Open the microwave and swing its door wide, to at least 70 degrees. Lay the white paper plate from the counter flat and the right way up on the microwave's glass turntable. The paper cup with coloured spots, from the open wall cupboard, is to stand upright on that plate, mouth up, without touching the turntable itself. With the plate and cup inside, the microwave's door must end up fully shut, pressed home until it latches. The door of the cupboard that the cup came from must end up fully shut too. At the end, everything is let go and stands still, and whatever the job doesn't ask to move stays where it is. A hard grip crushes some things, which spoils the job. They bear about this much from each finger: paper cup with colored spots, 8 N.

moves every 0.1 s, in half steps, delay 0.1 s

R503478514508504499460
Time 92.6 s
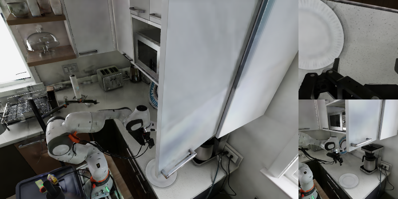C537 R497753443509600498439507579086e388661387

R505454526518508497460
R509416547531516494460
R512386563543522492460
R513366571549524491460
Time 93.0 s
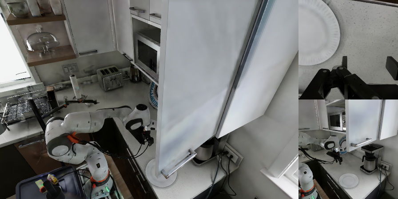C537 R498745448511599508444500583054e386662386

R512360573551526490460
R509360570553526492460
R511362567553526492466
R513366561554526494476
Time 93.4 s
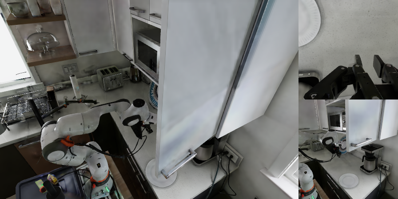C537 R500725458518594530454481586015e382665381

R515370556552526496485
R515372548553526500495
R516374542551526503500
R516376534552526504500
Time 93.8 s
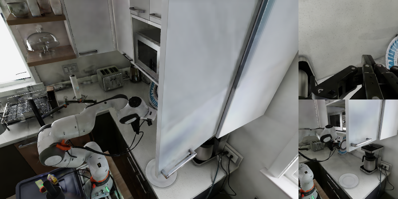C537 R502705466525581553466457583000e380668377

R517376527552526506500
R518378519552526508500
R519380513553524510500
R518382507553524512500
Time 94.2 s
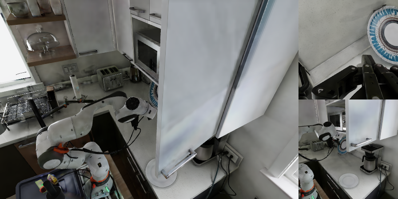C537 R505688469530567568478436573000e379669374

R517382505553524512500
R517382505553524512500
R517382503553524512500
R517382503554522514500
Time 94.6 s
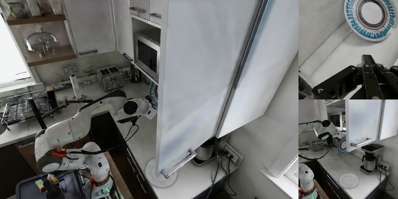C537 R508674469535552578488420559000e379671372

R518382501554522514500
R518382501554522514500
R518382501554524514500
R516390501549522513500
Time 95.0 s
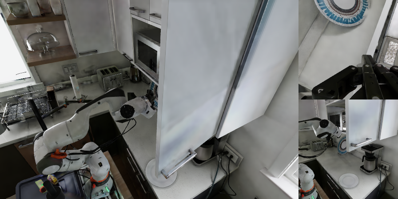C537 R511656469543531585500406534000e379671370

R514398501545520512500
R511418502536516509500
R509436502528512507500
R505458503517508505500
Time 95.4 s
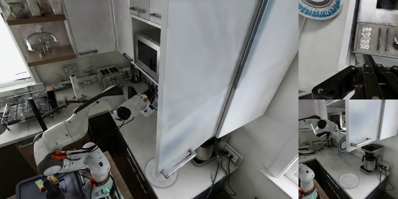C537 R512646469548519586506402518000e380672369

R503472504511504504500
R503478504509502502500
R503482504507502503500
R503482504506502501500
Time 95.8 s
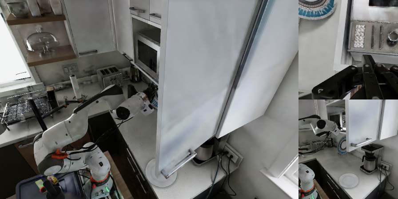C537 R512645469549517586507402516000e380672369

R502484502506502501500
R503486504
R502492502
R502496502
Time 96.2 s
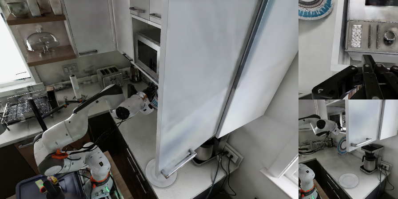C537 R512643469549515586507401513000e380672369

hold
hold
hold
R509508527498498500500
R514514554500496500500
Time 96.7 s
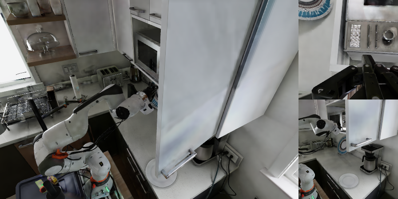C537 R513643470549515586508401513000e382670369

R521518578500492500500
R525522589498492498500
R529522590497490496500
R533520587497492494500
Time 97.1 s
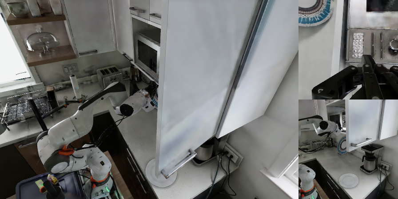C537 R515646482545516588510401513000e388667370

R532518584497492494500
R533516579497492494500
R536510560499494494500
R539504544499496494500
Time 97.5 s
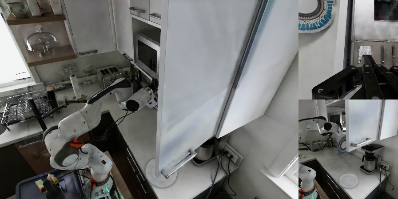C537 R518650496542516589510401514000e398662375

R535498526499498494500
R529494515499498494500
R524494508499498494500
R522494506499498494500
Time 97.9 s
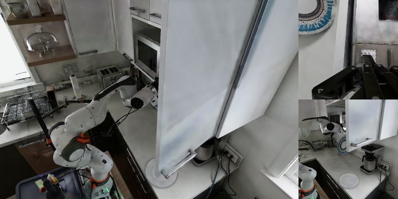C537 R522650499542517589510401514000e402660378

R521496504499498494500
R521496504499498494500
R519496503499498494500
R516496501499498494500
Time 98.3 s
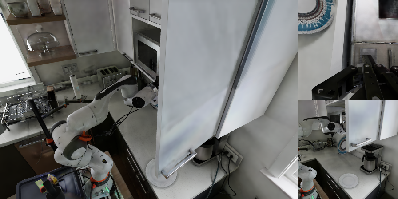C537 R523650500542517589509401514000e403659379

R514498499499500494500
R514498499499500494500
R514498497499500494500
R514498497499500494500
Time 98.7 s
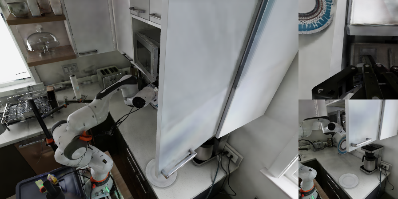C537 R523650501542516589509401514000e404659379

R512498498
R512498498
R509498496
R507498497
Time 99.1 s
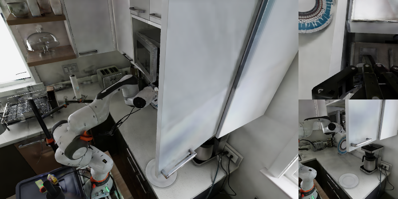C537 R524650501541516590507401514000e405659379

R507498497
R490496492
R471492487
R461492507
R449494530
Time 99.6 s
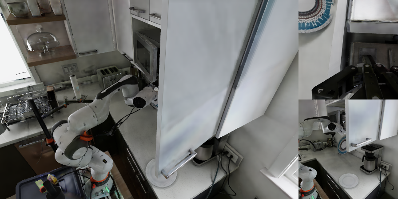C537 R522649502542515590505401514000e404659380

R449500540
R451506544
R459512530
R462512515
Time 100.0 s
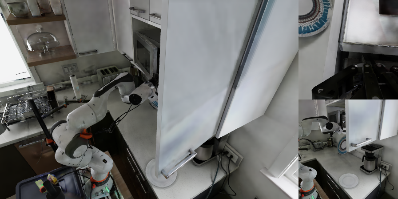C537 R518648508542515589504401515000e404659380

R446508494
R423506480
R392508467501498504500
R368512456499496504500
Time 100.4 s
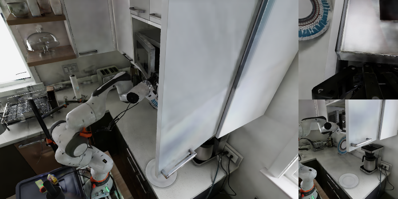C537 R513647509542514590505401513000e401660379

R340516451498492502500
R320520452496486503500
R307526461496484503500
R303530470494480503500
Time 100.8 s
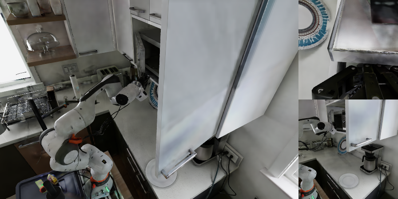C537 R490644505537512592504401511000e389668370

R303536482493480503500
R309540491491482504500
R318542504491484504500
R327544512490486502500
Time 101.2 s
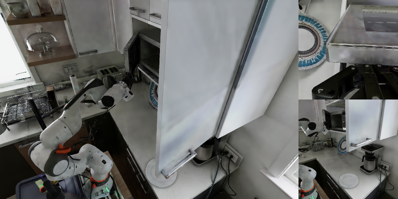C537 R466644506528511595503401511000e380675363

R338544524490486502500
R344544534491486504500
R350542547491486504500
R352540558493486503500
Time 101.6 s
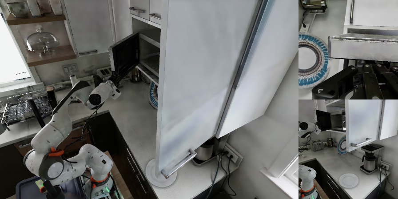C537 R442645512520513597501401513000e375680360

R361536571493486503500
R369526582495486505500
R388520588497488505500
R406518595497490505500
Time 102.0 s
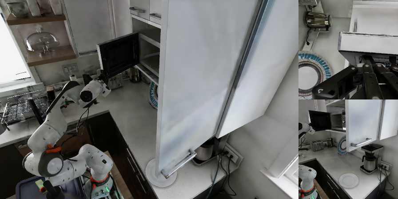C537 R419647524510514599500401514000e375678363

R427518589497492505500
R442516582496494503500
R459516565
R468514549498498502500
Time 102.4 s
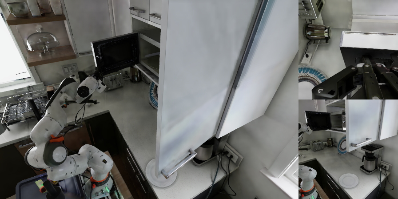C537 R410647534505515599500401515000e378673368

R481514528
R490514514
R495514505
R496516501
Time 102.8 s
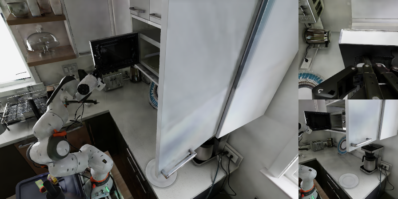C537 R408647538504515599502401515000e379671371

R496516501
R496518499
R498518498
R502516498
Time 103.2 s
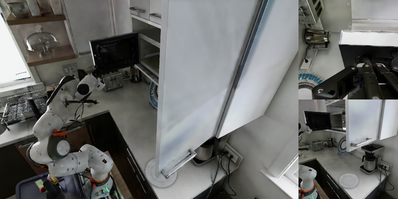C537 R407647538504515599501401515000e379670372

R506514497
R507508497
R506504497
R503500495
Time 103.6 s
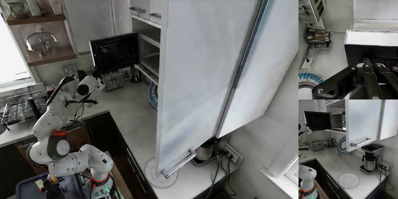C537 R408649539505515599501401515000e379671372

R503498495
R501498496
hold
hold
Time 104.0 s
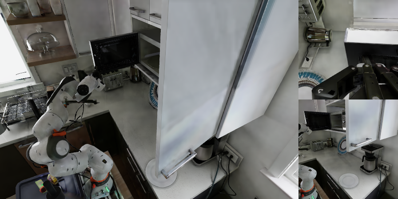C537 R408649538505515599501401515000e379671372

hold
hold
hold
hold
R526516499496498501530
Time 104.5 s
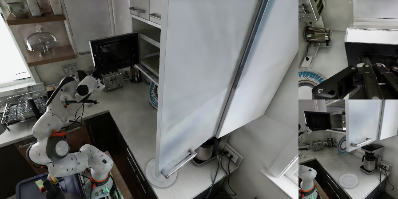C537 R408649538506515599501401515000e379671371

R555530498494498499530
R597552494489498498527
R625568495487496496518
R636582497485492497508
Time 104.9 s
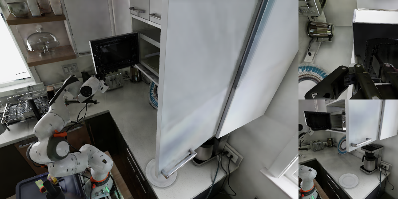C537 R421654536509518598501402518030e381670371

R636588501483490497500
R635590503483488497500
R633590503485490495500
R628590500485490495500
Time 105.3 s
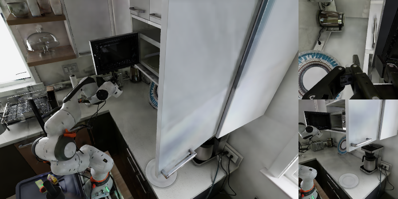C537 R448668533509526596500403526030e390665373

R626592497485490495500
R620594488485490497500
R616596480487490496500
R610600467487492496500
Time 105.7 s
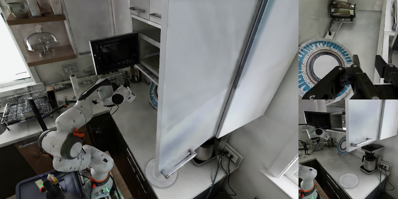C537 R466679530509532595499405532030e396662375

R604602458487492496500
R596606445489492498500
R594608436489492498500
R589612422489494498500
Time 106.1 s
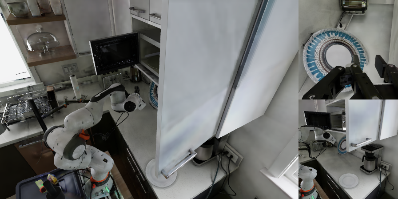C537 R485695519509536593499407536030e400661376

R584616415489494498500
R578618408487494498500
R576620406487492498500
R578622404487492498500
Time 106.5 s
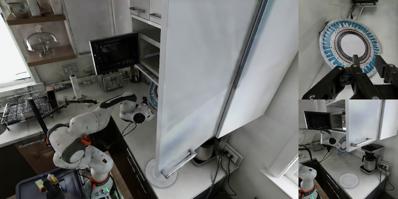C537 R499710504510539592500408539030e402661376

R578622404488492500500
R580624404488494500500
R580626406488494500500
R580626408486492499500
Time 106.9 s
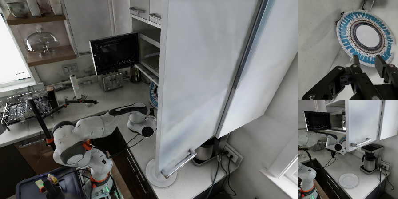C537 R512725488510542590502409542030e407660378

R582628407486492499500
R584622405486492499500
R585620402484492501500
R576612394484492501500
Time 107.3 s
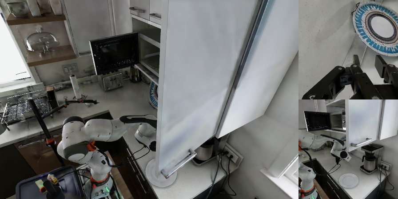C537 R522738474511544589502410544030e413658383

R566604388484492501500
R548592379484492501500
R532580370484492501500
R512566359484490501500
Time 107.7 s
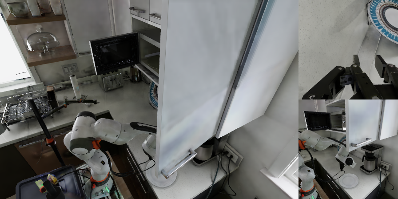C537 R530750455512547587504412547030e420656388

R496552350486490501500
R481540343486492501500
R472532338488492502500
R463528338488492502500
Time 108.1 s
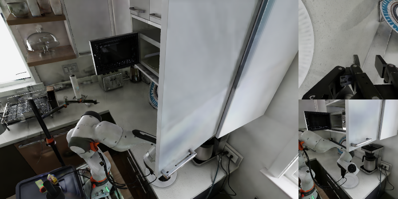C537 R529755428512551585505414551030e422657388

R461526336488492502500
R461526334489492504500
R463528334487492505500
R465530334485492507500
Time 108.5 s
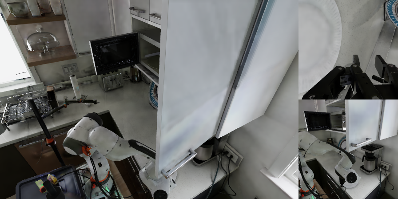C537 R524756406514552584505414552030e422657388

R464532332483490507500
R467548347483488507500
R470566363481488510500
R484598414483488509500
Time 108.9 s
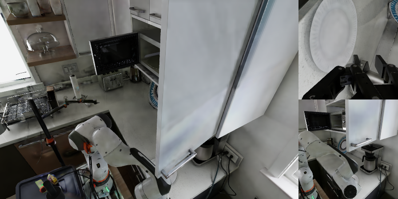C537 R518759380515554583506416554030e435659393

R494624458485488509500
R500620490490488510500
R501604504492488510500
R500568502493490507500
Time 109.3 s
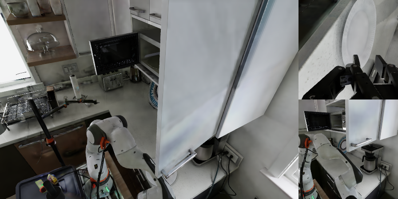C537 R518774378512557581507418557030e450663398

R499536496494490503500
R500514492496492501500
R500502492498494500500
R501502494498494500500
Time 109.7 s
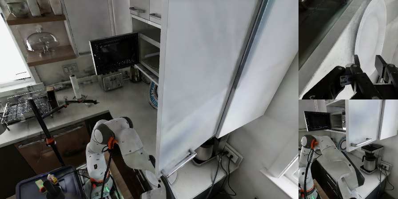C537 R518777378511558581508419558030e455665400

R500502498498494500500
R500506498498494500500
R498508500498494502500
R498508498
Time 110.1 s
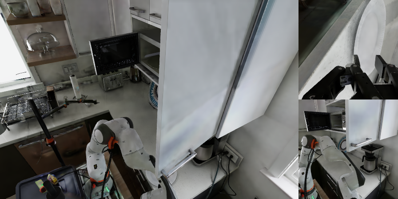C537 R518777378510558581506419558030e456666400

R498506498
hold
hold
R498496498
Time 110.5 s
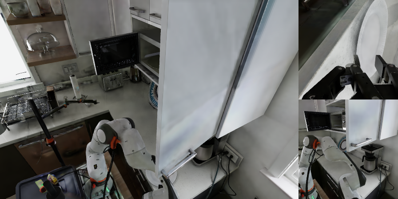C537 R518778378508559580506419559030e457667401

R498494500
R498496500
R498496502
R498496502
R498496502
R498496502
R498496502
R498496502
R498496502
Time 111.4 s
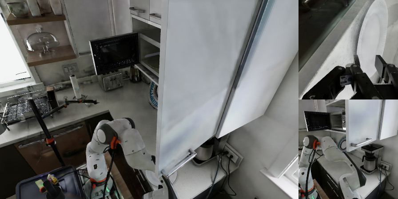C537 R518777377508559580506419559030e457667401

hold
hold
hold
hold
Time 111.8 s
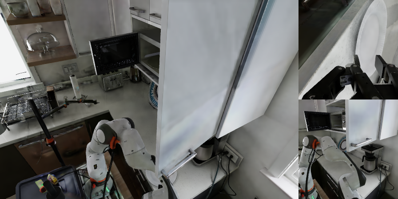C537 R518777378508559581506419558030e457666400

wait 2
R503522506
R505540507
R506546509
R509550504
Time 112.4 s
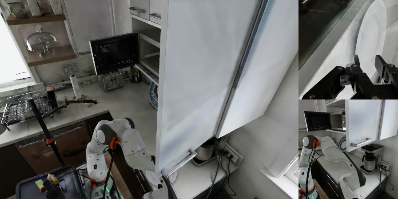C537 R517778380507557582506418557030e458667400

R513550504495504497500
R515548503495504497500
R514540510495504497500
R515532515495504497500
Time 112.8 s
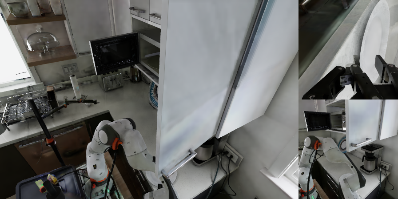C537 R518782382506557582507418557030e459668401

R516526521495504497500
R517522523493504495500
R515518526493504495500
R514514520495504495500
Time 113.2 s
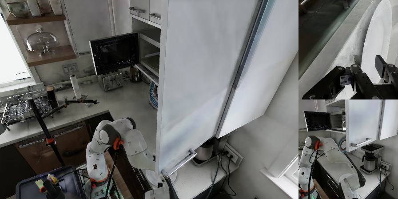C537 R518784385506558582506418557030e459668402

R513508516495504497500
R513508514497506496500
R515508515495506497500
R515510517495508497500
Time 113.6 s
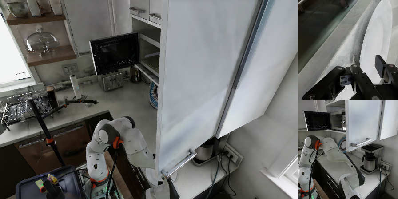C537 R518784388505558582505418557030e458667403

R515508517495508497500
R514508512496508499500
R513508506496508499500
R513508502496508501500
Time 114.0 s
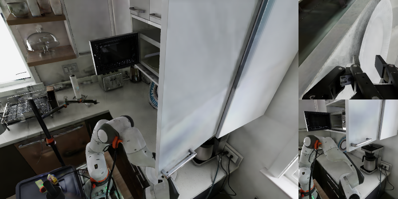C537 R518784390506558581504418558030e457666403

R512508500498508500500
R512508500498508500500
R512508500498508498500
R510508498496506499500
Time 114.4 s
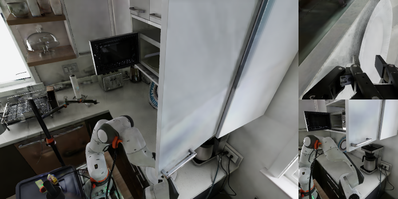C537 R519784390507558582505418557030e457666403

R506508499
R504508497
R502508498
R500508498
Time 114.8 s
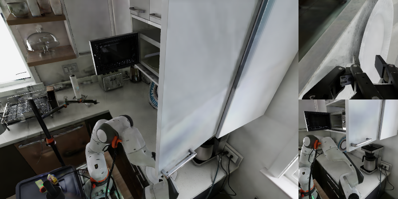C537 R520784390508558581506419558030e456666403

R500508498
R500508498
R500508498
R500508498498500502470
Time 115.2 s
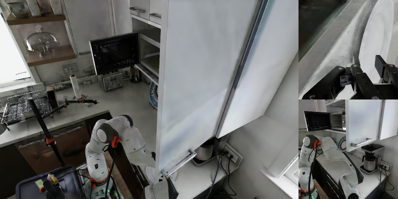C537 R520784390509558581506419558030e456666403

R500508498498500502470
R500506498498500500473
R500502500500498500483
R502498498502498500493
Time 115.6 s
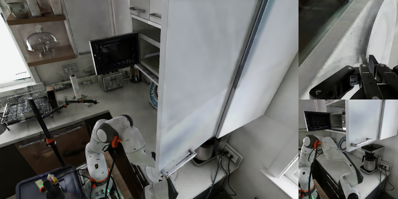C537 R520786390509559580506419559007e456666404

R502498498502498500493
R502498498502498500493
hold
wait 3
R499482494
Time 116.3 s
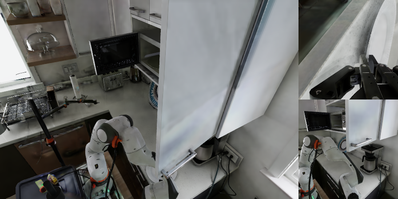C537 R520785390509559580506419558007e456666404

R498466490
R497434482
R492404477
R490388478
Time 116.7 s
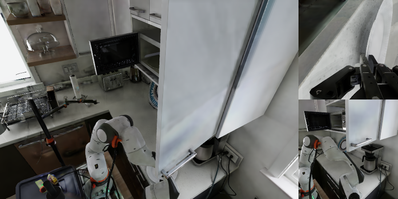C537 R521781388508559580505419559005e453665402

R488382482
R486400492
R486422499
R485450507
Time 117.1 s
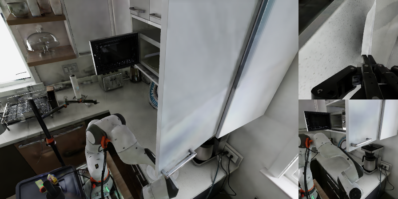C537 R521766384509559580505419559002e444660398

R488472510
R488484510
R488490510
R487492508
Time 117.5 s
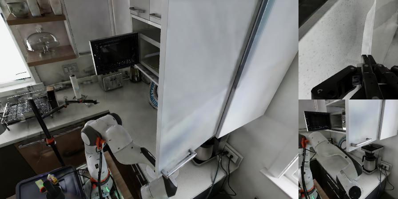C537 R521764384509558581505419558002e440659396

R487492508
R491492508
R493492505
R494496503
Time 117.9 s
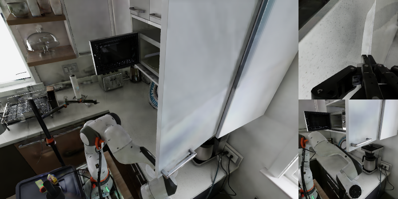C537 R520763385507559581506419558002e439659396

hold
hold
R502504500
R502504500
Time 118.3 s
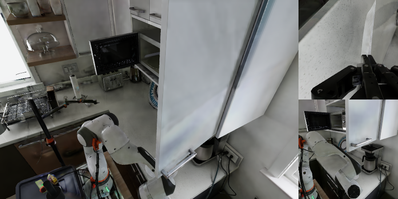C537 R519763385509558581506419558002e437658395

R504504499
R504504499
R502502498
R502502498
R502502498
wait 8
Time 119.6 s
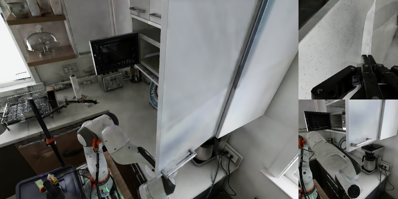C537 R519763385508559581506419558002e437658395

hold
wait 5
R501492528498500500498
R503482557
R501468604496498501498
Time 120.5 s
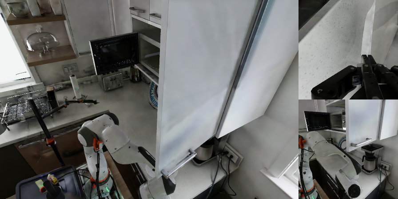C537 R520763386508560579507420560002e434658394

R498452641
R492440662499498496498
R487434669499500494498
R483436668
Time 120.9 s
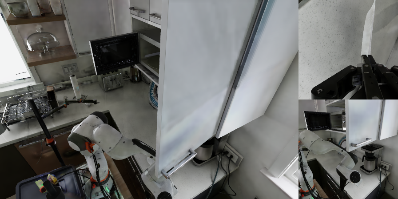C537 R524757410506564577506423563002e420657389

R480440665499500496498
R477446659498500498498
R476450655496500499498
R469452650
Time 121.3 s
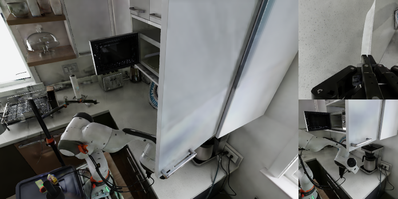C537 R523748434505566575505425566002e410657386

R463452647498500498498
R449452642
R438452638500502500498
R425452630
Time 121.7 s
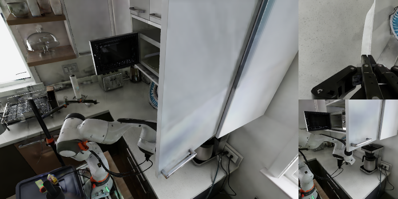C537 R519742453504568573504427568002e405658385

R413450624500504500498
R400450619
R391448614
R385450611
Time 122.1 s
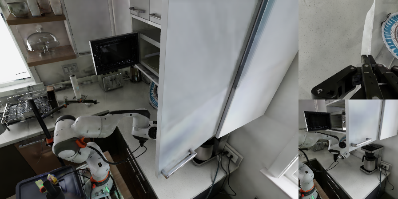C537 R508734473504569572504428569002e397659384

R384450607502504498498
R384452605
R385454605
R389454604502506500498
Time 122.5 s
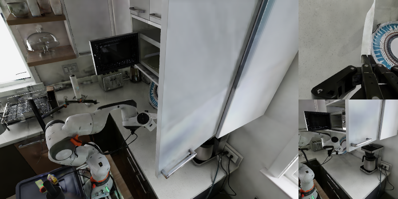C537 R491726491505570571504429570002e390662381

R391456604
R395454601
R399450600502506502498
R409434588504508501498
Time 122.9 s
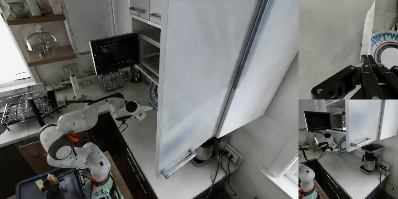C537 R475719507506571571505429570002e385664380

R417422577506512499498
R427404554508518499498
R435392535509522496498
R448376506511528494498
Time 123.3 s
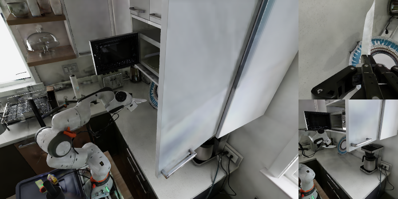C537 R461703520511568573510426567002e378667380

R460364483513534492498
R465356466515538491498
R463354456515540493498
R462356452513540493498
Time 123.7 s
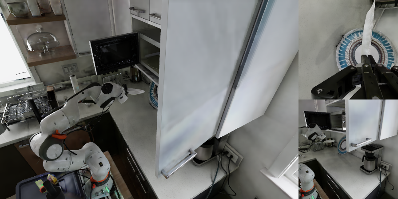C537 R454680518527559576518420557002e367675380

R462356452513542493498
R464356452513542493498
R467356453513542493498
R472358458511542494498
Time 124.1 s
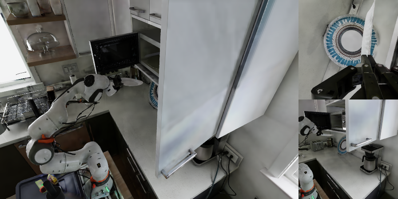C537 R449660514541552575523415546002e358682382

R475358462511540494498
R501370484509534496498
R527380505508528499498
R560404527502520502498
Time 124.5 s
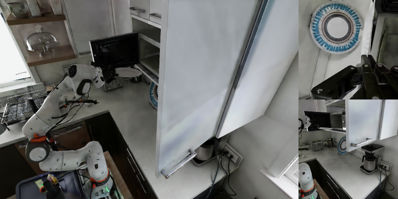C537 R446638511556544570527410535002e353684392

R584422547498512502498
R583442550497506505498
R571454544497502505498
R544466528
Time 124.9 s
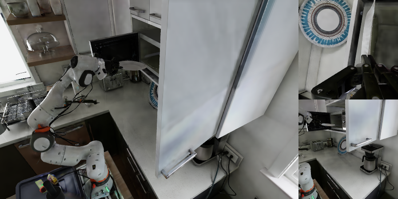C537 R455631517559544568529410534002e357679400

R521476514
R507484505
R502490500
R502494498
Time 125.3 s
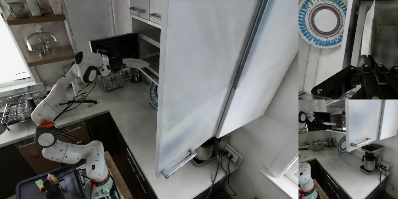C537 R457628519558545568529410534002e360675402

R506496497
R506498497
R506500497
R504500497
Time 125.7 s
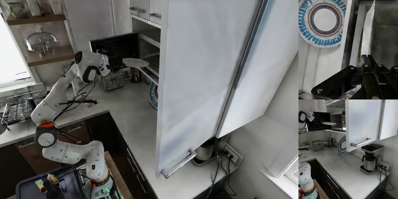C537 R458628519558545568529410534002e361675402

hold
hold
hold
hold
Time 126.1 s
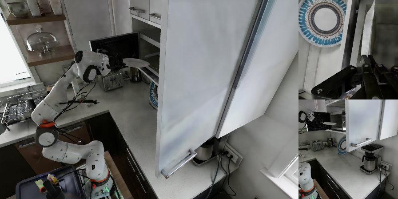C537 R458628519558545567529411534002e361674403

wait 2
R523500514
R546500528
R581500552
R607496573
R625492588
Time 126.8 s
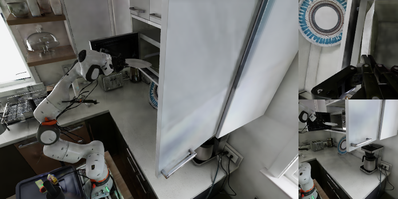C537 R468629524559547566532412535002e368670408

R632490595
R630486596503494495498
R624484595503494495498
R615484590503492495498
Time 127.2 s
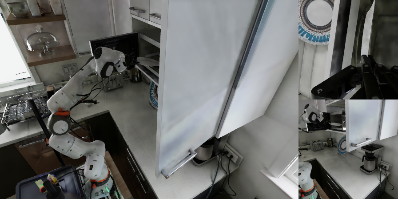C537 R488630535559548565533412535002e382663417

R608486588503492495498
R603488584505494495498
R599490583505494495498
R592492580506494497498
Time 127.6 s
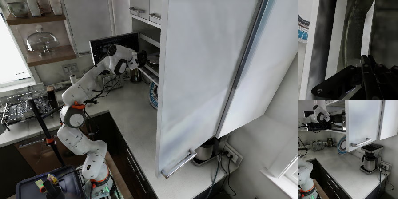C537 R506632544560548564532412536002e399659423

R588494579508494499498
R566506567508492499498
R543516555508492499498
R514526542508490499498
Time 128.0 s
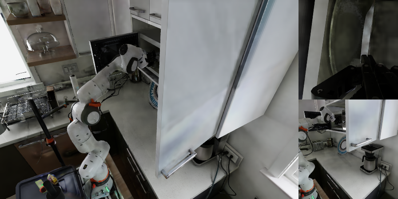C537 R519634550560548565532412535002e412657425

R495536536506492497498
R482540532503494495498
R477548531501494496498
R475542529501494496498
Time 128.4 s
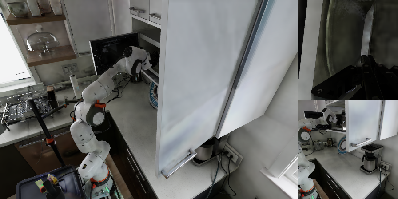C537 R521636552559546566532411534002e415657425

R476536523499496496498
R477534521
R477532519
R477532519
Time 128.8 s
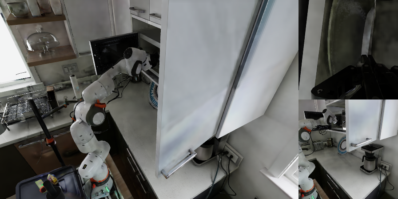C537 R521637552559546567531411533002e415657425

R477532519
R478530514
R483526509
R491522504
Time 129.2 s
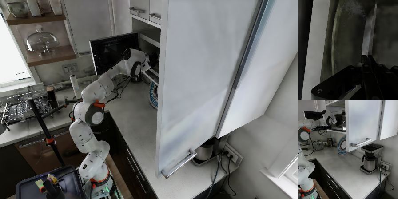C537 R518639554559544567530410533002e413657425

R496516503
R500508502
R502504502
hold
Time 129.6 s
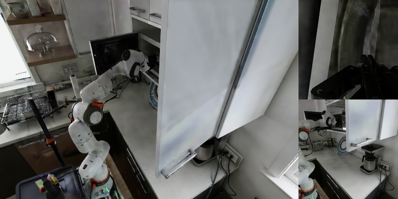C537 R517640554559545567529411534003e412657426

hold
R502504502500498502517
R502502502500498502517
R502502500500498502516
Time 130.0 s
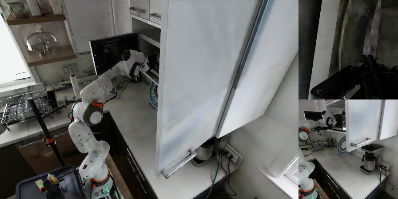C537 R518643554558547567530412535017e412657426

R500484500504498499507
R498482500
R498482498
R498482498
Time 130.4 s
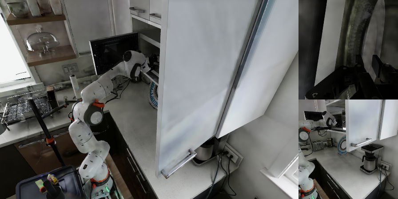C537 R518643555558547567531412535020e412657425

R500482498
R500482498
R500486500
R500490500
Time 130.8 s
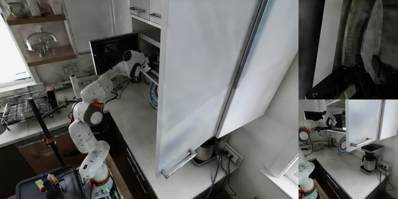C537 R518641554558546568530411534020e412657425

R485494483
R469498465
R445492443
R425488427495506497500
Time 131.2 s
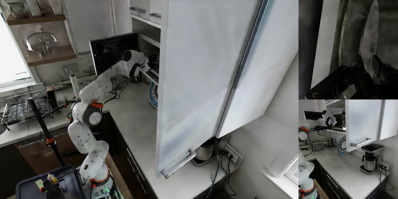C537 R515639552555545570530411533020e408657423

R404478410493508497500
R391470398493510495500
R403474386488512492540
R420482379483512487540
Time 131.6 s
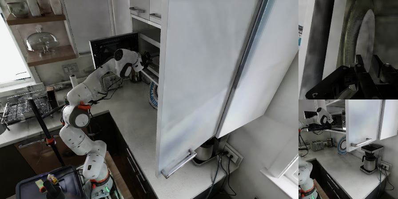C537 R498631540557545569527410535027e392659418

R454498374476514480540
R480508373469514475540
R503518373464514470540
R516520371459516465536
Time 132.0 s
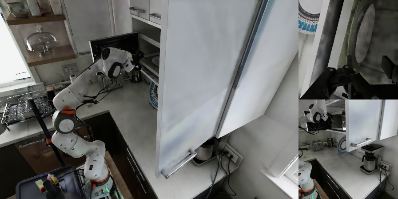C537 R494628523565545561517413546065e380663413

R520520370456516463527
R518520370455516464517
R518520368455516464508
R518518368455516464500
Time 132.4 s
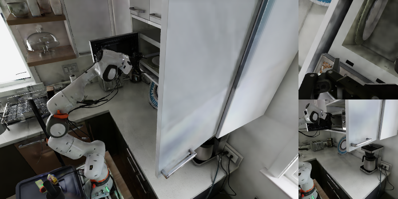C537 R497627508575543551505420560087e373667411

R526520369455514464500
R533518372455510464500
R547520373456506461500
R558520375456502461500
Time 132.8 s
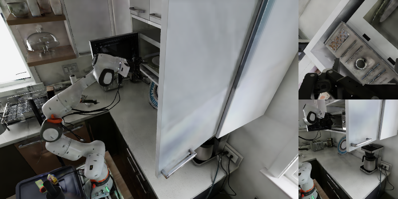C537 R502628490584539539495435576087e367670408

R572524376454496462500
R581526379455494464500
R589526379453490466500
R592526385453488466500
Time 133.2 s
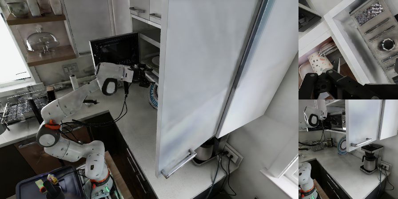C537 R513629471589531534483454587087e367670402

R595524390453486466500
R598524396453484466500
R599524398451484468500
R597522400451484468500
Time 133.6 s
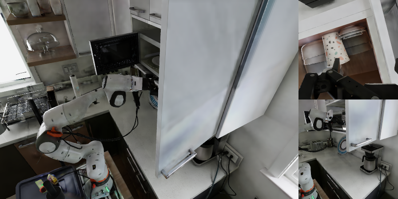C537 R530633450591525534470482594087e374667391

R598518425460488473500
R596516449471490477500
R581512479481494485500
R567506498488496490500
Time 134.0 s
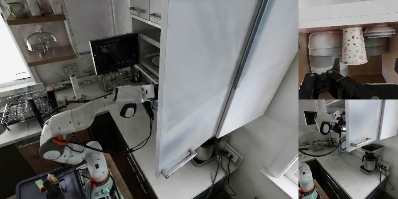C537 R543636440591522535465496594087e382664385

R542494506492498491500
R524486508495500493500
R511484506495500493500
R505484503497500493500
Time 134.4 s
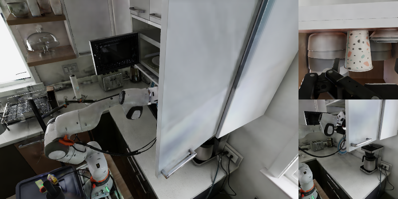C537 R548638440591522536464498593087e387662384

R502486502497500494500
R502488502497500494500
R502490502
R502494502
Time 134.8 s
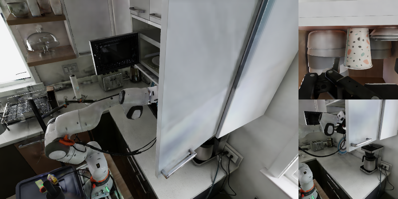C537 R548636441591521536464499593087e388662384

R502498502
hold
hold
hold
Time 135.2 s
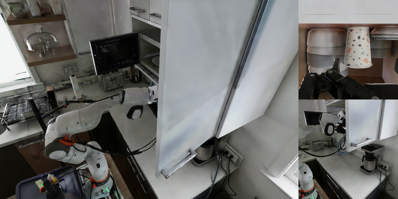C537 R548636441591520535464501593087e389661385

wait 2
R525502512
R549506523
R571508533
R587508539
R593506539
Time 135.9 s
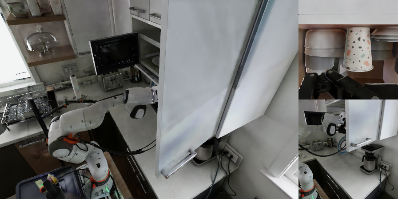C537 R556638445591520536463501593087e396659387

R593502539
R593500538
R592498536
R592496534
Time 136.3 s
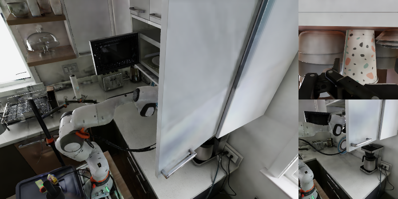C537 R567639450591521535464501593087e407656392

R591496532
R578494526
R567492522
R545490512500502498492
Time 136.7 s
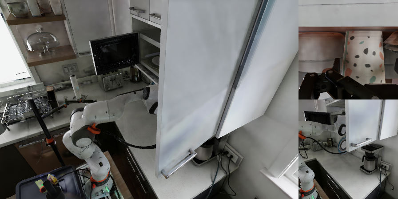C537 R579640455591521535464500593087e417655397

R527488505500500498492
R514490497502500498494
R505492495
R503496493
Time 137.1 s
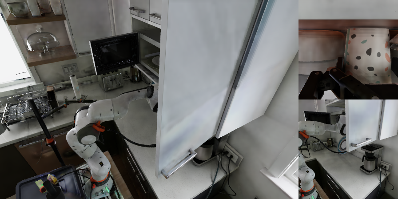C537 R582639456592520535464501593079e421655399

R501498494
R501498496
hold
hold
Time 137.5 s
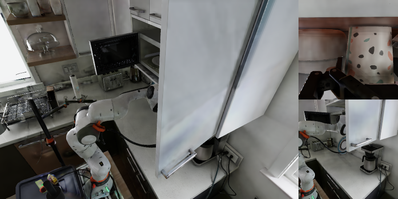C537 R582638455592520535464500593079e421655399

hold
R500490500
R500478500
R500466500
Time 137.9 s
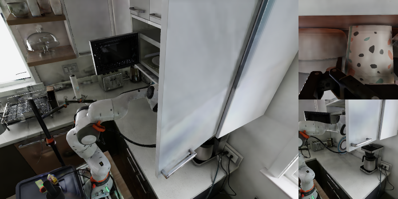C537 R582636455592518535464500593079e421655399

R500460500
R498452500
R498444500497500507500
R498460500497500507500
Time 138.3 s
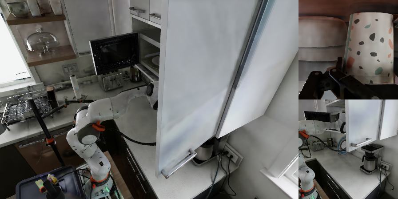C537 R582630455592517536464500593079e421655400

R500478502497502507500
R502496502499502506500
R504506501499502506500
R504508499499502506500
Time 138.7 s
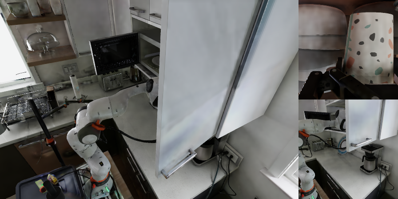C537 R581626455592517536463501593079e422655400

R502508498499502506500
R501506496499502506500
R499502496
hold
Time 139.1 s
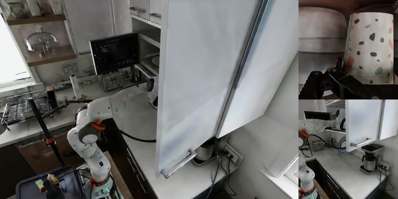C537 R582627455591520536464500593079e422655401

hold
hold
hold
hold
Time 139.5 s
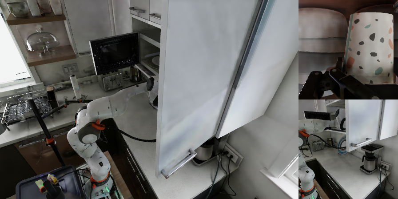C537 R582627455591520535464500593079e421655400

R477492488
R453484478
R411480460
R372482445
R339490435
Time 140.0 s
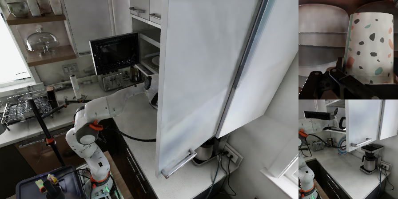C537 R574621450592519533466501594079e413656396

R320498430
R315508437
R317514447
R328520475500494502500
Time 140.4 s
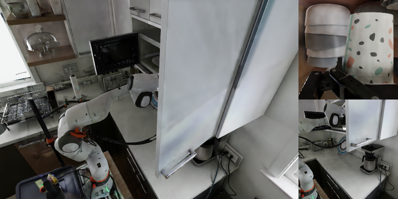C537 R550617441592519534465500594079e395659388

R341522499500494502500
R358524537500492502500
R371524561500492502500
R385524591500490500500
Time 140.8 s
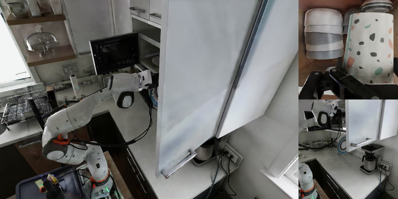C537 R532616445591519537462500593079e382664384

R396522609500490500500
R405520622500492500500
R410516625500492500500
R412512625500494500500
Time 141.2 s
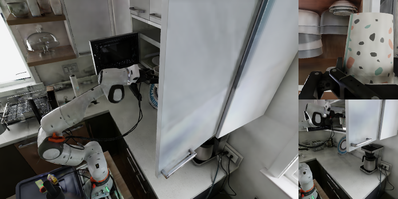C537 R515617468588519543457500590079e375667388

R413510622500494500500
R415506622
R417500621
R422494625502500498500
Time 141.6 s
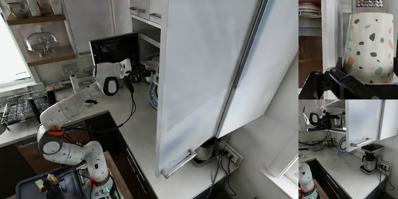C537 R504619487587520545454500589079e372668393

R424492626
R429492629
R431490633
R434488637502504500500
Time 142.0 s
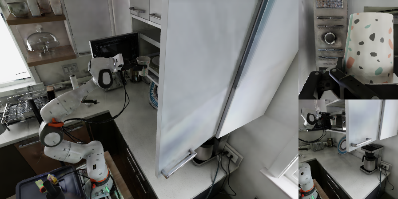C537 R491620508587519545454501589079e370668403

R435484639
R453482637
R468480634
R516480627
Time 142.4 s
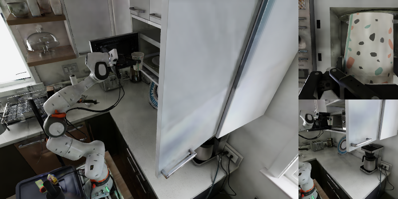C537 R482620529588519543456500590079e372668415

R555480620
R590478611
R609478604
R607474594
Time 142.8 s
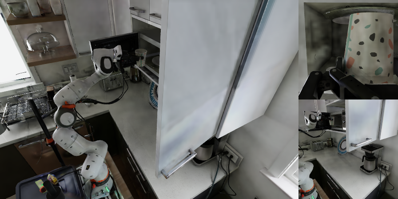C537 R495621547589520540459501591079e385665430

R598472585504494499500
R586472579504494497500
R578474579504494497500
R576478577502494498500
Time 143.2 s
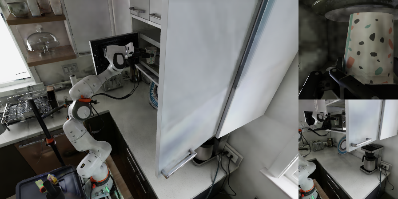C537 R510620556589520541458499591079e400664439

R573484576499494496500
R573496572497496496500
R569508573495496497500
R567522573493496497500
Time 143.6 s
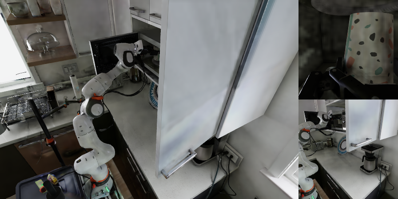C537 R524617563588518543457496590079e415668448

R565534577491498496500
R552548572489498494500
R539554566489498494500
R517562556489498494500
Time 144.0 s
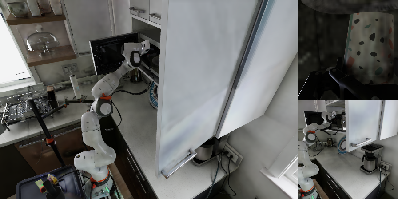C537 R535620568589519542458495590079e424673456

R501562547491496494500
R493562538491494496500
R491562530495494495500
R492550524495494495500
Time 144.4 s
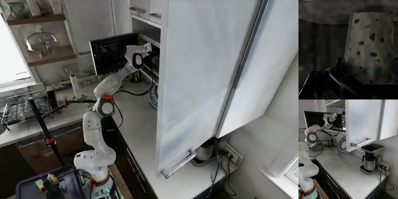C537 R536628572589520542458498591079e425675458

R492538522497496494500
R492528520497496496500
R492522520497496496500
R492520520497496494500
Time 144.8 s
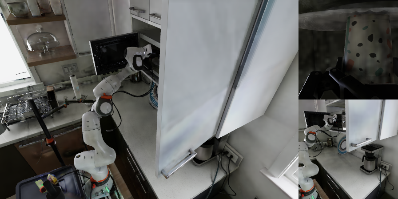C537 R536629572589520542458498591079e423675458

R492520520497496494500
R491518518497496494500
R494514513
R497506507
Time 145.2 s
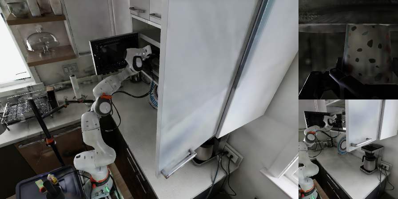C537 R535632574588518543456500590079e422675459

hold
hold
hold
hold
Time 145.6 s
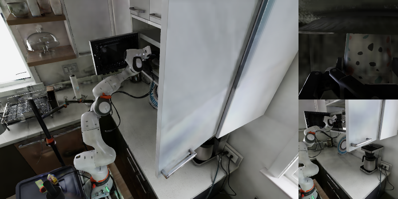C537 R535632574589518543456500590079e421676459

hold
hold
R498500502500500500508
R498500502500500500508
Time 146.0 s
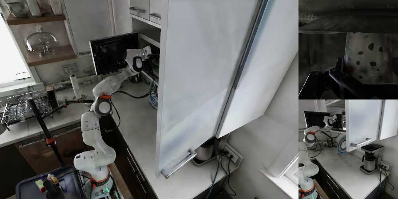C537 R535632574588518543456500590081e421676459

R500500502500500500506
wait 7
R484496491
R466492484
R441490470
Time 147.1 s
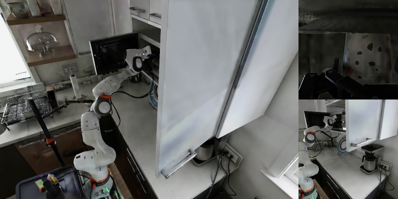C537 R533630574589517543456501590087e417675458

R423494460
R411502448
R407508440501500508500
R399516429502498510500
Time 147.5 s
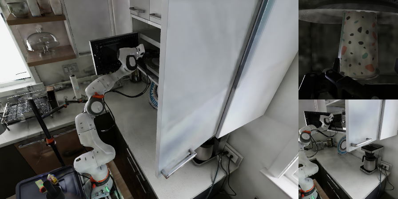C537 R520625569589515543457503590087e407671453

R394520422502498510500
R389526417502500510500
R387530418500500510500
R387534418496498509460
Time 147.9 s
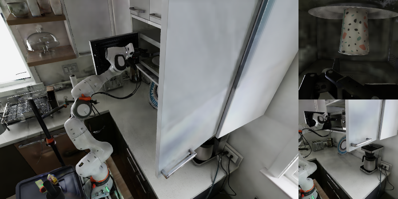C537 R501621559588515545454501589087e391667441

R386536414491500508460
R384544414481494508460
R382552414471488508460
R381560417463480509460
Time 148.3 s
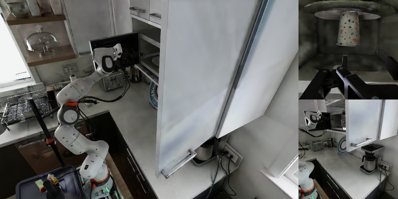C537 R477619548584518551448506585049e378667423

R381568421459476510460
R382572425455472510460
R381574429453470511466
R381574431451468511476
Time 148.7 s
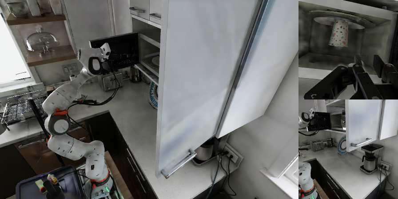C537 R458620538577528558437518575015e372667408

R380574433451468509485
R380574437451468509500
R381574439451468509500
R381570439449468510500
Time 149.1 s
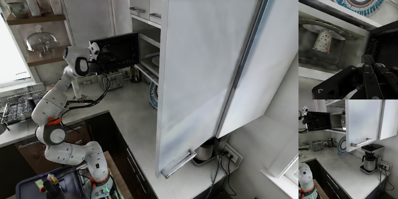C537 R437624528566541563425530558000e371668393

R379564439449466508500
R379556452452468507500
R379552462457470508500
R380548490463478507500
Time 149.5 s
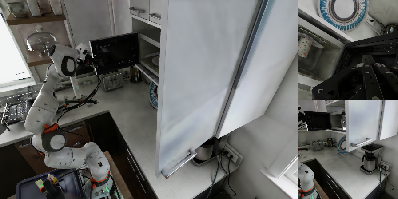C537 R413628518553556564415539536000e373669385

R380544512469484506500
R380538545476492504500
R384534567483496505500
R408526595487502507500
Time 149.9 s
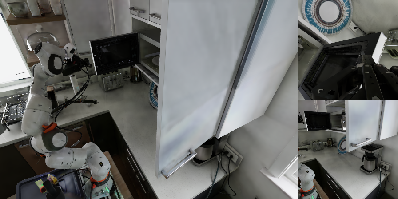C537 R393631520549560564413543526000e373669388

R430520615489506508500
R462514631491508508500
R487506639494508509500
R531500622494508509500
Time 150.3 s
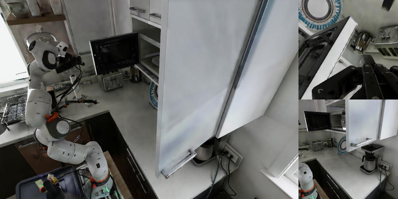C537 R379634541549561562414544525000e373666406

R564492600496508511500
R573488564498508511500
R564490539498506509500
R542496517497504507500
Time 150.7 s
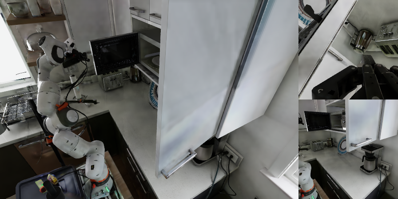C537 R386633553548562561413542526000e377665419

R525500503496504503500
R518504497496504501500
R517506495496504501500
R520510496494506501500
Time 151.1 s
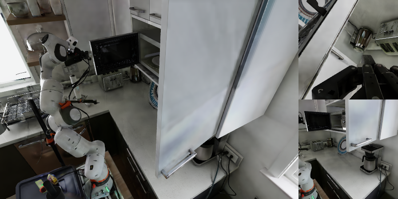C537 R387632554547563562412541526000e379665421

R522510496494506501500
R520510496494506503500
R514506497
R506502497
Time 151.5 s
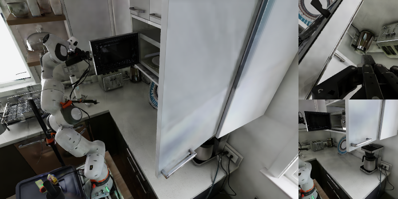C537 R390633554548564560413541526000e380664422

hold
hold
hold
hold
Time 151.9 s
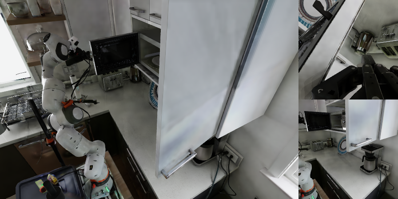C537 R389633553548565559412540527000e381664422

hold
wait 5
R524502485
R545502471
R565502455
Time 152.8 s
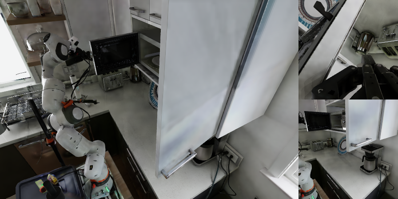C537 R392633552549565558413540528000e381663419

R572506448
R582508440502494498500
R595510433503496495500
R607514421506502497500
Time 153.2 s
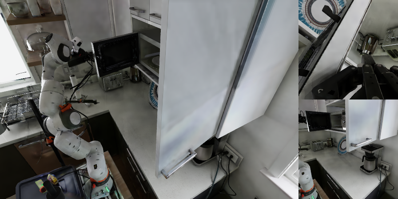C537 R404631540550565558413540530000e381662407

R614518411508506499500
R617520407510508500500
R616522405510510500500
R621522408513510502500
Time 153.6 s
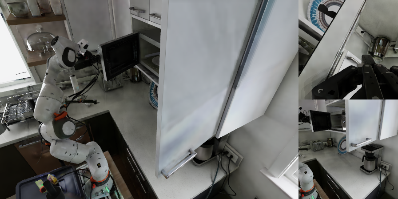C537 R422630526554562556416539538000e378664395

R626524415514512501500
R633524426514512501500
R636526434515512503500
R641526447515510503500
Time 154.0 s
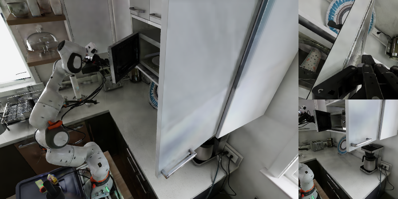C537 R439630515560559554421536549000e376666389

R644526457515510503500
R649524468514510501500
R654522475513512502500
R658522486512514500500
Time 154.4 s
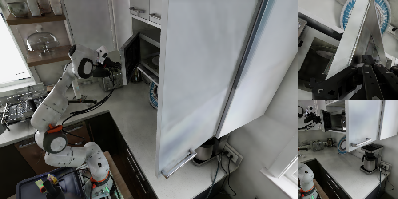C537 R460631507564556553425530559000e376667387

R662520498512514500500
R661518510512512500500
R662518518512512500500
R654516528510510500500
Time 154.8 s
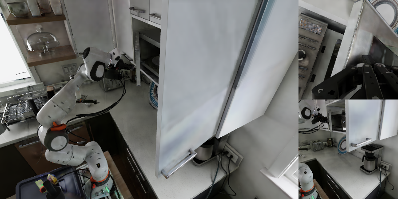C537 R482631505569553550431526567000e379664392

R645516534510510500500
R628512541508508500500
R618508545508506500500
R599504549506502501500
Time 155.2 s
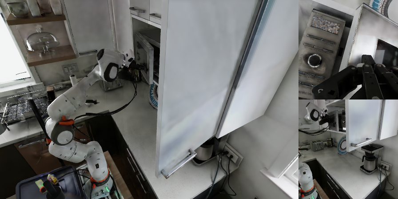C537 R503632507572551547436524573000e387660399

R585504553
R564506549
R549506544
R538506538
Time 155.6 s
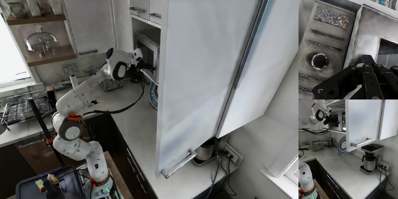C537 R510632511572551547436524573000e393658402

R538508538
R544510537
R548512538
R552512541
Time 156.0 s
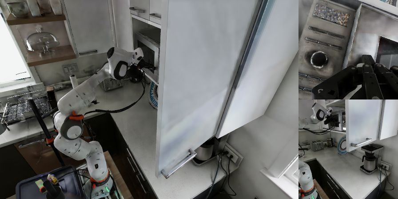C537 R511631511572551547436524573000e394657403

R554512541
R557512542
R559512542
R552512541
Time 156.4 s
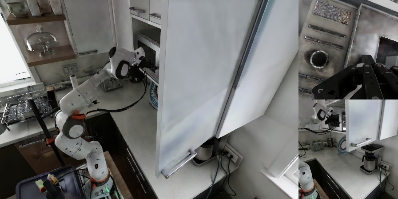C537 R514631513572551547436524573000e397657405

R545512536
R539512533
R534512530
R532512529
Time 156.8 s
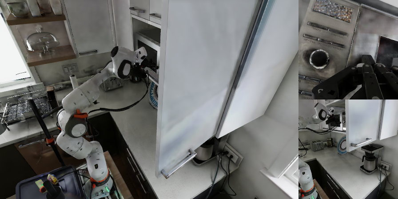C537 R515631513572551547436523573000e398656405

R532512529
R532512529
R532512529
R512512510
R492512489
R464512452
R436516418504498501500
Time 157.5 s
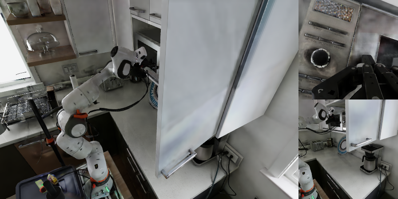C537 R514629510573550546437523574000e394657403

R432522389505502507500
R437528369507506515500
R460532355508512521500
R482534351509514527500
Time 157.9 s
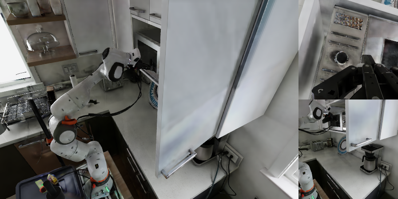C537 R506627489575551542443517580000e385661396

R497532354511516528500
R506530358512516530500
R511528362514518530500
R511524362514518530500
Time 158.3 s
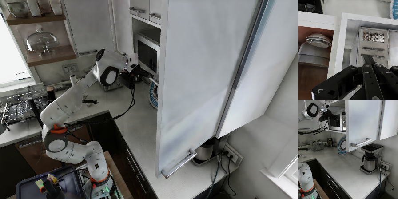C537 R507627465573558536451507587000e379664391

R513518363514520532500
R513514363516520532500
R516510367516520532500
R518508368516520532500
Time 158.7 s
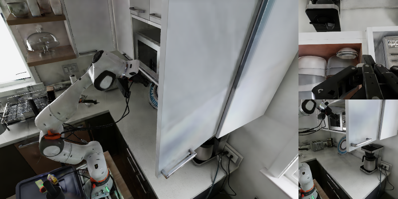C537 R507626440570565531463496593000e378665389

R520506370516520532500
R524504369516522532500
R527504373518522529500
R529504372519522527500
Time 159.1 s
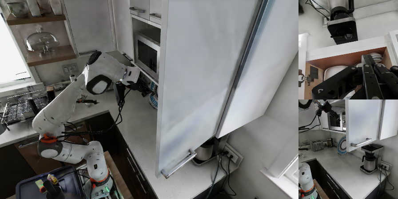C537 R506625416566571526478485596000e379665388

R527504373523522524500
R523504374524524522500
R517506373528526517500
R511506374529526515500
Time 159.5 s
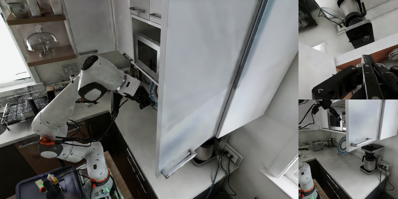C537 R506624395564573524492475596000e381664388

R505508373532528510500
R500510372534530506500
R496512372535530504500
R492514373537530501500
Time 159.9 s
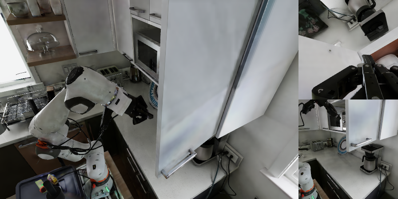C537 R501623369568569522512459590000e380664386

R492516373539530501500
R492514373540532498500
R496514371540532497500
R500512370538532497500
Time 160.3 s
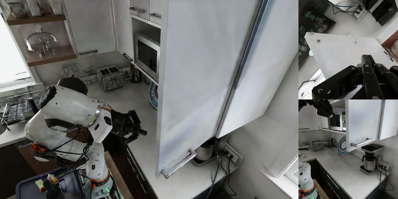C537 R495624350573565521526445580000e379666385

R514510369536530495500
R526508369534530496500
R568506375526522497500
R608504384518514499500
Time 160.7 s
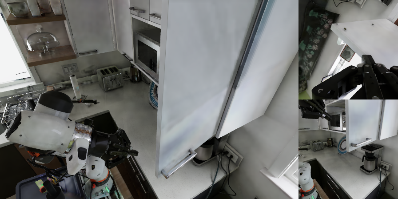C537 R490625326579559519536432564000e382666380

R647502407510506500500
R671498425
R670496474
R661492512
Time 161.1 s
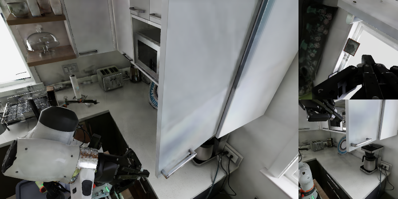C537 R504626315579558521538428559000e393664375

R629490535494498501500
R603494538
R574500525
R556504514
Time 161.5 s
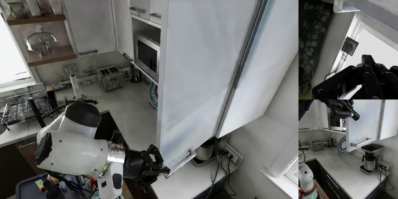C537 R516624319578560519538431561000e402662374

R547506510
R544506508
R545506510
R547508512
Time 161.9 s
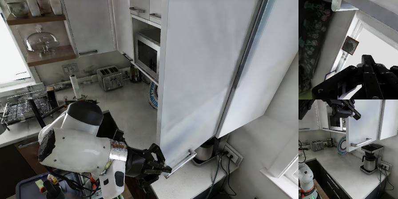C537 R517624319578559519538430561000e403661375

R543508510
R530506507
R515504503
hold
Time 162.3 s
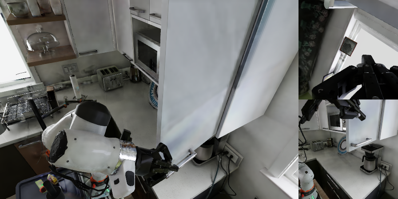C537 R523625320578559520537430561000e405661375

R495500497
R493500497
R494500499
R494500501
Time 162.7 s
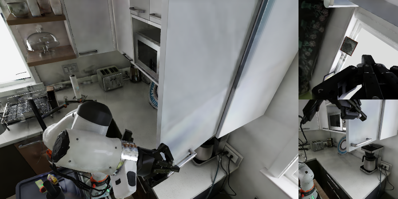C537 R523625320578559519538430561000e406661375

R494500501
R496500503
R496500503
R499500504
R499500504
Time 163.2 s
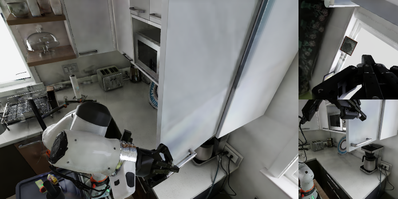C537 R522625320579559520537430560000e405661375

hold
hold
hold
hold
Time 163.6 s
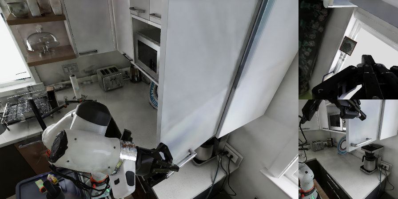C537 R522624320579559520537430561000e404661375

R500504500
R500504500
R489504516
R480504532
R472504546
R468504549
R469506551
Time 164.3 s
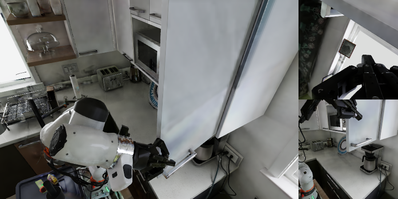C537 R519624327578559521537430561000e400661378

R470506555
R468506569
R466506580
R461506597
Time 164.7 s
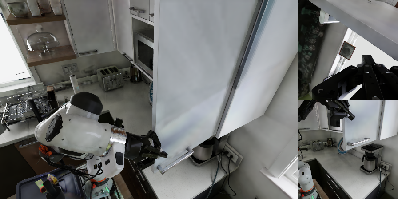C537 R512624335578560520538430561000e390662382

R456508612
R451508629
R449510640
R454512645
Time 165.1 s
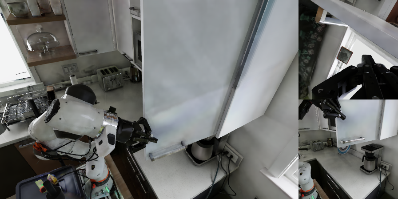C537 R504623353578560520537430561000e379665388

R458514644
R465516641
R471516638
R483516636
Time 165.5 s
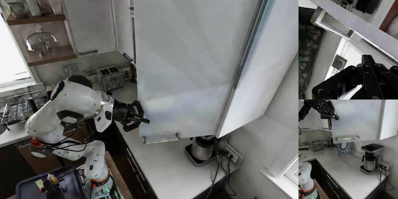C537 R498623377577560521537430561000e369670394

R491514634
R503510634
R511508634
R523506634
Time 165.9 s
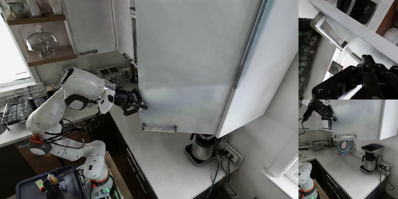C537 R497625403577560520537431562000e364672400

R533504634502502498500
R545500632
R555496630
R569494627506500497500
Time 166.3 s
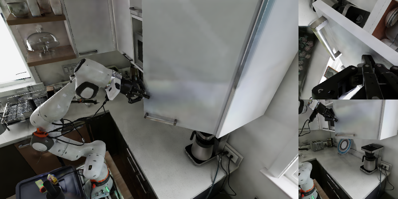C537 R502626425578560519537432563000e366671404

R581492625
R590488619
R595484616
R600478607
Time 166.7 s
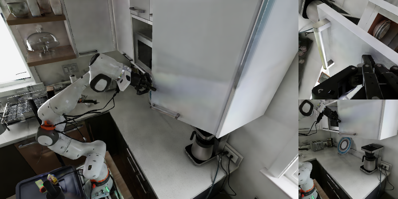C537 R511628442578560520537431563000e371667408

R602474599
R601472583
R599470571
R591468550
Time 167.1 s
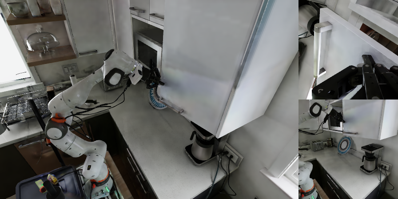C537 R525629458577560521537431562000e383662413

R584468535
R569468522
R558468516
R545468510
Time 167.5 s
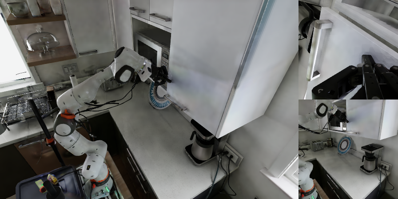C537 R534629463577560522537431562000e391659414

R536470507
R531470504
R529472505
R529474505
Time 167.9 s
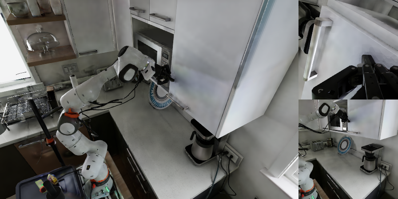C537 R537628464577560522537431562000e394658414

R529474505
R529474505
R531474504
R527476501
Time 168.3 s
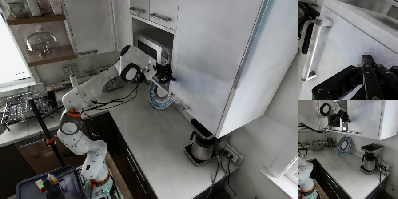C537 R539628466577560521537431562000e396657415

R522476500
R520476498
R520476498
R520476498
R520476498
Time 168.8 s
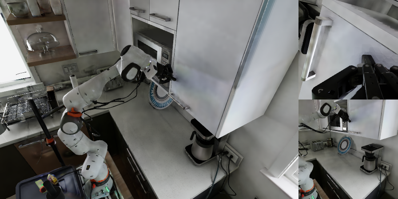C537 R539627465577560521537431562000e397657415

R518480501
R518482501
R518484501
R517486503
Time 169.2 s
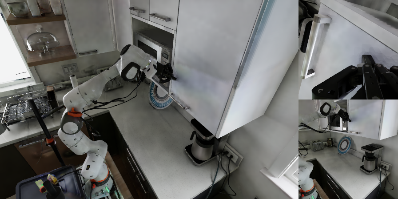C537 R540626465578560520537431561000e397657415

R517488503
R517488503
R517488503
R492488489
R469490475
R433490458500498498540
R399492442500498498540
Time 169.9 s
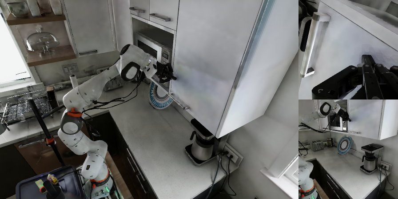C537 R538624462579558520537430561008e393658414

R378502437500496500540
R370512437498496502540
R388520448499494504540
R411524458499494504540
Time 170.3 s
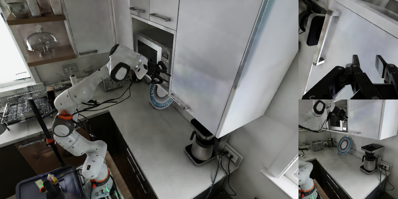C537 R525622456580557519536429560040e386660413

R440526471499494504540
R462526481499494506537
R473524487499492506528
R478522490499492506519
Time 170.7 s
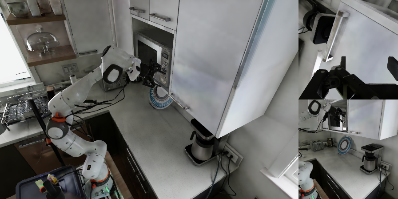C537 R521623453580557518537429560077e380663412

R478518490499492506509
R476516492501492504500
R478512492501494504500
R483508495
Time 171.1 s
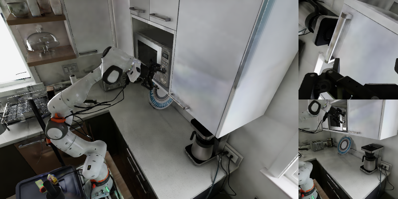C537 R519624453579558521536430561087e379663411

R489506498
R498502500
hold
R504500499
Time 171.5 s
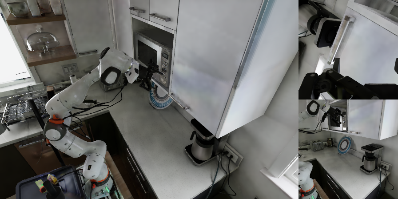C537 R517625452578559521536430562087e377664410

R504498501
R504498501
R504498501
R504498501
R504498501
R504498501
R504498501
R504496501
R502496500
R502496500
R502494500
R502494500
R502494500
R502496500
hold
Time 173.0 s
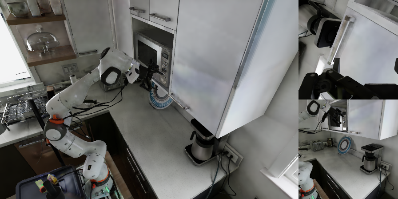C537 R518625452578559521536430561087e378664410

hold
hold
hold
hold
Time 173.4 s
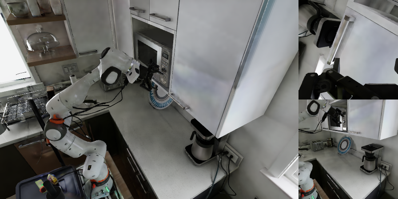C537 R518625452578559521536430561087e378664410

hold
hold
hold
hold
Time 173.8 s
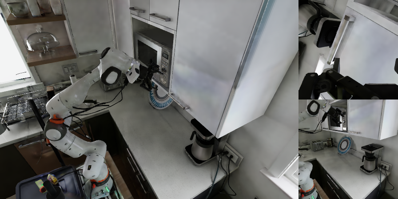C537 R518625452578559521536430561087e378664410

hold
hold
hold
hold
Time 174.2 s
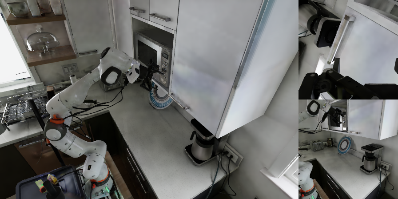C537 R518625452578559521536430561087e378664410

done
